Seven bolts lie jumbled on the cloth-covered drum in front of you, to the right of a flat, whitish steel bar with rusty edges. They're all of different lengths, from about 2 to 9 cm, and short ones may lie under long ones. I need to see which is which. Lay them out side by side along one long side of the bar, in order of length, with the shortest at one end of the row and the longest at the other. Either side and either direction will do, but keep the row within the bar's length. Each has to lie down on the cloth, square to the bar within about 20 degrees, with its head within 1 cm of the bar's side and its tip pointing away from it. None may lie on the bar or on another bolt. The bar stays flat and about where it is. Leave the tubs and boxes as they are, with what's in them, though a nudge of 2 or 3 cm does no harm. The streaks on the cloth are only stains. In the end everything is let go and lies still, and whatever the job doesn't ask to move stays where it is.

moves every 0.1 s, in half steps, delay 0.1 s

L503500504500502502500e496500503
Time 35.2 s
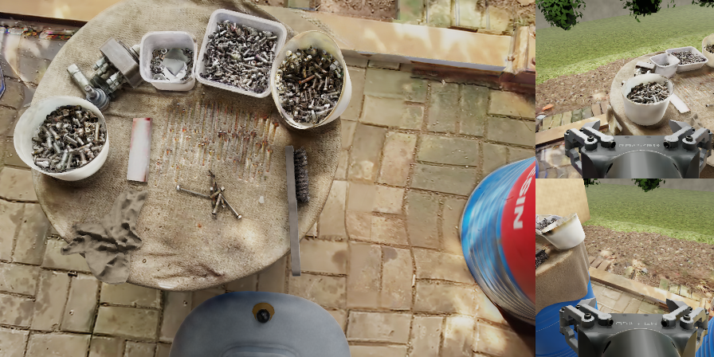C581 R617687253474561575595503531102e606649113 L384685265535555576591501458102e385654124

L513502514501508504500e486498513
L530502527502516510500e471496526
L544504538503524514500e459494541
L561506549504532518500e448490557
L575506556507538523500e439488571
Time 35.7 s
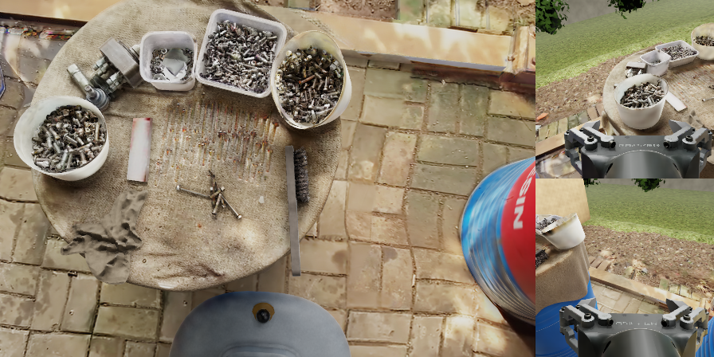C581 R617687253474561575595503531102e606649113 L391686271540557572584509446102e379652131

L589508558507544527500e438484586
L605512556508552529500e437480600
L619514554510558531500e437474615
L623518545511560535500e444466626
L629522535511564536500e454460636
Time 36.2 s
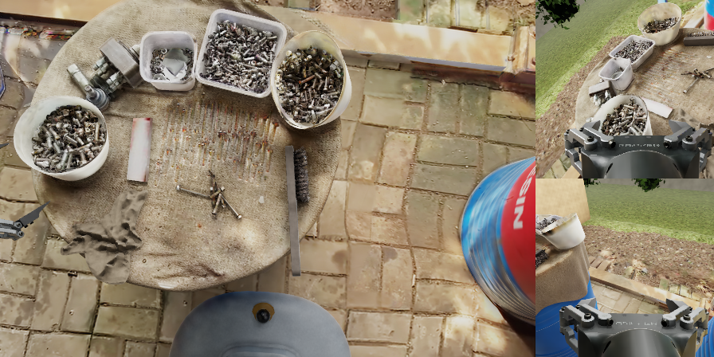C581 R617687253474561575595503531102e606649113 L415690286552565555547533418102e363646156

L637526522511570536500e464456646
L635532510512574538500e479452651
L628538499514574540500e494446654
L618542489514576540500e510442651
L611552472512576540500e526442650
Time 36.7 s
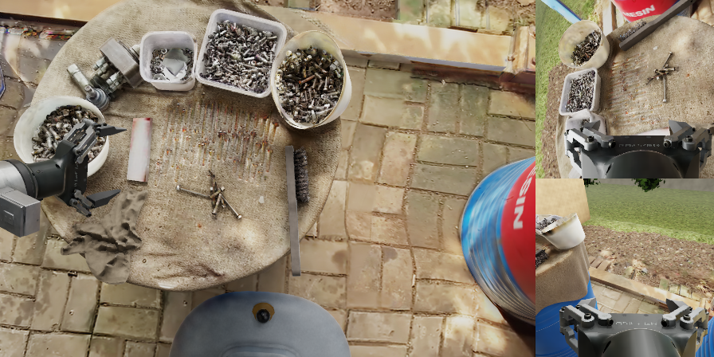C581 R617687253474561575595503531102e606649113 L448698291553580529474547416102e357634194

L595550467515576542500e541436643
L581548465514574540500e553438634
L568548462512572540500e566440624
L552546463512570538500e573442612
L540542465511566536500e578446596
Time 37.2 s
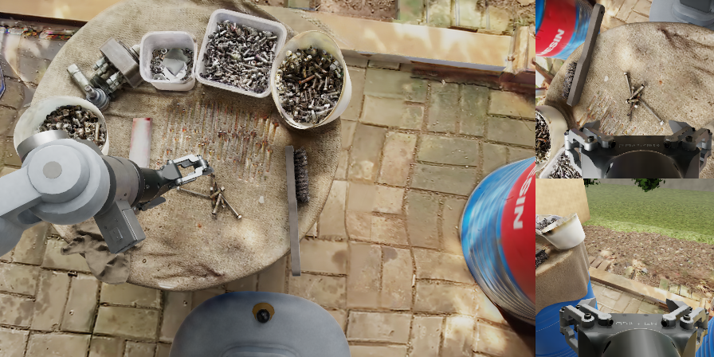C581 R617687253474561575595503531102e606649113 L470711284532594509414533461102e369619229

L527540472511560535500e580450584
L520534476510554531500e579456570
L513528481510548529500e573462557
L507522486507540525500e566468544
L504516489506532519500e553474532
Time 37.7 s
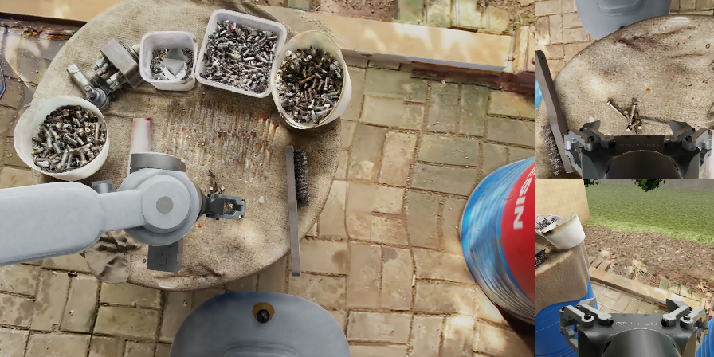C581 R617687253474561575595503531102e606649113 L477720277508599508401507511102e388608249

L499510496505524513500e537480521
L500504498504514507500e522488510
L500498500501504504500e509494504
L500496502
L503498504
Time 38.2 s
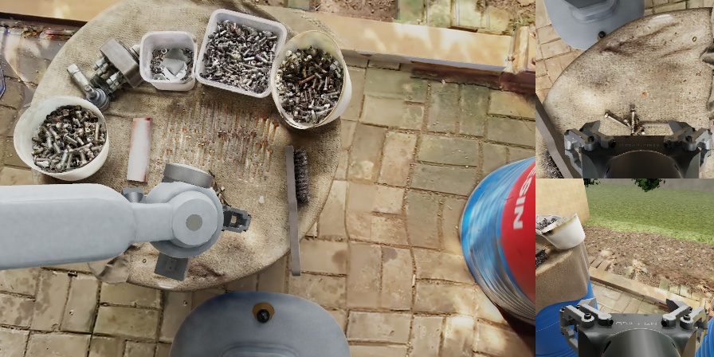C581 R617687253474561575595503531102e606649113 L477722276500600509403498526102e396604253

hold
hold
hold
L500502502502500500460
L500504502502500500460
L500508498500500500460
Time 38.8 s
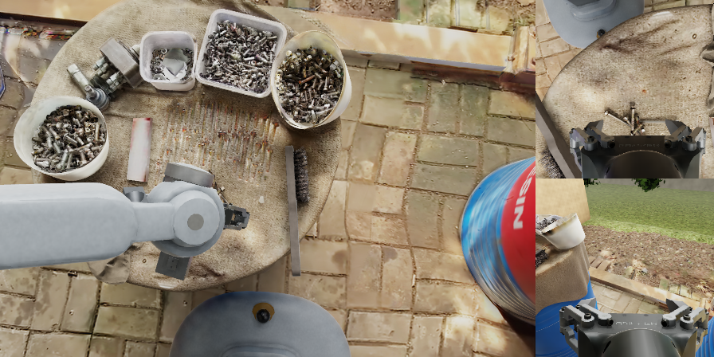C581 R617687253474561575595503531102e606649113 L478722277500599511403497525084e397604254

L499510496500500500460
L501514494498500500460
L501514494498502500463
L499514496500500500478
L497514496500500500490
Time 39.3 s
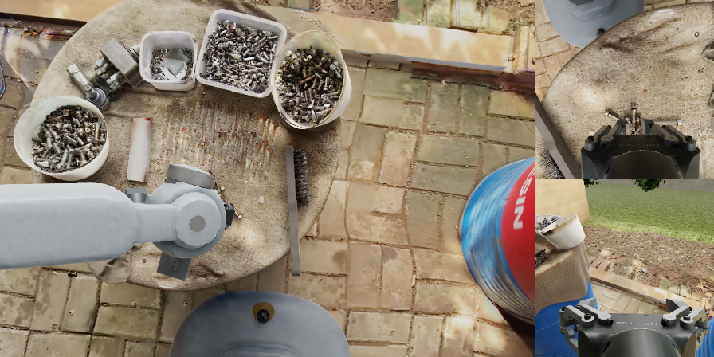C581 R617687253474561575595503531102e606649113 L478724277500599511403497526019e397605254

L499514494
L499512494
L499522496
L500532498
L499526496
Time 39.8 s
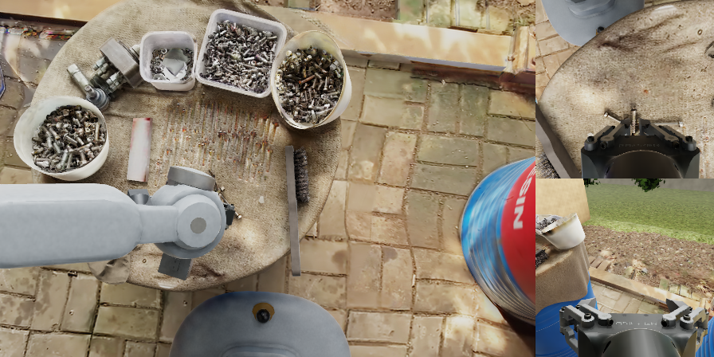C581 R617687253474561575595503531102e606649113 L478727277500599512404497526014e397606255

L500516498
L500510498500500500487
L499508496498498500487
L499506494498500500493
L499506496
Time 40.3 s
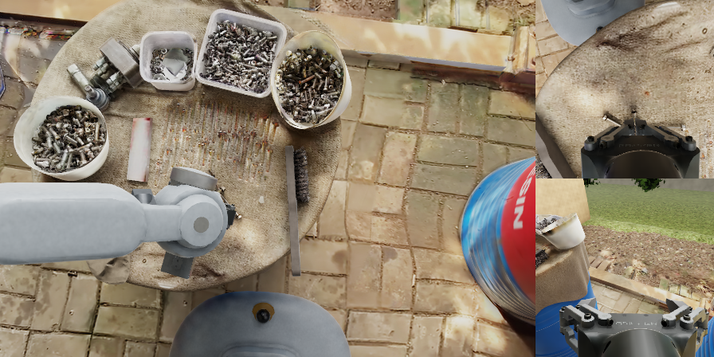C581 R617687253474561575595503531102e606649113 L478729277500599511403497526003e398607256

L499482496
L499460494
L501464504
L501484506
hold
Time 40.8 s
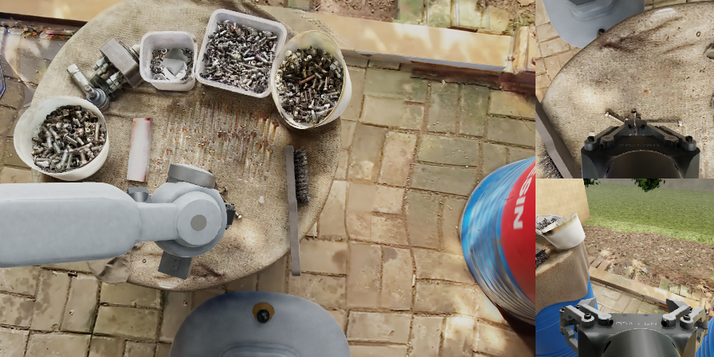C581 R617687253474561575595503531102e606649113 L478724277500599511403497526003e397605254

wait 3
L489498508500510502498
L483500516499522504498
L480502520497526507498
L478502525499526506498
L478502525499524506498
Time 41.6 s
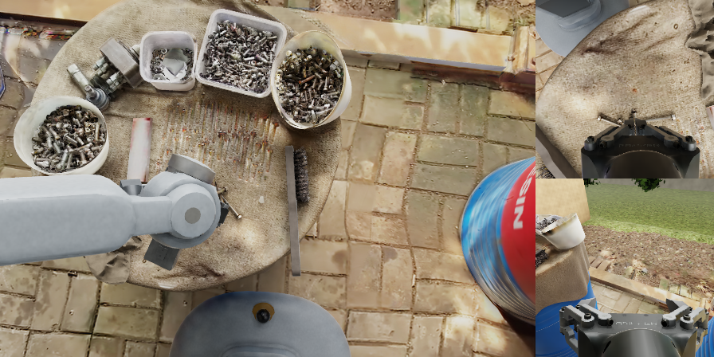C581 R617687253474561575595503531102e606649113 L475725279498600509409494542003e396605253

L478502523497524507498
L478500525497526505498
L478502523499526504498e505480495
L478504521497524507498e514472497
L476500521498526509498
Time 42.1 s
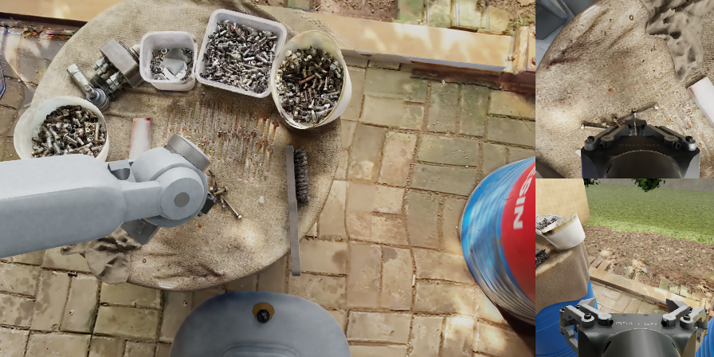C581 R617687253474561575595503531102e606649113 L470725283495600508423491563003e396602252

L478500525497526505498
L474500524497526507498e568414493
L471500526498524509498
L473500526497524507498
L474500524497524505498
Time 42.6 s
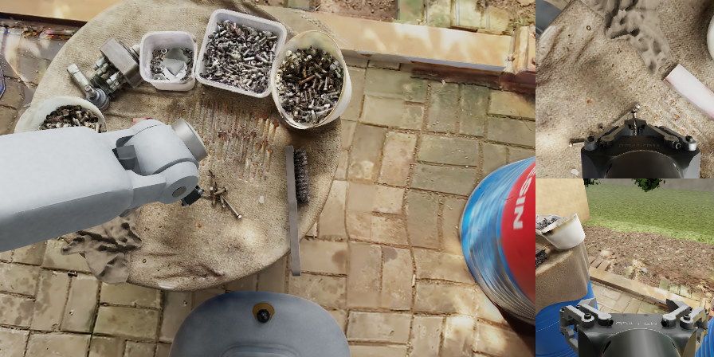C581 R617687253474561575595503531102e606649113 L465726288492599506442490581003e408588251

L476500523497526505498e532474498
L476500523497526505498e536476499
L476500525497526507498
L476500525497526505498
L480502522496526503498e547476501
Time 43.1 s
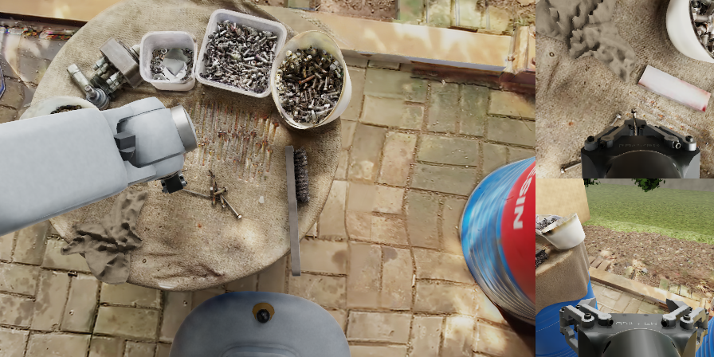C581 R617687253474561575595503531102e606649113 L459726292489599505465491593003e415582251

L478504521495524505498e566470501
L475498526495526507498
L475498527497526505498
L476500525497526505498
L483506518496520503498e522500506
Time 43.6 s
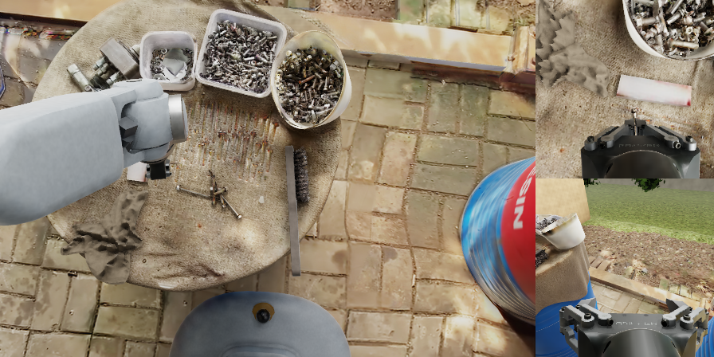C581 R617687253474561575595503531102e606649113 L454727297486599503489495599003e424579252

L489508515496514503498
L491516506496506503498
L496524501
L497524496e486520513
L500516498e485516509
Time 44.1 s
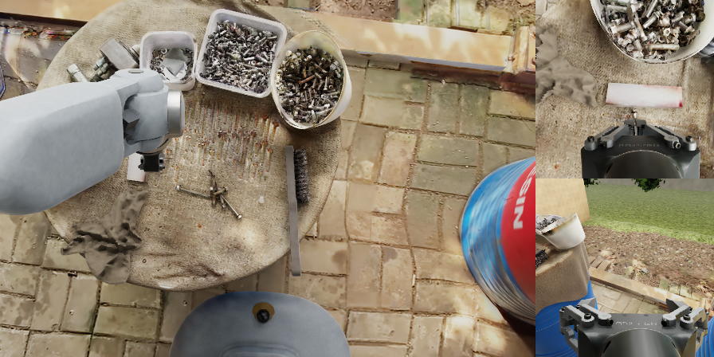C581 R617687253474561575595503531102e606649113 L452729299484599503497497600003e427580253

L502510498500500498514
L502506498500502500510
L501490496498500500506
L501474496
L502476502506456499500
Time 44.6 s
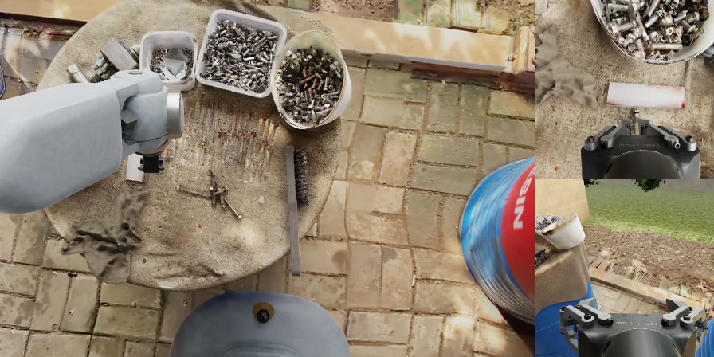C581 R617687253474561575595503531102e606649113 L452729299485599502497497600011e425581254

L500490502514410499500
L499502496512396500500e500500500
L502508491510398500500e547484503
L495504497507436503500
L492498502505470503500e520492498
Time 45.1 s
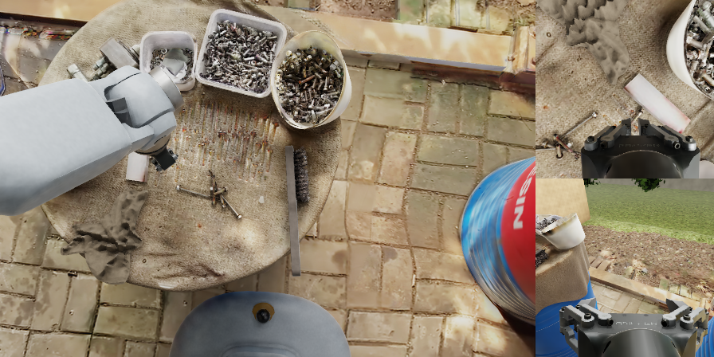C581 R617687253474561575595503531102e606649113 L452727299485599500432490573011e424580252

L497498505502494502500
hold
hold
hold
L564492475500516492500e521486494
L674480412498548478500e557462478
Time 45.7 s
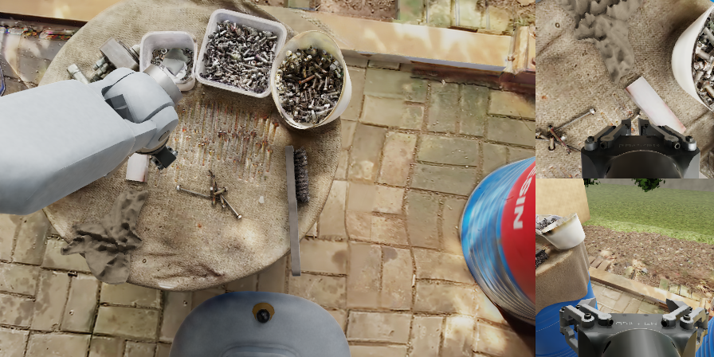C581 R617687253474561575595503531102e606649113 L453727299485599501428488568011e427578252

L696478377495556475500e566458474
L597490415494530489500e536478485
L513500473498506498500
hold
hold
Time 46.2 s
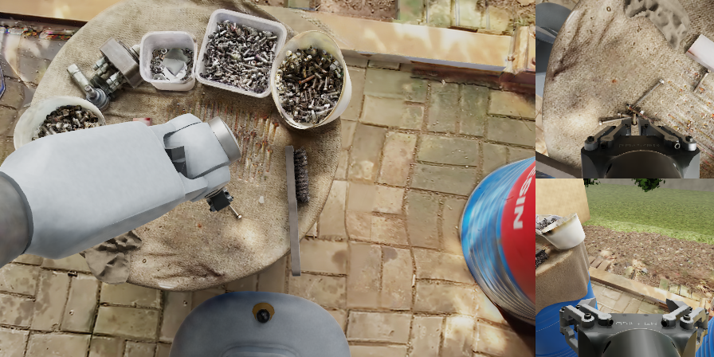C581 R617687253474561575595503531102e606649113 L480724283497600501447498585011e436573249

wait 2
L500514500
L500528500
L497526495
L499518494e485522517
L500512498e480520514
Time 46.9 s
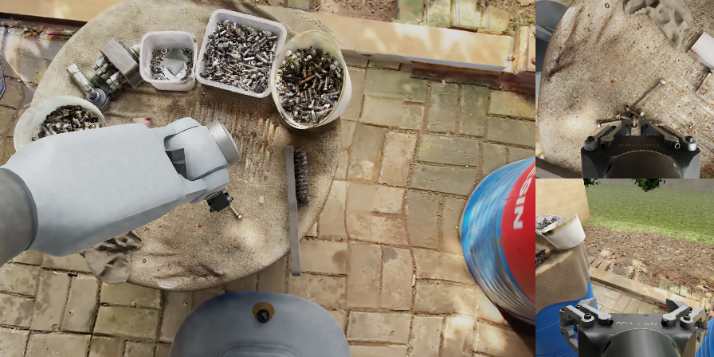C581 R617687253474561575595503531102e606649113 L480726284497600502447497585011e436575250

L503510493498500500489
L501508496498500500489
L501506496498500500495
L501506496
L501484496e487496495
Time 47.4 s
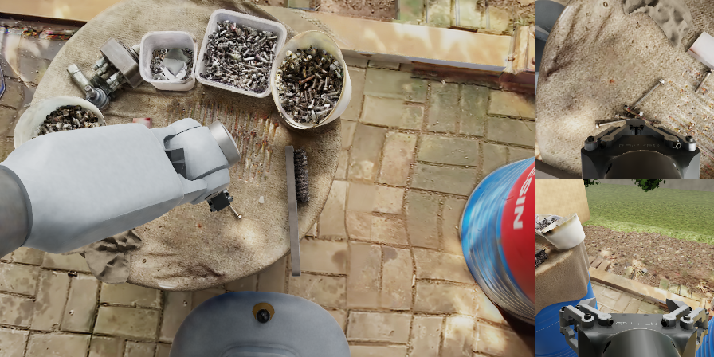C581 R617687253474561575595503531102e606649113 L480727284497600502447497585000e434576251

L501460496e484480481
L502466502
L503486504
hold
hold
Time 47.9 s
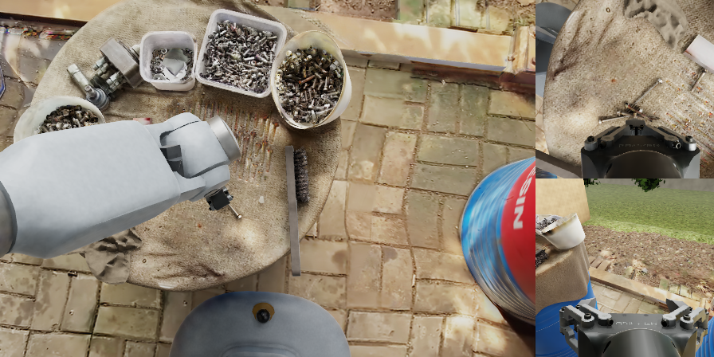C581 R617687253474561575595503531102e606649113 L480722283497600501447497585000e432574249

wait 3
L505506503497510505514
L509510506496518509513
L517516513494520511510
L515518511494522511500
L510528510497512505500
L505536503e524520518
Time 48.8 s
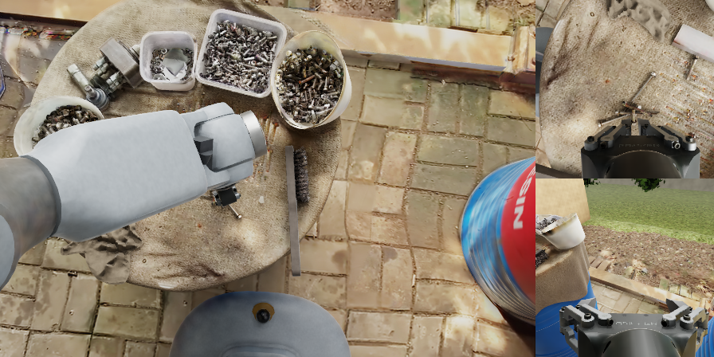C581 R617687253474561575595503531102e606649113 L482725285489599499461497592011e439577253

L500528498e518514511
L500516498
L500512500
L500510498500500500488
L500508498500500500488
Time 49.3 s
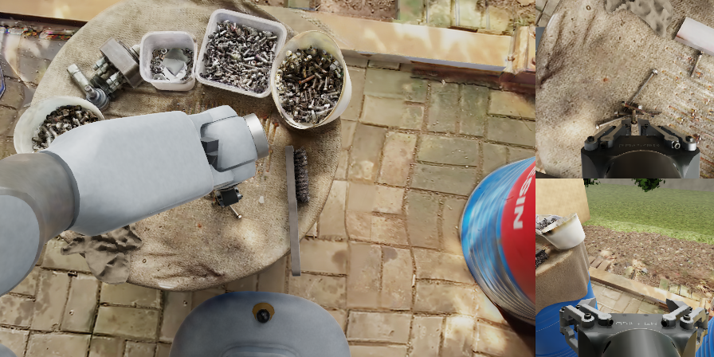C581 R617687253474561575595503531102e606649113 L482729285489599498462497592009e441579254

L500506498498500500494
L500506498
L500482498
L500456498
L501462504
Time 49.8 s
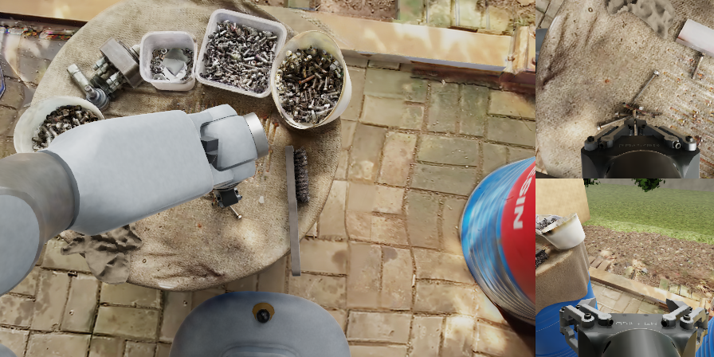C581 R617687253474561575595503531102e606649113 L482727284488599497462498592004e441579254

L504484507
hold
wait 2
L500494500
L500490500
L500492502505454503497
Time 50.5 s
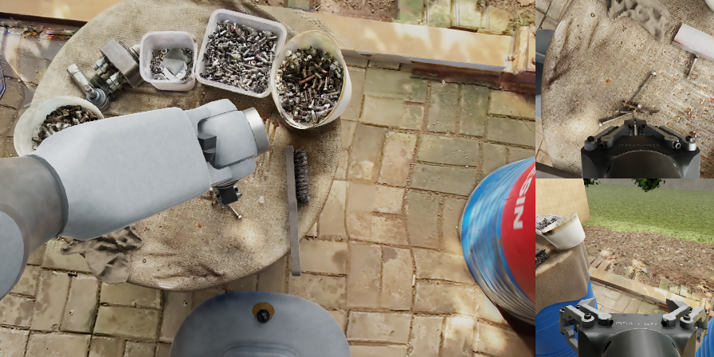C581 R617687253474561575595503531102e606649113 L482723285488599497462498592004e441576252

L500496502509406504497
L495498505511388506497e563476477
L492496510514376507497
L491496506512368508497e521494492
L490496502512360510497
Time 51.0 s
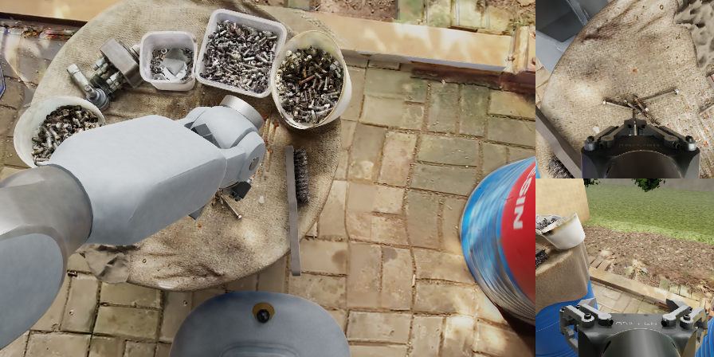C581 R617687253474561575595503531102e606649113 L482723285490599495411493545004e448573249

L478496502508388509497
L468498504506422509497e468510513
L468498515505456507497e445518519
L481506506503464504497
L479508506505466503497
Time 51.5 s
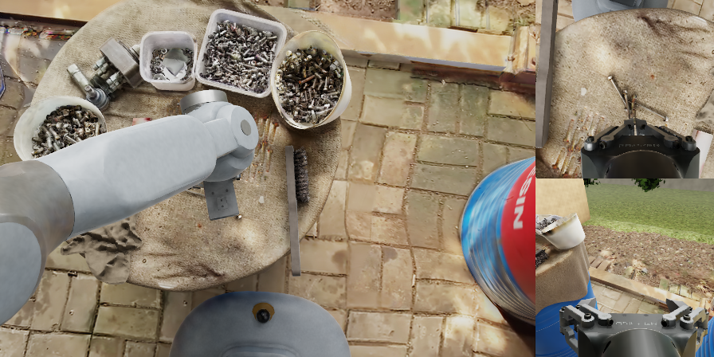C581 R617687253474561575595503531102e606649113 L475722287488599494404487474004e443574250

L475506509505466505497e453522518
L471506508505466505497e437530523
L480508504504466501497
L478506504505466503497
L475508505503466504497e458526515
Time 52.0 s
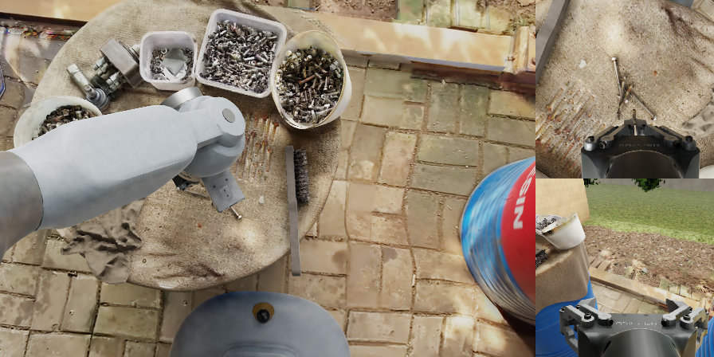C581 R617687253474561575595503531102e606649113 L469723289486599496418486445004e435578253

L473508506505466503497e448532516
L477508507505466503497
L479506506505466503497
L475508507507466503497e469520506
L473506509507466503497e467520507
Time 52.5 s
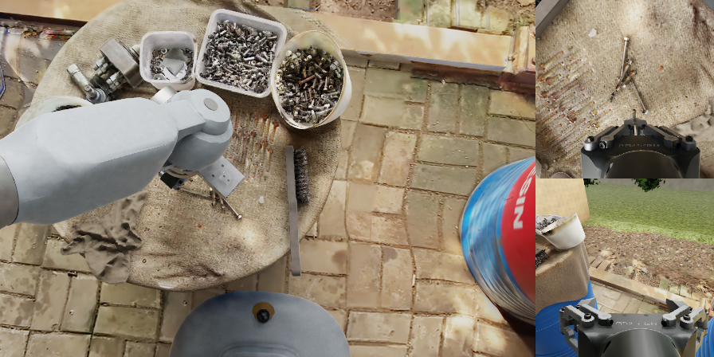C581 R617687253474561575595503531102e606649113 L462723291484599496440487421004e428582254

L476508505505466503497
L477506507507466503497
L475506507507466503497
L473508507507466503497
L473508507507466503497e510494500
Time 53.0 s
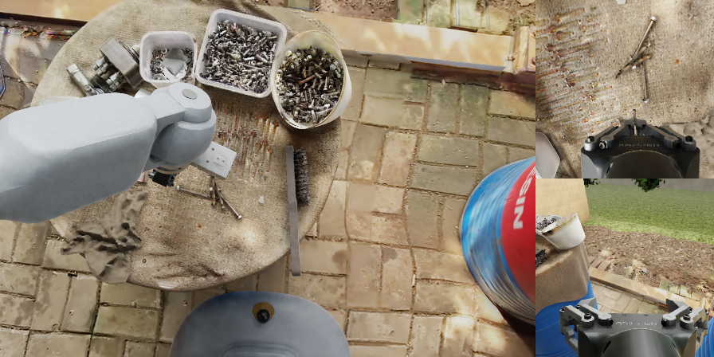C581 R617687253474561575595503531102e606649113 L455724293482598498468492406004e422584255

L473508507507466503497e520488498
L468500515509466506497
L477500517509474504497
L484506511504484501497e522488498
L491516504502492500497e539486500
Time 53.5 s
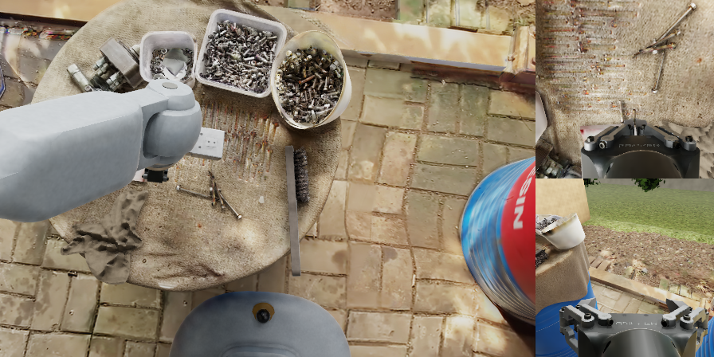C581 R617687253474561575595503531102e606649113 L449726294481598498495497400004e423584255

L489518508
L495512505
L498512500e533494502
L500510498498500500514e539490500
L496500503500502502509
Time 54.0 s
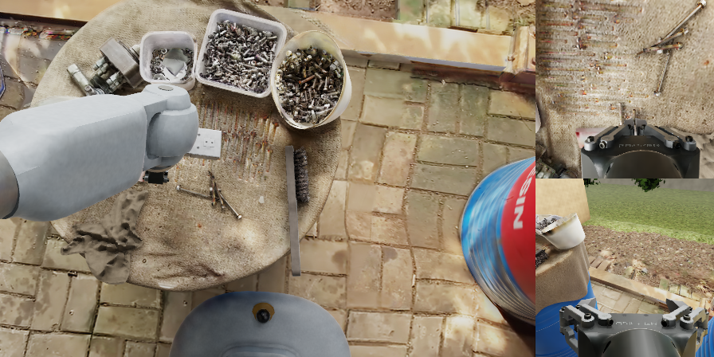C581 R617687253474561575595503531102e606649113 L448729294481598498497497400005e430582255

L497480505500500500505
L499462504
L499472506492546502500e519474482
L498490502482592502500e516486491
L497498495476604503500
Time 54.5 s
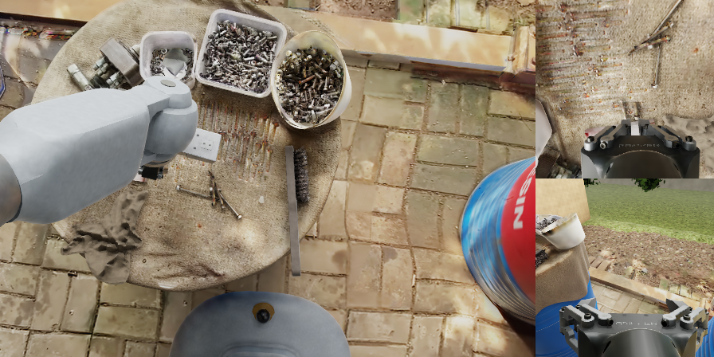C581 R617687253474561575595503531102e606649113 L448725296480598499472493404012e433578253

L497498496476604501500
L498498498486558501500e482506502
L498498498496512503500e474508503
hold
L504506497
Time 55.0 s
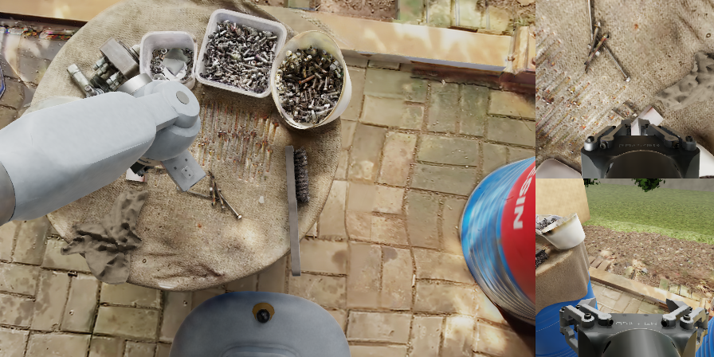C581 R617687253474561575595503531102e606649113 L448724296478597498426482435012e432578252

L500504498
L500504498
hold
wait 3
L509502496499508496500e492500500
L540506484498528492500e481502498
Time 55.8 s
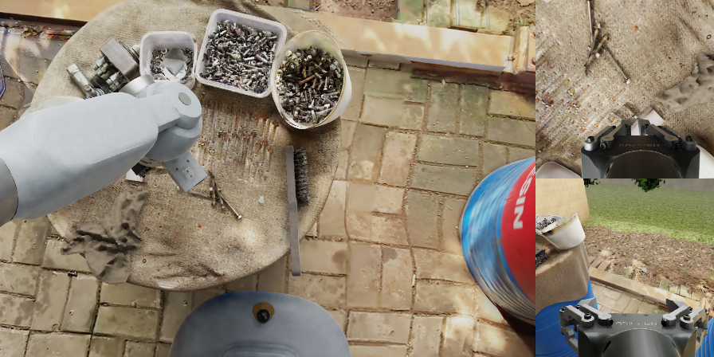C581 R617687253474561575595503531102e606649113 L449725296478597498426482436012e431578253

L576508462497552484500e471504498
L604506440496570478500e465506497
L606500430496572478500e462508495
L594492432496562482500e469506496
L562492451498540488500e479504498
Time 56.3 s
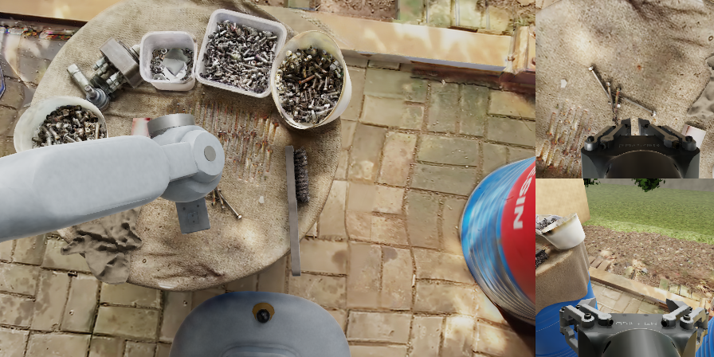C581 R617687253474561575595503531102e606649113 L470725288493600505402494482012e424580252

L525498473499516494500e492502500
L504502489
L499502496
hold
hold
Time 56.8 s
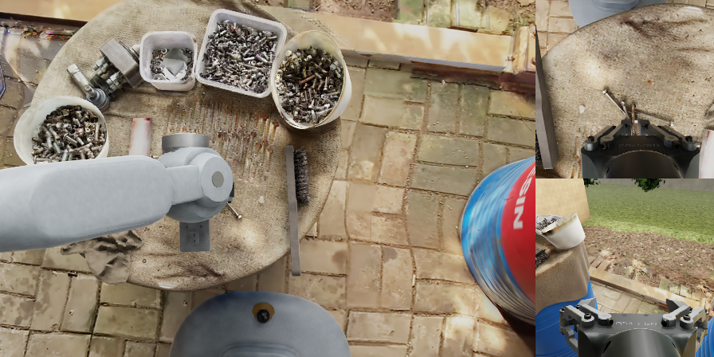C581 R617687253474561575595503531102e606649113 L476725283497600505400498494012e422580252

L500508498
L500514498
L500514498
L500512500
L500512502e488520511
L498512502e484522511
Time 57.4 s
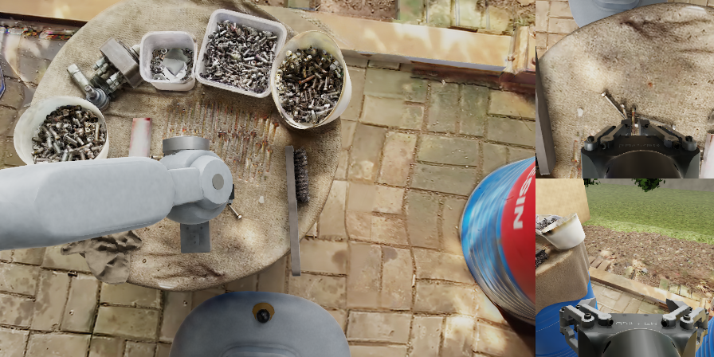C581 R617687253474561575595503531102e606649113 L476727283497600505400498495012e422582253

L502506502
L503504504
L501504504
L500504502
Le495508503
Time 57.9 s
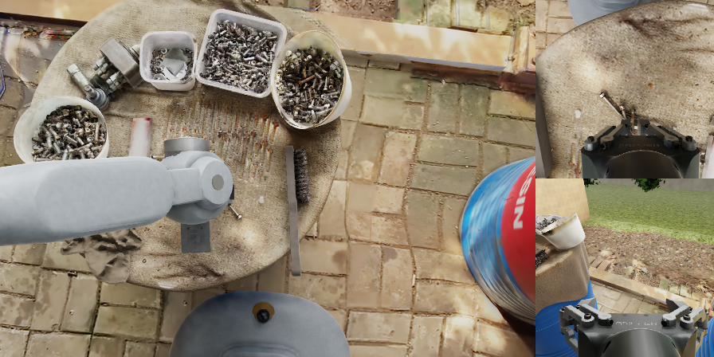C581 R617687253474561575595503531102e606649113 L476729283497600505400498494012e421585255

hold
hold
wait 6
L500500502
L501500504
L501500504500500500488
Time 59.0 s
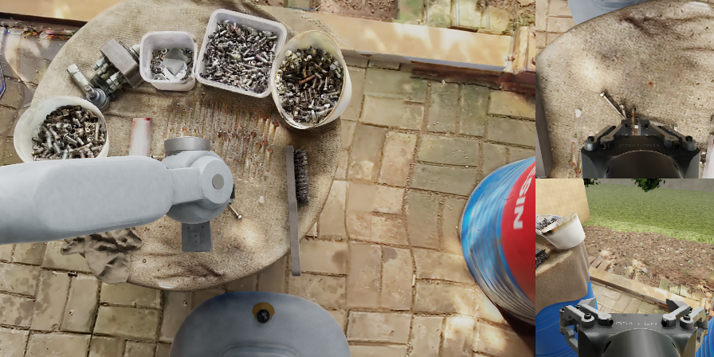C581 R617687253474561575595503531102e606649113 L476729283497600505400498494012e420586255

L500502500500500500488
L500502498500500500495
hold
L500486498e487502496
L500474498e482494489
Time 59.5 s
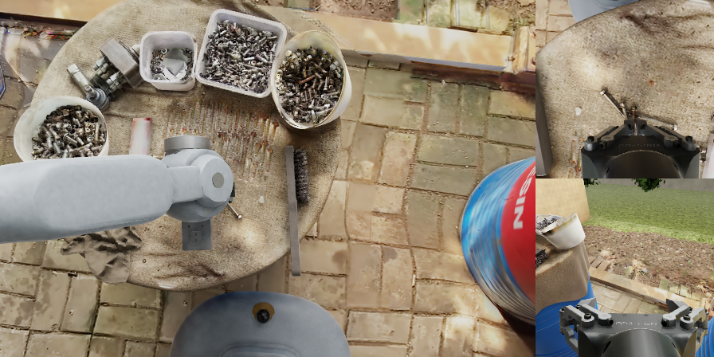C581 R617687253474561575595503531102e606649113 L476729284497600506400498494004e420586255

L502480500
L503488504
L501492504
L501492504
L500496502
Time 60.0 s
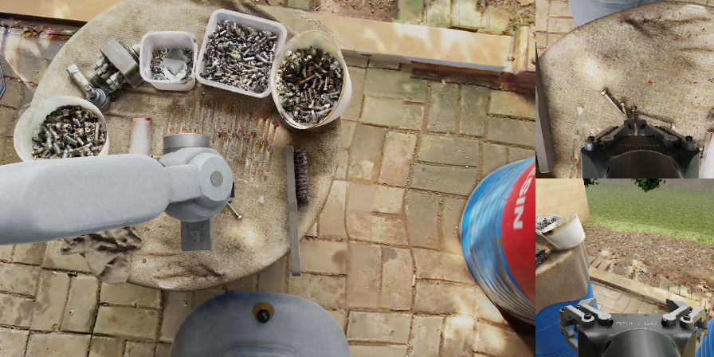C581 R617687253474561575595503531102e606649113 L476727283497600505400498494004e418585254

hold
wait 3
L500500500499548504497
L500500500500594508497
L489500506500572508497
L480500510498538509497
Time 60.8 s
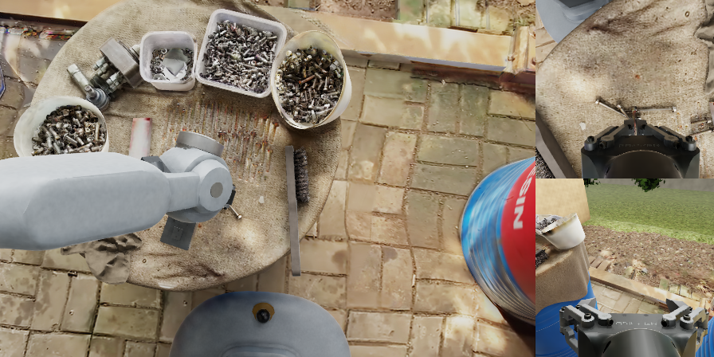C581 R617687253474561575595503531102e606649113 L477726284496600507406494534004e418584254

L477500519497528507497
L480500522497526507497
L478502521497526507497
L479504518497528507497
L478508515495526507497e521492502
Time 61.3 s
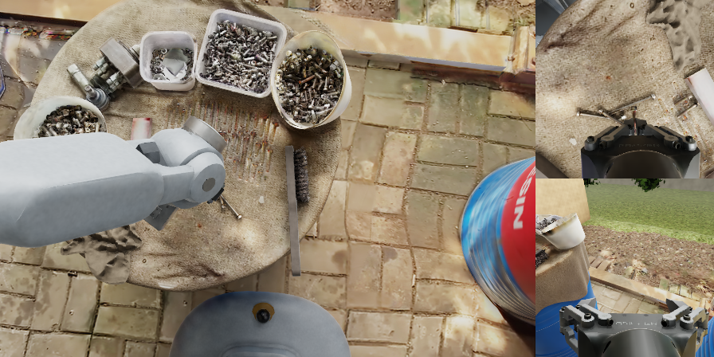C581 R617687253474561575595503531102e606649113 L472725288491599507421489560004e417585253

L480508512493526507497e533484500
L475502519496528509497
L476498525497528507497
L480502520495526505497e522488500
L480508514493526505497e539482500
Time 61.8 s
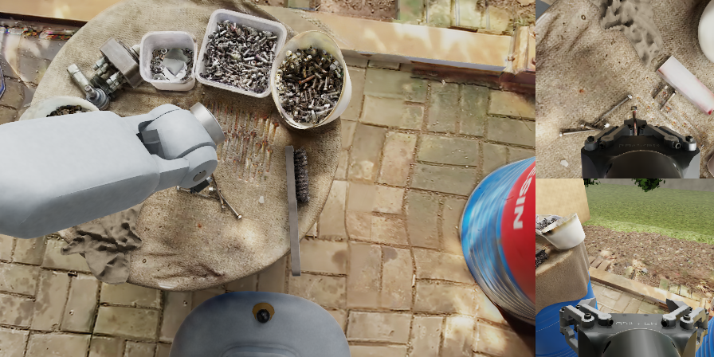C581 R617687253474561575595503531102e606649113 L467726292487599505440488579004e419584254

L474500522498528509497
L476498523497526507497
L479500518495526505497e538484498
L479504518493526505497e556478497
L474500522496528509497
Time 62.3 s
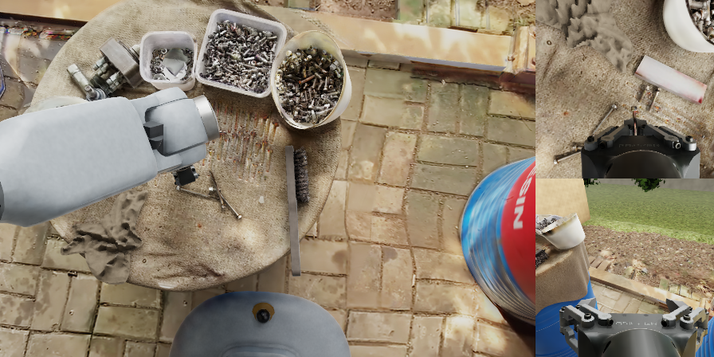C581 R617687253474561575595503531102e606649113 L462727295483599504464490593004e426581254

L475498526495528507497
L478500521493528505497e535494501
L480500522495526505497e535496501
L476498523495528507497
L478498523493528507497
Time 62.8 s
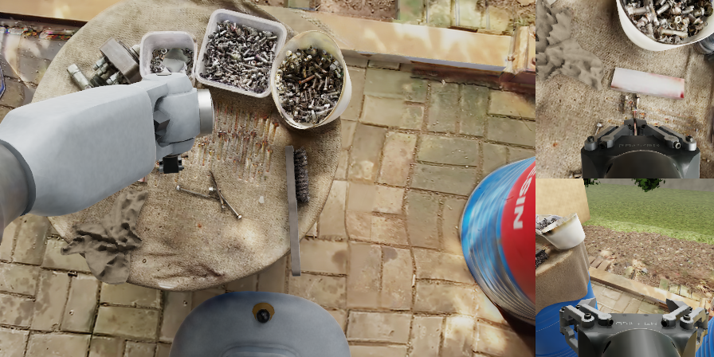C581 R617687253474561575595503531102e606649113 L457727299479598504490494599004e434579254

L484502520495520505497
L487508515496514503497e484518511
L489520504496506503497e473526518
L497528496
L501524496
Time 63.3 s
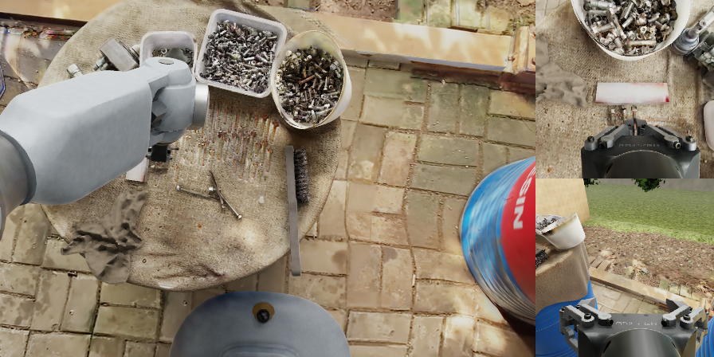C581 R617687253474561575595503531102e606649113 L453728303476597504504497600004e434581255

L500518498
L500512498500500500514
L500508498500500500508e483512505
L501486496498500500505e483498495
L502468491
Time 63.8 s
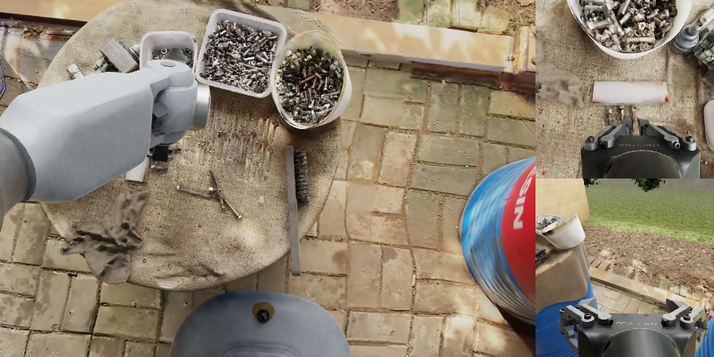C581 R617687253474561575595503531102e606649113 L453729303476597504504496600012e432583256

L502472500510456498500
L500488502522410498500
L499504494522396500500e534488497
L498508492520394500500e576476495
L490502500525382503500e588474491
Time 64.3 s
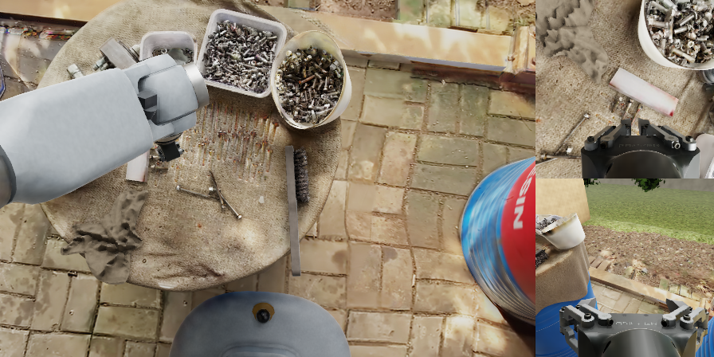C581 R617687253474561575595503531102e606649113 L454726303477597502451487586012e430581254

L485496505529366504500e579478488
L484496503531354504500e573484489
L482494500531342504500e560488492
L479494496532334506500e540494496
L478494492531328504500e515502501
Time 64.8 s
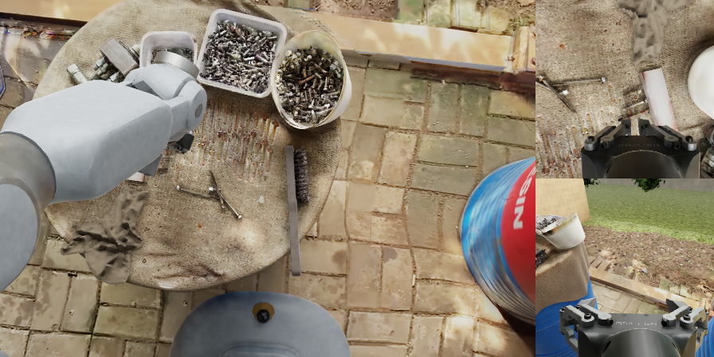C581 R617687253474561575595503531102e606649113 L454726306479598501405479522012e442577253

L478494484519372504500e505502503
L481496477507422505500
L494500491501478504500
hold
hold
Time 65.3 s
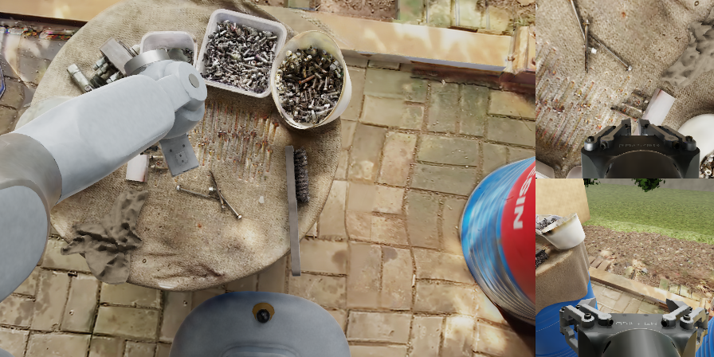C581 R617687253474561575595503531102e606649113 L450724304477597498412478457012e444577253

hold
hold
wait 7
L531506480498502492500e484500499
L602510439497506474500e449500498
L654502406496512462500e422502495
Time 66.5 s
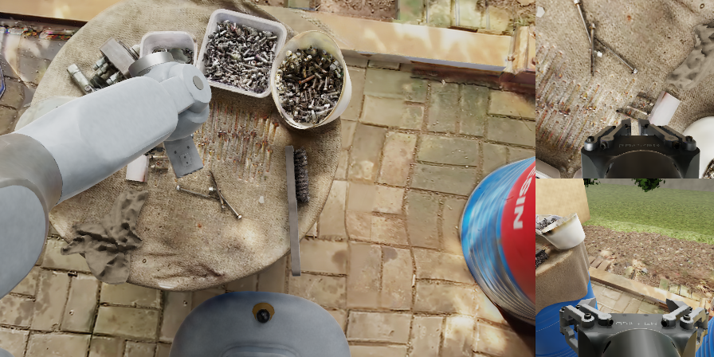C581 R617687253474561575595503531102e606649113 L456725302481598498411482458012e442578253

L632488416498512468500e436502495
L561488457497506484500e470500494
L512492489
L498494502
L499494504
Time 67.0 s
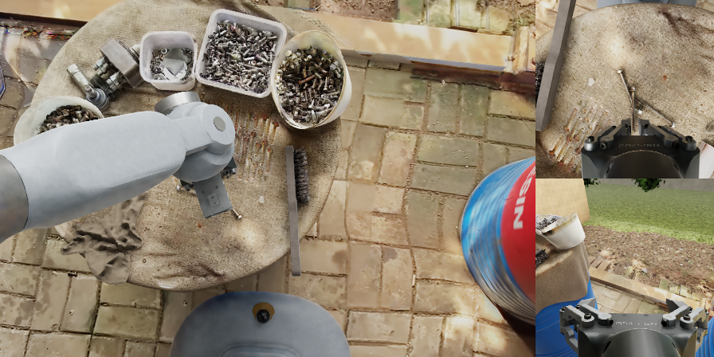C581 R617687253474561575595503531102e606649113 L476725289498600496407497463012e432579253

L499494504
L499494504
L499496504
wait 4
L500512500
L500522500
L499528496e474534522
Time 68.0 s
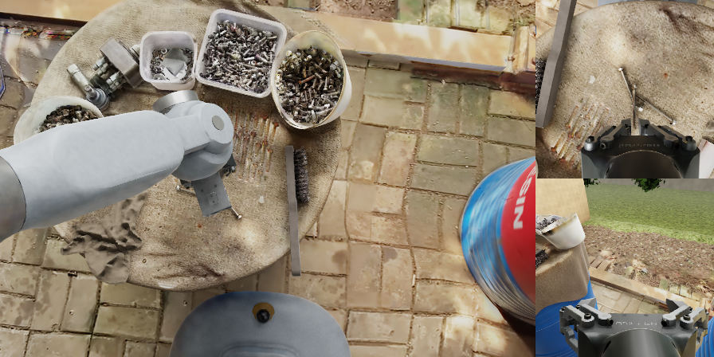C581 R617687253474561575595503531102e606649113 L476725290499600497407498463012e431579253

L499522494e464536522
L503514493
L504512497
L501512496500500500489
L501510494500500500489e476524511
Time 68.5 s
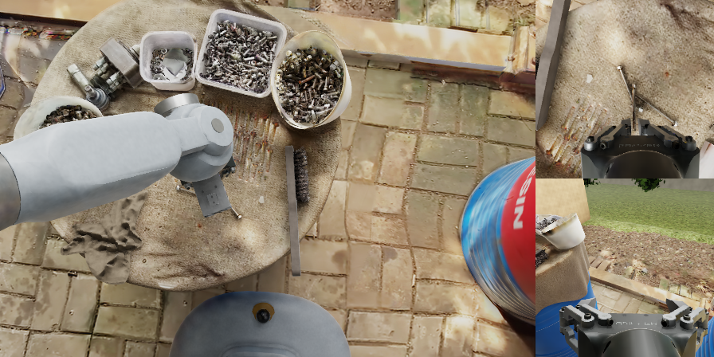C581 R617687253474561575595503531102e606649113 L476728290499600497407498463009e427583256

L500508492498500500494e471526510
L504508489
L505494493
L501482494
L500484498e483502495
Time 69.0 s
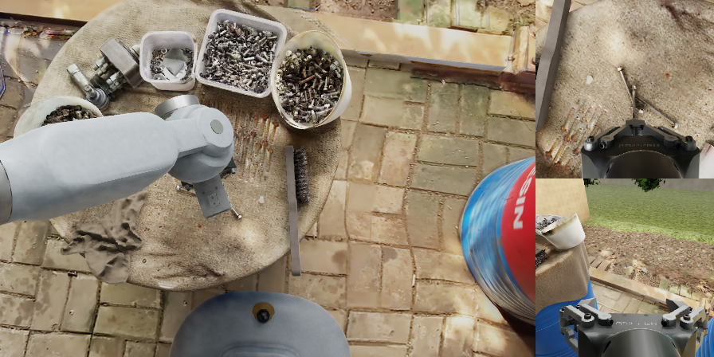C581 R617687253474561575595503531102e606649113 L476728289498600497407497463000e424586256

L502492502e484506499
hold
L501504496
L499504496
L499504496
hold
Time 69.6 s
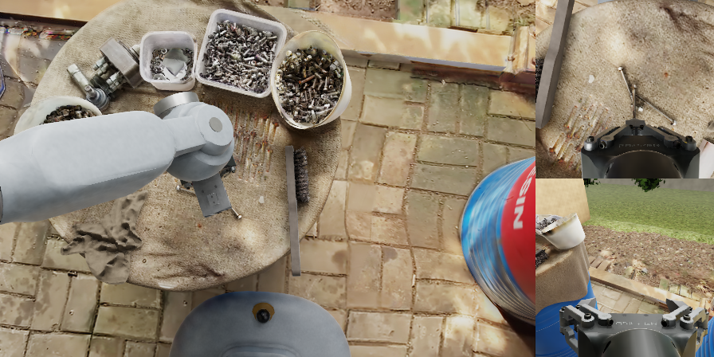C581 R617687253474561575595503531102e606649113 L476726290498600497407498463000e422585256

hold
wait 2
L500498500500500500514
L500498500500500500514
L500504500500500500512
L500508500500500500505
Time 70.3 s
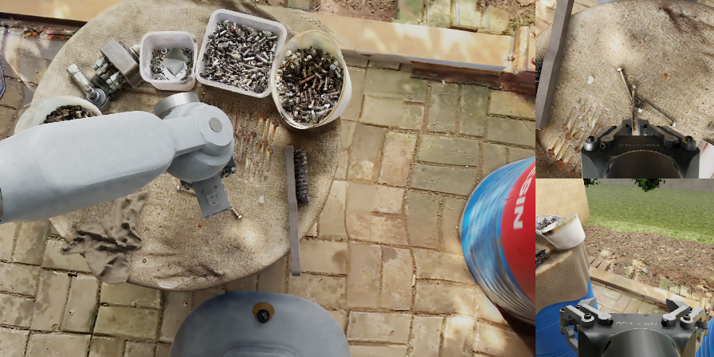C581 R617687253474561575595503531102e606649113 L476726289498600497407497463011e422586256

L500510500e491516508
L500510502e489516508
L500510502
L500508502
L500508502
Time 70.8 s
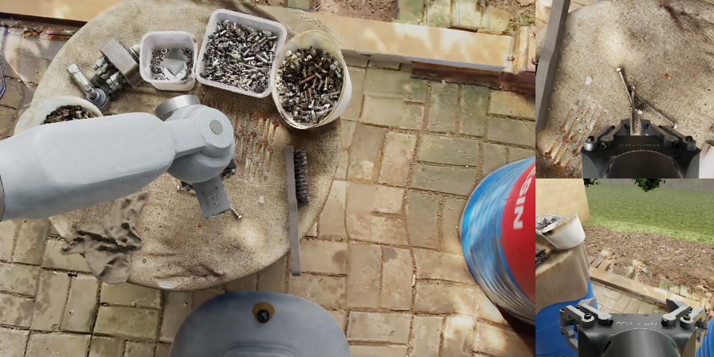C581 R617687253474561575595503531102e606649113 L476729289498600497407497463014e421589257

L500504502
hold
hold
hold
L500502500500500500486
L500502500500500500486
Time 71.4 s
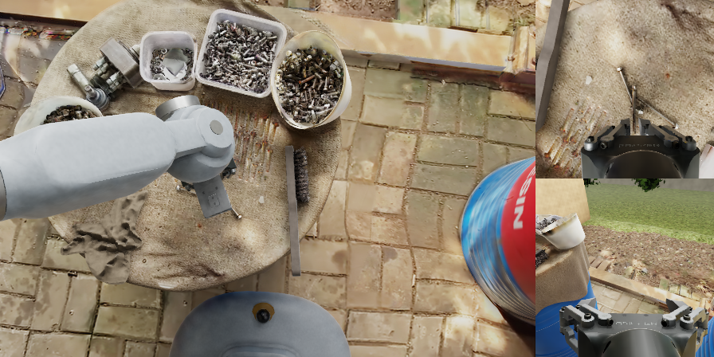C581 R617687253474561575595503531102e606649113 L476729289499600497407497463011e421589258

L500500500500500500493
hold
L500488500
L500476500
L500478502e486494493
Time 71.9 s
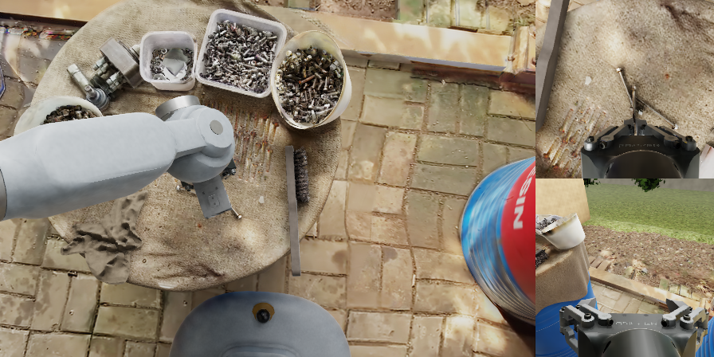C581 R617687253474561575595503531102e606649113 L476729289498600496407497463004e421589258

L503486504e487498495
L502494500
hold
hold
hold
hold
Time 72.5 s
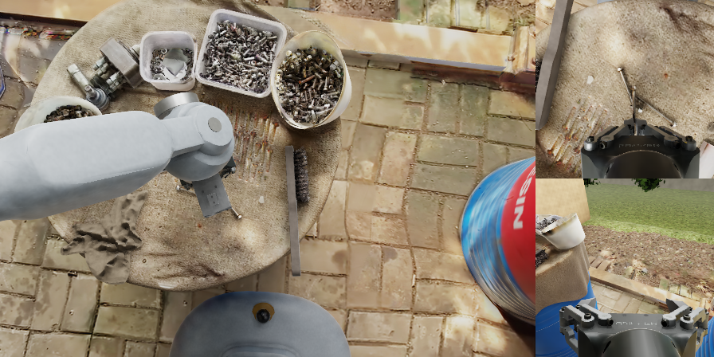C581 R617687253474561575595503531102e606649113 L476727289498600497407497463004e419588257

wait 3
L500494502
L498490502
L500492502500548500497
L502496500500594500497
L500500498500606500497
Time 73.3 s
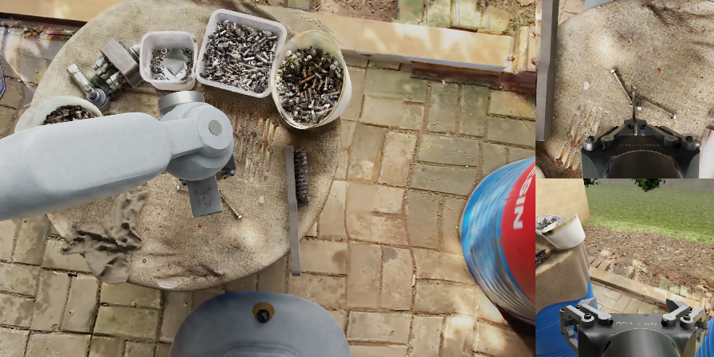C581 R617687253474561575595503531102e606649113 L476726290498600498401497487004e418588256

L499500494498608500497
L493502504498574502497
L488508511496540503497
L485508515497530505497e511500504
L484506522499530504497e521490502
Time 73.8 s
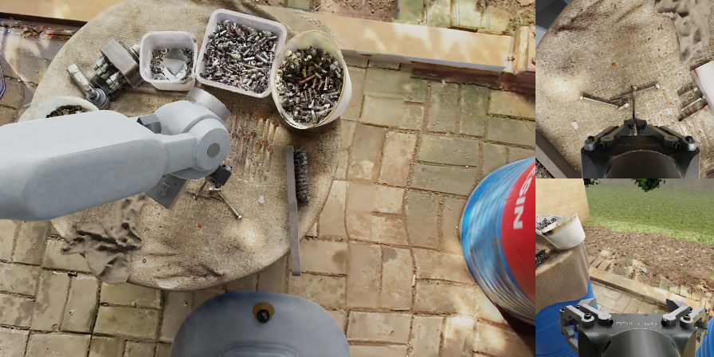C581 R617687253474561575595503531102e606649113 L476725292495600500417496555004e416589256

L480502524499532506497
L481498526499530506497
L481498526499532506497e566460493
L479498529499532506497e552472494
L477498529499530506497
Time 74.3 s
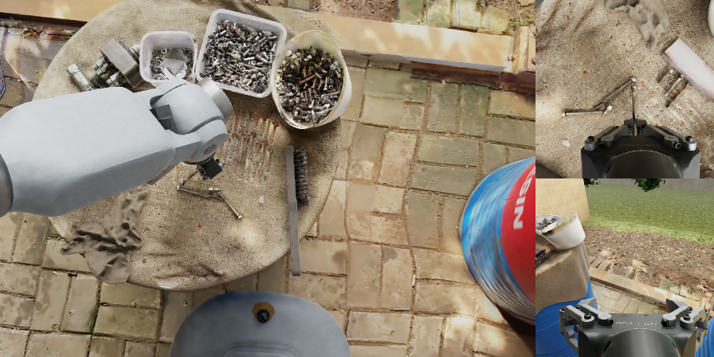C581 R617687253474561575595503531102e606649113 L473726297491600500438494578004e426584256

L479500529499530504497
L482502524497530505497e539490500
L484506520495530505497e557486499
L477500527498532509497
L478496533497530507497
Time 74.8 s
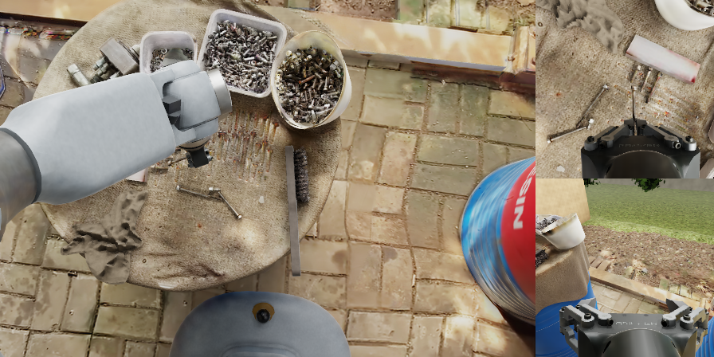C581 R617687253474561575595503531102e606649113 L468727302487599502464494593004e434582256

L483500528497532505497
L483504526497532505497
L482508520495530505497
L482508520493530505497
L483510518495522505497
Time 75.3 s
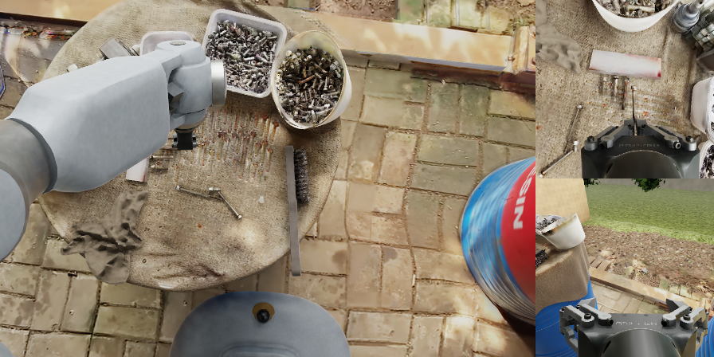C581 R617687253474561575595503531102e606649113 L464726309483598504494495600004e437582256

L489512515497514505497e482522514
L493522505498506502497e471528518
L500530498
L499522496
L499514496
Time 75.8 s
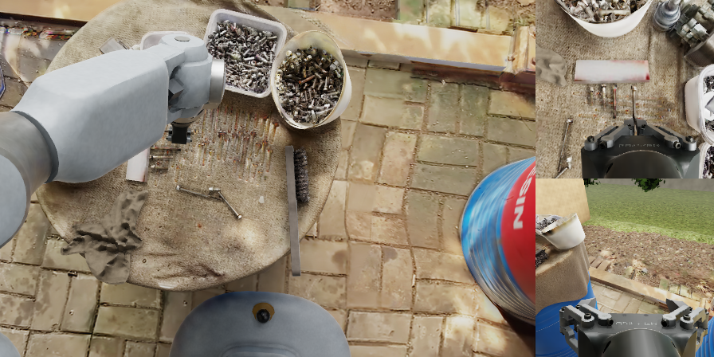C581 R617687253474561575595503531102e606649113 L462729311481598504504497600004e435586259

L498510500e483516507
L498510498e479518508
L501510496
L501508496498500500514
L499506496498500500508
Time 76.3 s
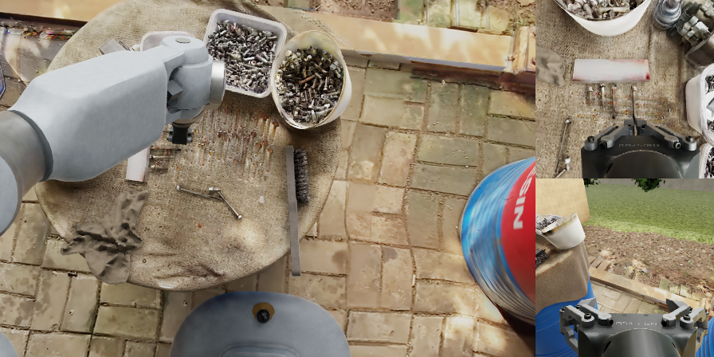C581 R617687253474561575595503531102e606649113 L462730311481598504504496600005e433588260

L499490496498500500505
L497476496
L498478502508454500500
L501488504516408499500
L499498496516394499500
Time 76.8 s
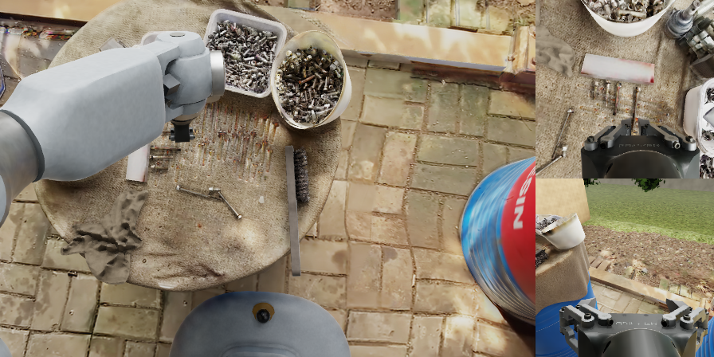C581 R617687253474561575595503531102e606649113 L462727312481598503479493598012e433587259

L496504493516394501500e587466487
L488496502521382504500e591466484
L485492507524364505500e582472483
L482494502523350504500e576480485
L481492498524338505500e567484487
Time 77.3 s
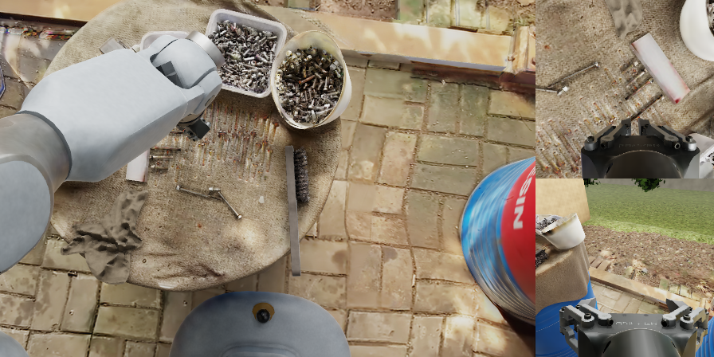C581 R617687253474561575595503531102e606649113 L464728312483599501419486556012e442583258

L479490496524326505500e549490490
L478490490524318505500e526496497
L476490482515360505500e514498497
L478492474505406505500
L486494480499458504500
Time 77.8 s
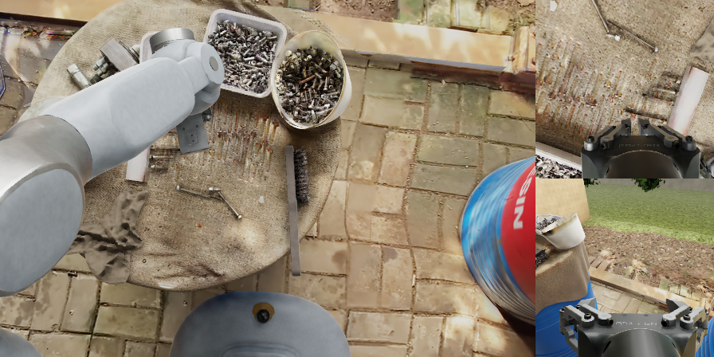C581 R617687253474561575595503531102e606649113 L460727313483599499407484467012e448582257

L496494501500492502500
L499496506
L501496506
L499496504
L499498504
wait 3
L511502492501498496500e494498499
L535506469502492491500e483494495
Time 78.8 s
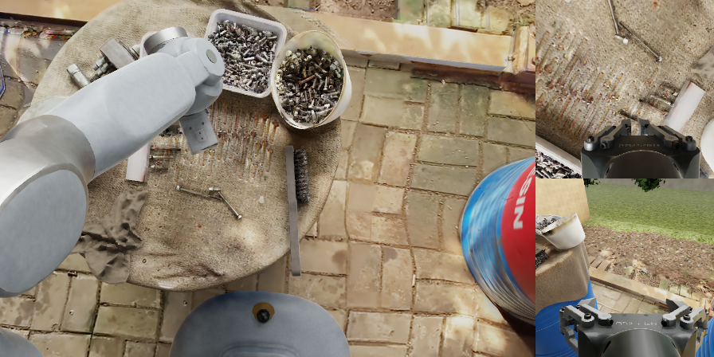C581 R617687253474561575595503531102e606649113 L459727312482598498412483456012e448582256

L562510433499484486500e470490494
L582510400498480482500e462488491
L587502383498478482500e455486489
L579492374497478486500e454486487
L562484382496482491500e459488488
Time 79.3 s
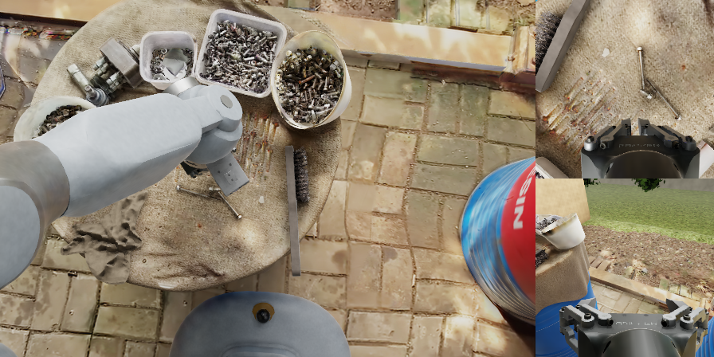C581 R617687253474561575595503531102e606649113 L476728293495600498420495441012e440579255

L543482400496488493500e465490489
L524486434497494496500e476494493
L508494468e489498496
L502498491
hold
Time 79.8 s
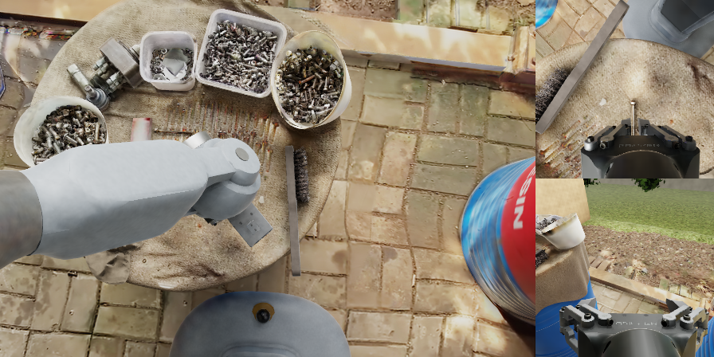C581 R617687253474561575595503531102e606649113 L484725277499600496425497434012e434578253

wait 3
L502510498
L502518498
L499522496e472534522
L499522494e464540526
L503518493
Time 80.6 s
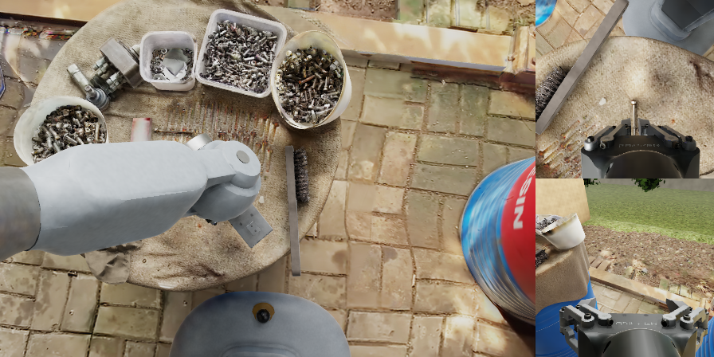C581 R617687253474561575595503531102e606649113 L484727277499600497425497434012e432581255

L503516495
L501516496e480528514
L499514496e475530515
L501512494
L501512496
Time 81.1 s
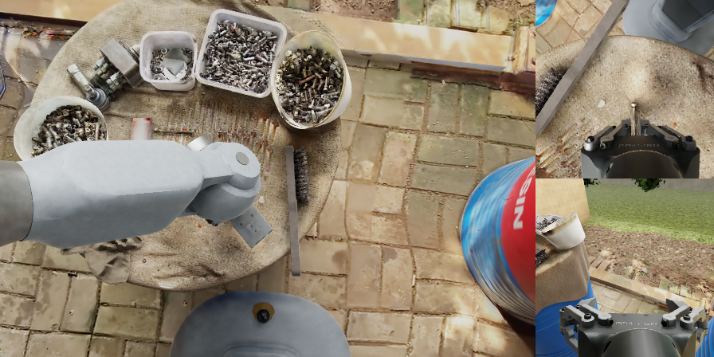C581 R617687253474561575595503531102e606649113 L484729277499600497425497434012e427586258

L501510496
L501508496e489514506
L499508496e489514506
L501508494
L501506494
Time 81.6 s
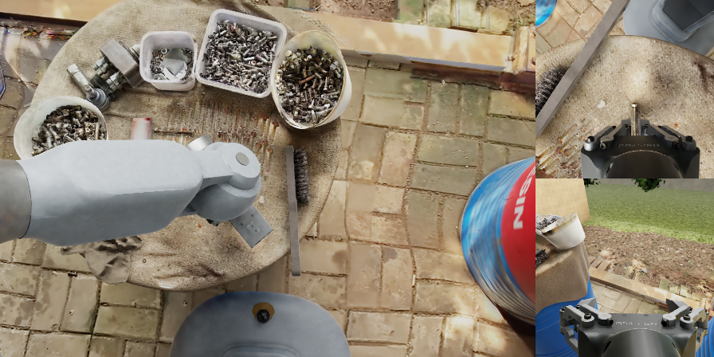C581 R617687253474561575595503531102e606649113 L484730277499600497425498434012e426588259

L499506494
L499504496
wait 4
L500502500
L500504500
L500504500500500500489
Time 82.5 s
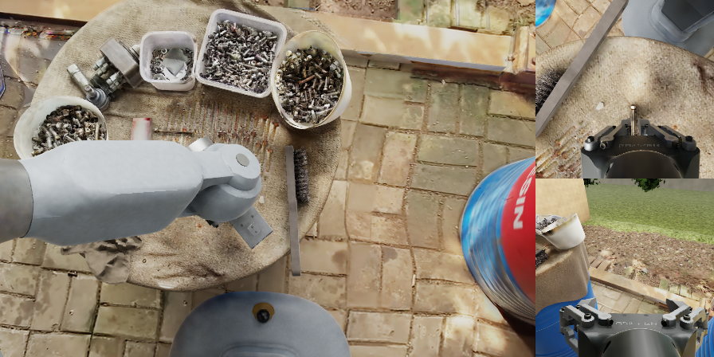C581 R617687253474561575595503531102e606649113 L484730276499600496425497434012e426589259

L500502502502500500489e485514505
L500500502502500500494e480516504
L501500496
L500486498
L500472500
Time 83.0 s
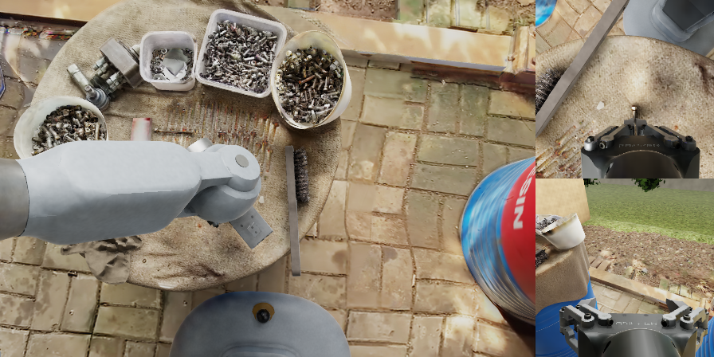C581 R617687253474561575595503531102e606649113 L484731276499600496425497434004e424590259

L501474506
L502486508
L499494504
L499494504
L499494506
L499494506
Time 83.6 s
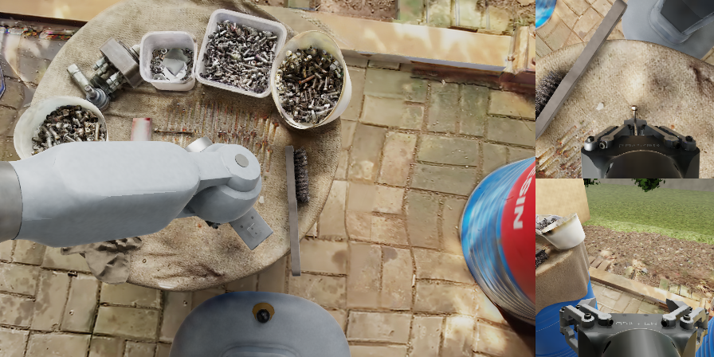C581 R617687253474561575595503531102e606649113 L484728276499600496425497434004e424589258

L499496506
L501496504
hold
hold
hold
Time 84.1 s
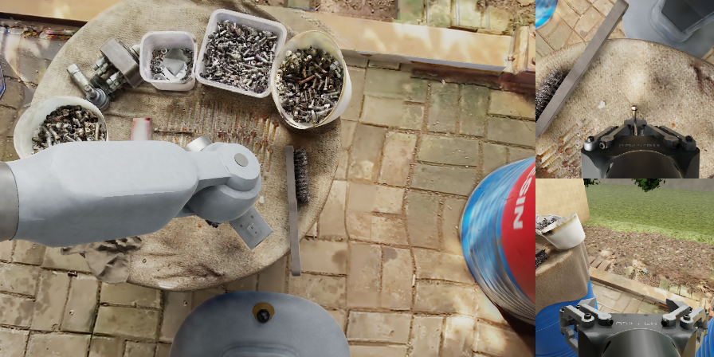C581 R617687253474561575595503531102e606649113 L484727276500600497425498434004e423589258

hold
L500500500500548500497
L500500500500594500497
L489502504498574500497
L478502513498542500497
L477500519500532500497e473510497
L480500522500532500497e471512498
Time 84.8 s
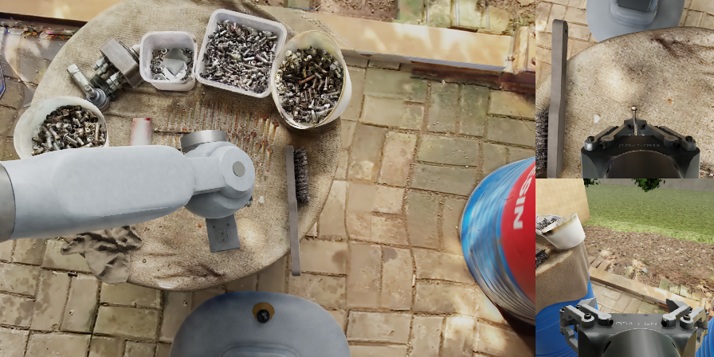C581 R617687253474561575595503531102e606649113 L483727279498600497401498484004e423587257

L481504518500532498497
L480508514498530498497
L478506513498530498497
L481504516500532498497
L478506515498532500497
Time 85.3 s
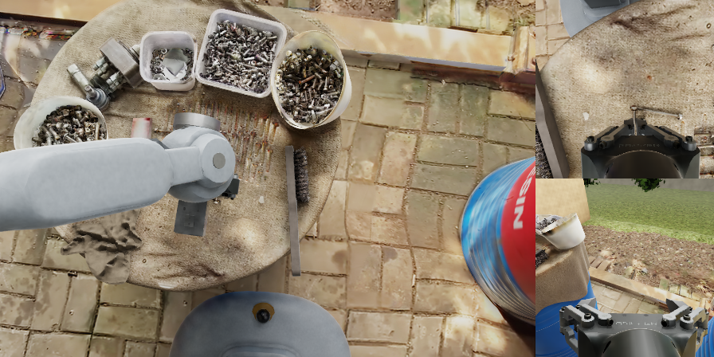C581 R617687253474561575595503531102e606649113 L478727285499600499401499515004e417588256

L479504516498532500497
L479506518500530498497
L478508515498530498497
L478508513498532498497
L478508515498532498497e493502497
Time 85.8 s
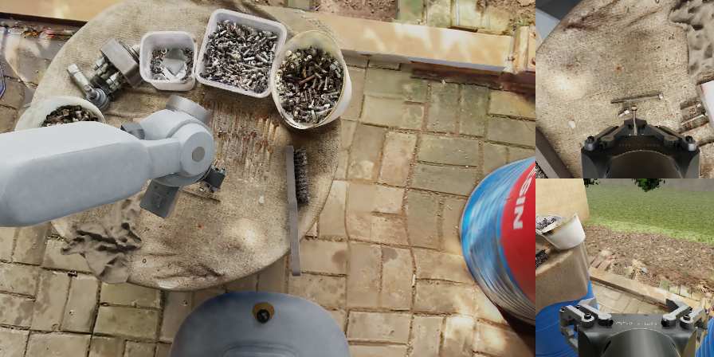C581 R617687253474561575595503531102e606649113 L473726290499600500410499544004e411590254

L480508512498530498497e504494497
L475502517500530502497
L478498523502532500497
L482502520500532498497e501494496
L480508514498530498497e516484499
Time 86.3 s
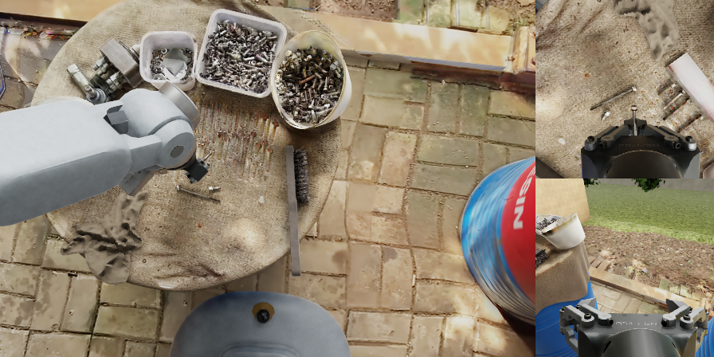C581 R617687253474561575595503531102e606649113 L469727295500600501428500570004e407591253

L473502520500532502497
L476498525502532500497
L477500519502530498497e520480496
L479504516500530498497e540468498
L471500520500532502497
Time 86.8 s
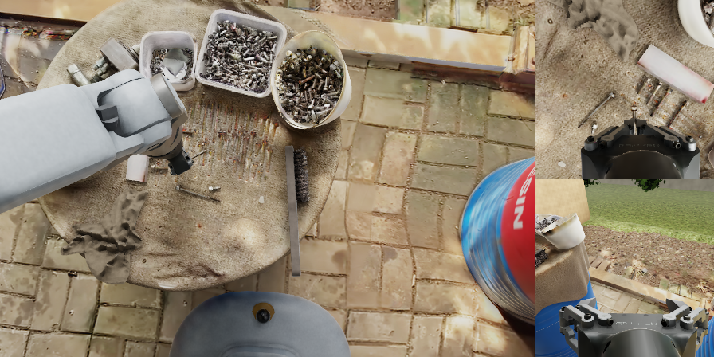C581 R617687253474561575595503531102e606649113 L465727298502600501453501588004e410588253

L475500526502530502497
L476500523502530500497e536478499
L478500523502532500497e539478500
L473498526502532502497
L474500524502532500497
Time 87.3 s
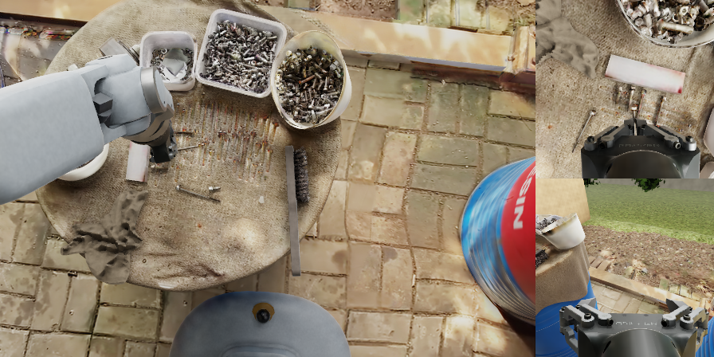C581 R617687253474561575595503531102e606649113 L459727303503600501482499598004e417583252

L476500523502532500497
L481504516500522500497
L484510511500514500497
L491520504500506500497
L493528497
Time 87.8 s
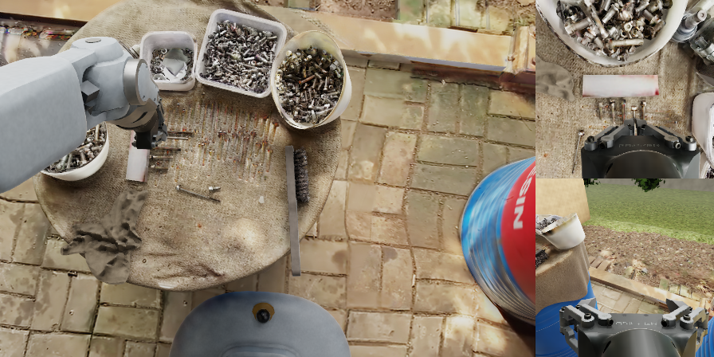C581 R617687253474561575595503531102e606649113 L455727308504600503504497600004e417584253

L497524495
L497518495
L497512496
L497510495
L497508495498500500514
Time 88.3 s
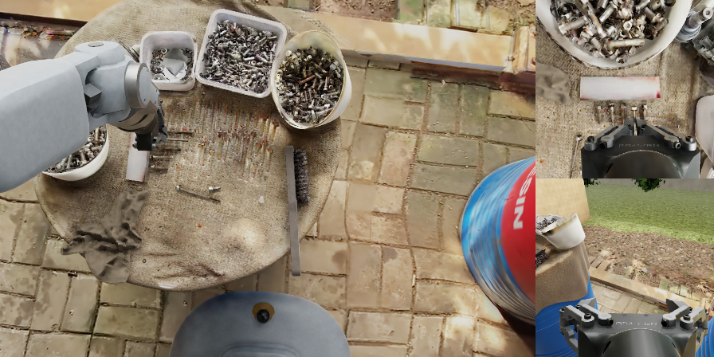C581 R617687253474561575595503531102e606649113 L455730308504600503504497600004e417585254

L497508495498500500508
L497492495498500502505
L497476496
L500478500
L501486504
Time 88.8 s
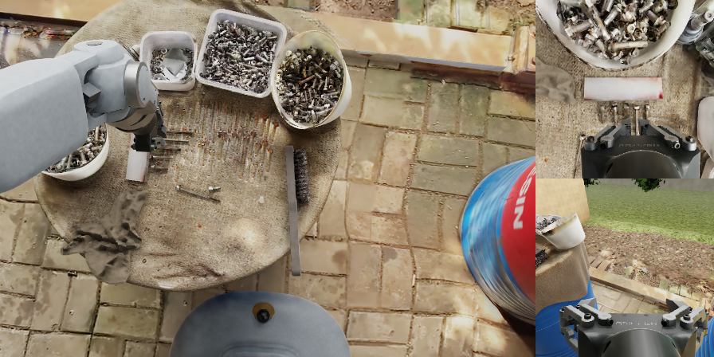C581 R617687253474561575595503531102e606649113 L455728307504600502504498600012e417584253

L500496500
L500496500
L500496502
L500496502
L500496502
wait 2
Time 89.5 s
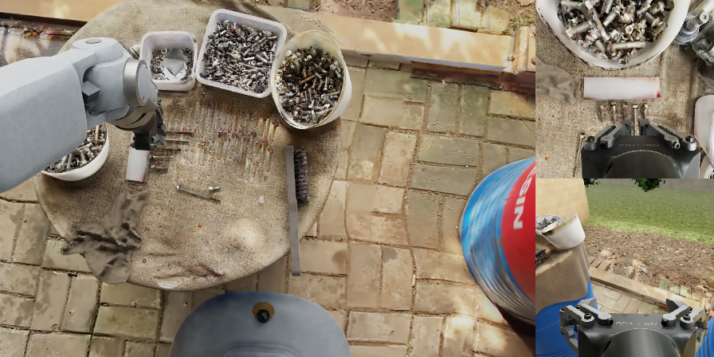C581 R617687253474561575595503531102e606649113 L455727307503600502504497600012e418583253

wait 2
L517500495500496498500e504498499
L561498480503488495500e518492500
L605498454504482497500e537484501
L614498420500480502500e549480500
L592502398495482507500e551480498
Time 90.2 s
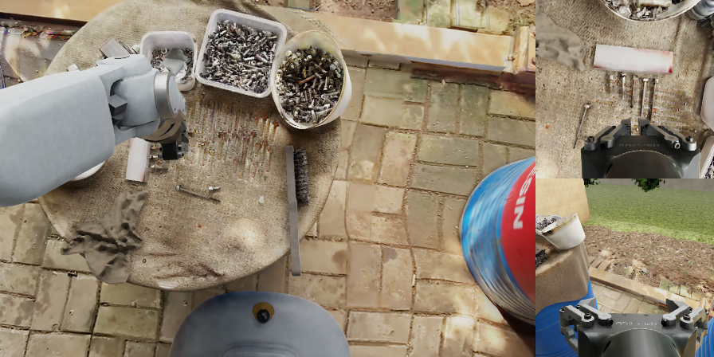C581 R617687253474561575595503531102e606649113 L468726302504600505491495600012e422582253

L556504395494488511500e542484498
L530504425496494511500e528490498
L511502465e512496500
L503500493
hold
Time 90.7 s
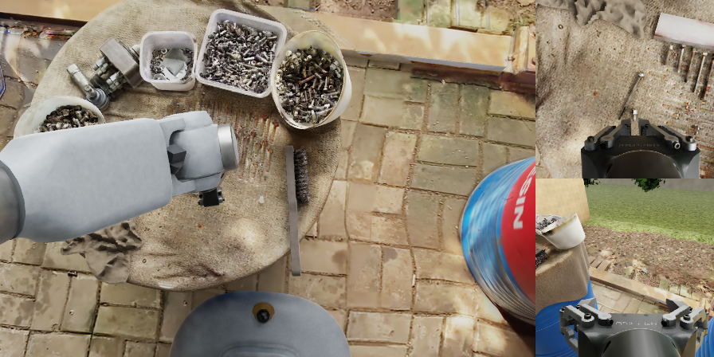C581 R617687253474561575595503531102e606649113 L479727285497600502483497599012e430579253

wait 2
L500506502500496498500
L500512502
L500514498500494500500
L499518496498494500500
L499518494
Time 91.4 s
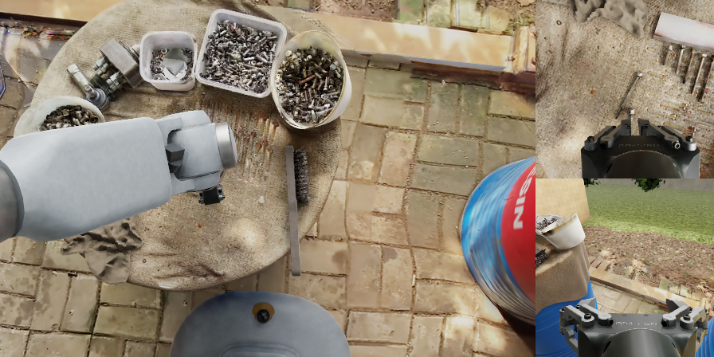C581 R617687253474561575595503531102e606649113 L479728286497600503480496598012e430579253

L499514494498496500500
L499512496
L499514496
L501512494
L501510496
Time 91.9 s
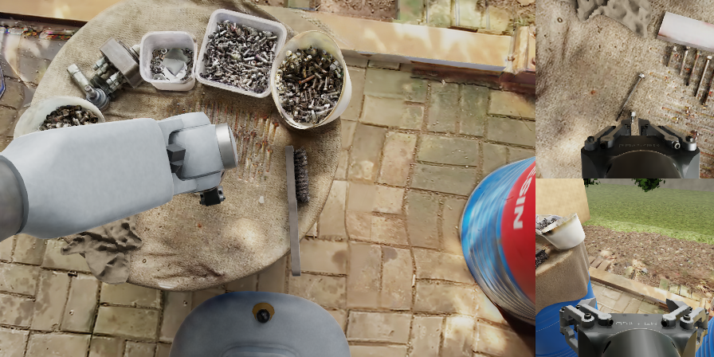C581 R617687253474561575595503531102e606649113 L479730286497600503478497597012e430580254

L499508496
L499508496
L501506496
L501506496
L500504498
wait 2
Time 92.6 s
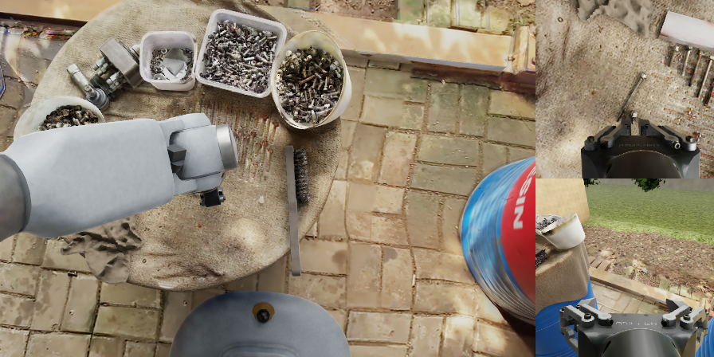C581 R617687253474561575595503531102e606649113 L479731286497600502477497597012e430581255

hold
L500502500
hold
L500502500500500500489
L500502500500500500489
L500502500500500500494
hold
L500488500
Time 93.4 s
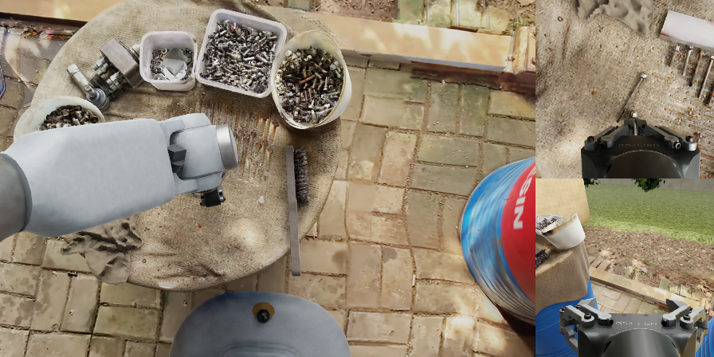C581 R617687253474561575595503531102e606649113 L479731286497600502477497597004e430581255

L500474500
L500476502
L501484506e506486489
L500492502e507490495
L500492502
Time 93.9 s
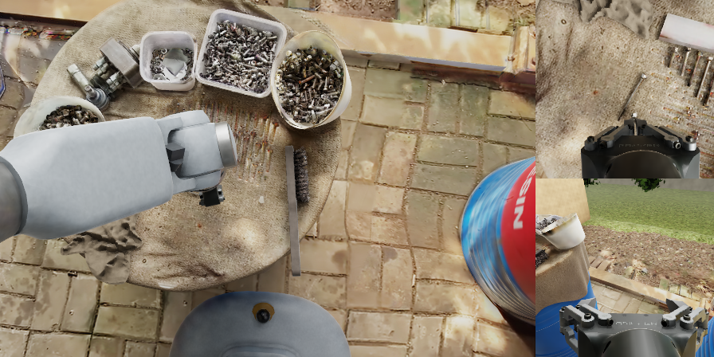C581 R617687253474561575595503531102e606649113 L479729285497600501477498597004e431579253

L500494502
L500494502
L502496502
hold
hold
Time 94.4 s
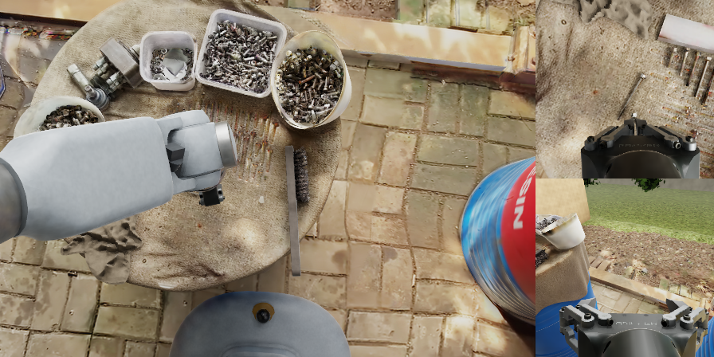C581 R617687253474561575595503531102e606649113 L479728286497600502477498597004e430579253

hold
L471498506500508500497
L441498512500514498497
L443498509500508498497
L446498507500510498497
L438498508500514498497
L443500509500508500497
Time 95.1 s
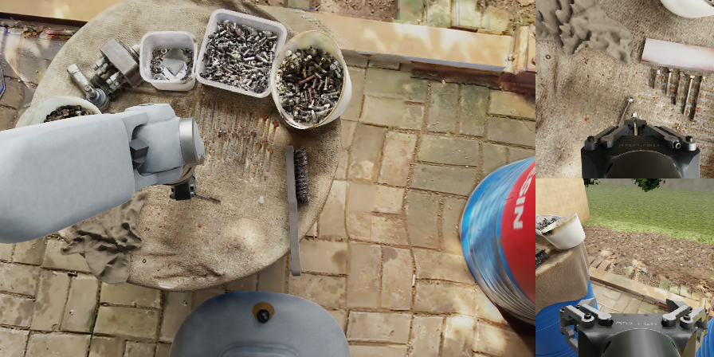C581 R617687253474561575595503531102e606649113 L467727288499600502489498599004e424577250

L447500509500510498497
L445498511500512498497
L443498511500508500497
L471498510
L485502507500506498497
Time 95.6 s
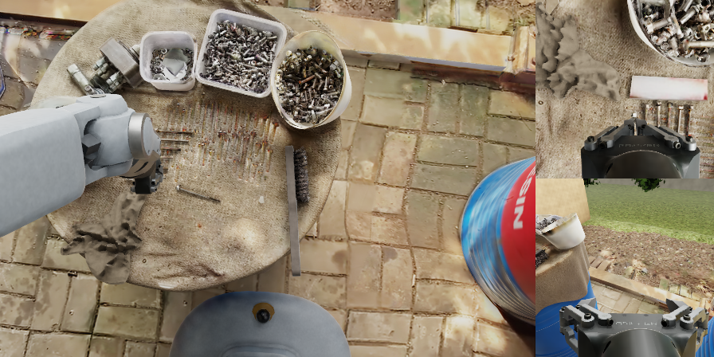C581 R617687253474561575595503531102e606649113 L454727290500600502498498600004e417577247

L487504505500512498497
L487512505500506500497
L494520501
L498520498
L497516496
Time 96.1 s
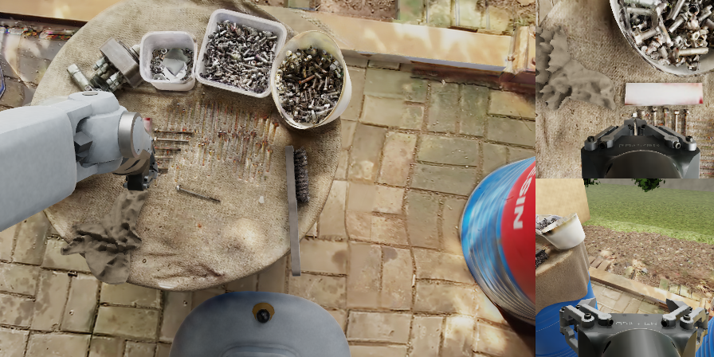C581 R617687253474561575595503531102e606649113 L452729291501600503504497600004e416577247

L498510498
L498510498
L499508496500500500514
L499508496500500500509
L499488494498500498505
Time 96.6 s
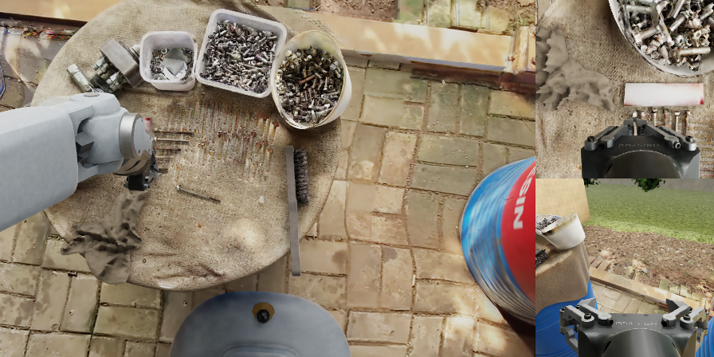C581 R617687253474561575595503531102e606649113 L452730291501600503504497600008e416578248

L497470496
L499474504
L501490504
hold
hold
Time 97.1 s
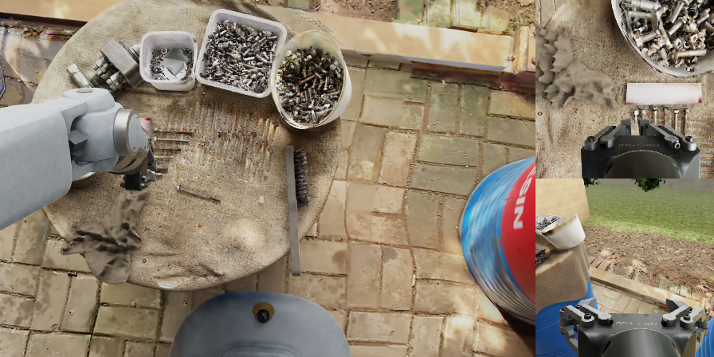C581 R617687253474561575595503531102e606649113 L451726290501600502504498600012e416576246

hold
L536502489501514504500e522498508
L604506461501544506500e566496522
L627512442501552506500e576498525
L568514454498528502500e540504516
L513508481496506501500
L497506496
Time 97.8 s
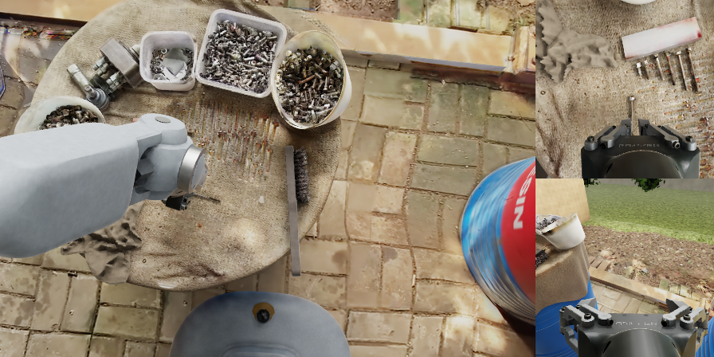C581 R617687253474561575595503531102e606649113 L469727283499600504529497596012e426575249

L500506500
L500506498
L500506498
hold
hold
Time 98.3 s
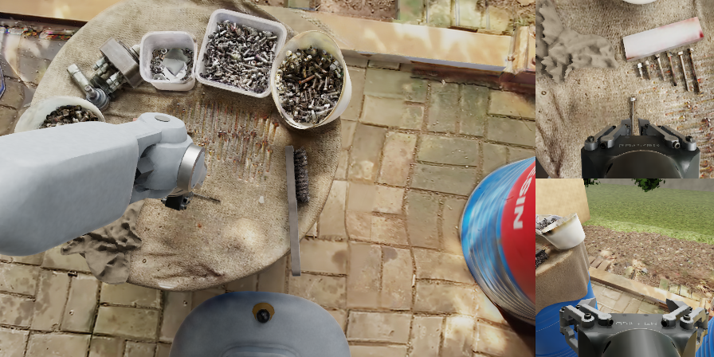C581 R617687253474561575595503531102e606649113 L469727283498600503529498596012e426576249

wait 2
L500506500
L500510500
L500512500
L502510500e473520509
L500510500e469522510
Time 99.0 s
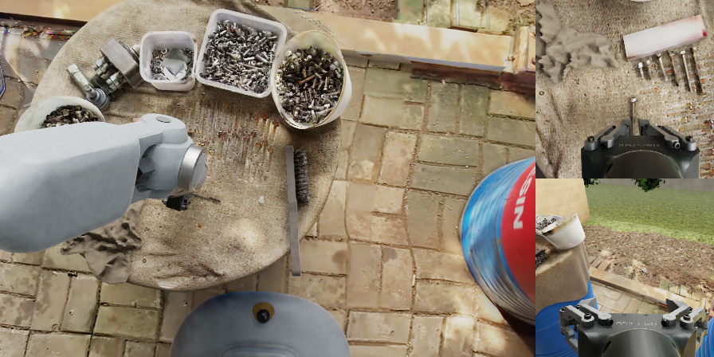C581 R617687253474561575595503531102e606649113 L469729283498600503529498596012e426577250

L504506497
L502506500
L502506502
L502504502e486510503
Le486508501
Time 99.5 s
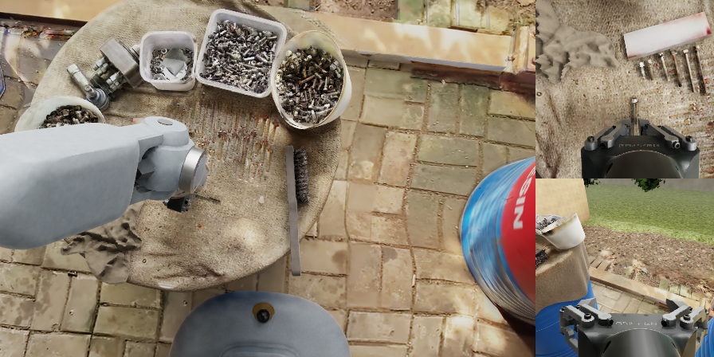C581 R617687253474561575595503531102e606649113 L469731282498600503529498596012e423580252

hold
hold
hold
hold
L500500500500500500488
L500500500500500500488
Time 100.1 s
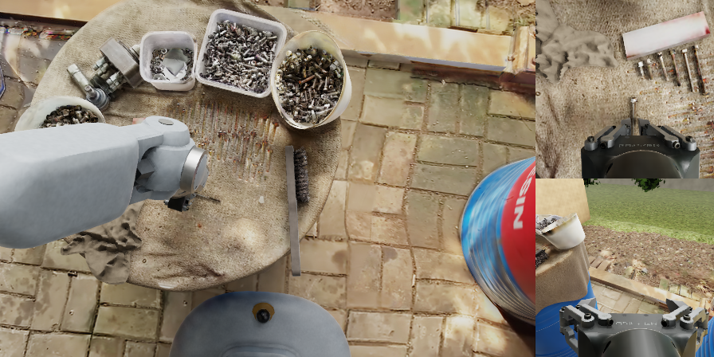C581 R617687253474561575595503531102e606649113 L469731283498600503529498596009e421581252

L500500500500500500495
hold
L500488500e482500493
L500476500e479492488
L502482500
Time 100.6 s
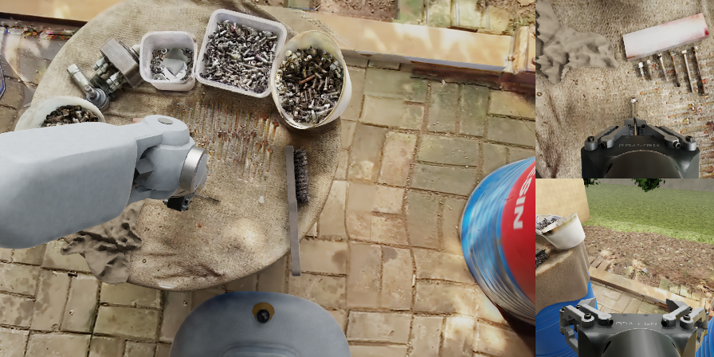C581 R617687253474561575595503531102e606649113 L469730282498600502529499596004e420581252

L501488504
L500494502
L500494502
L501494504
L501494504
L500496502
hold
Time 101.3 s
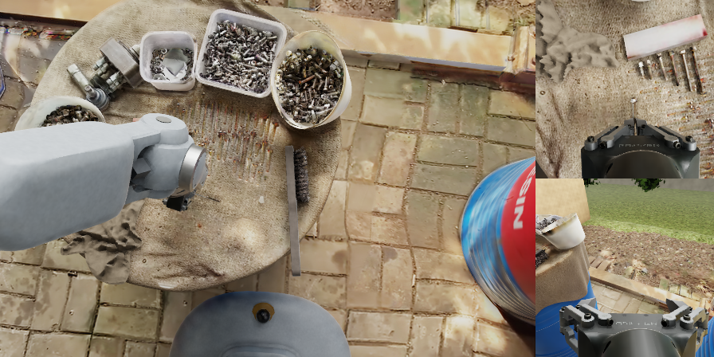C581 R617687253474561575595503531102e606649113 L469728282498600502529498596004e419581251

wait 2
L489498529502496500497
L479498557502490500497
L473498571500486500497
L475502568500486500497
L475506568500486500497
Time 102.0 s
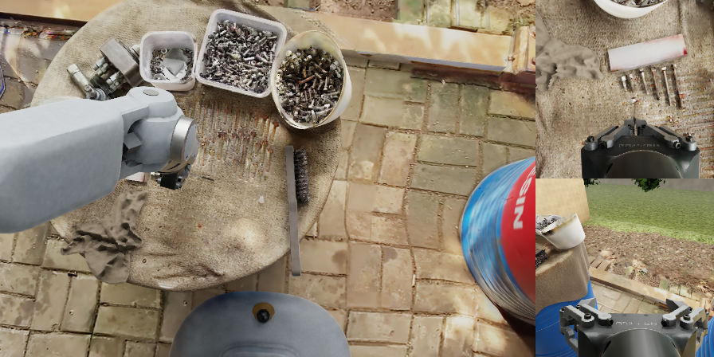C581 R617687253474561575595503531102e606649113 L465727293498600503523497597004e418582252

L476504564498486500497
L475504566498486500497
L473504571500486500497
L475506566500486500497
L482510542500486500497
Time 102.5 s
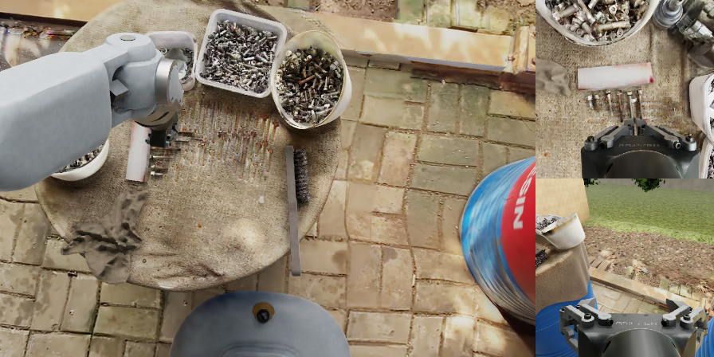C581 R617687253474561575595503531102e606649113 L459726310498600503511497599004e419586255

L490512522500486500497
L495520507498492500497
L498526502
L500524498
L501516496
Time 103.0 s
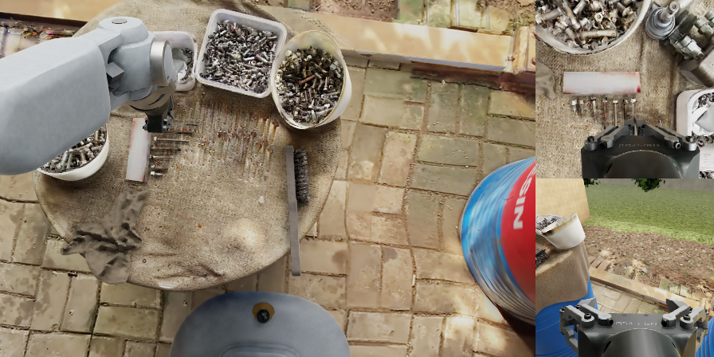C581 R617687253474561575595503531102e606649113 L457729315498600503503497600004e419590258

L502512498
L502510498
L501508496500500500514
L501508496500500500509e490510502
L503490493498500500505e489500496
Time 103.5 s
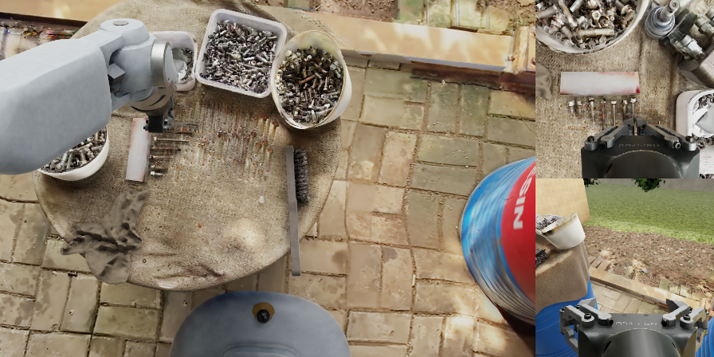C581 R617687253474561575595503531102e606649113 L457730316498600504503496600008e419590258

L501472494
L500440502500500500528
L500412508502500500528
L500440508504500499520
L499480506504500499506
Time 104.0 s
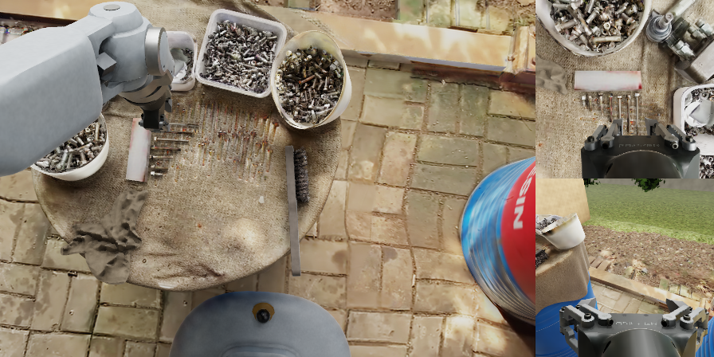C581 R617687253474561575595503531102e606649113 L458719315498600502503498600036e418586254

hold
hold
hold
hold
hold
hold
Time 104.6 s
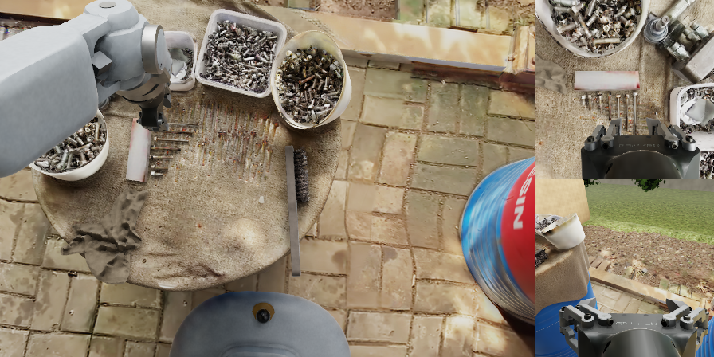C581 R617687253474561575595503531102e606649113 L458718315498600503503497600039e417584253

hold
hold
hold
hold
hold
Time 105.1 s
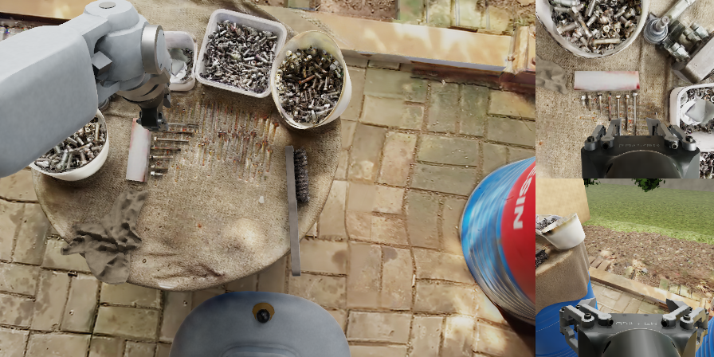C581 R617687253474561575595503531102e606649113 L458718315498600503503497600039e417584253

hold
hold
hold
hold
hold
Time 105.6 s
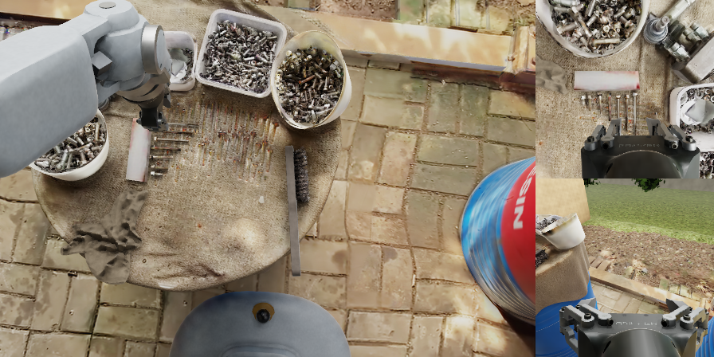C581 R617687253474561575595503531102e606649113 L458718315498600503503497600039e417584253

done
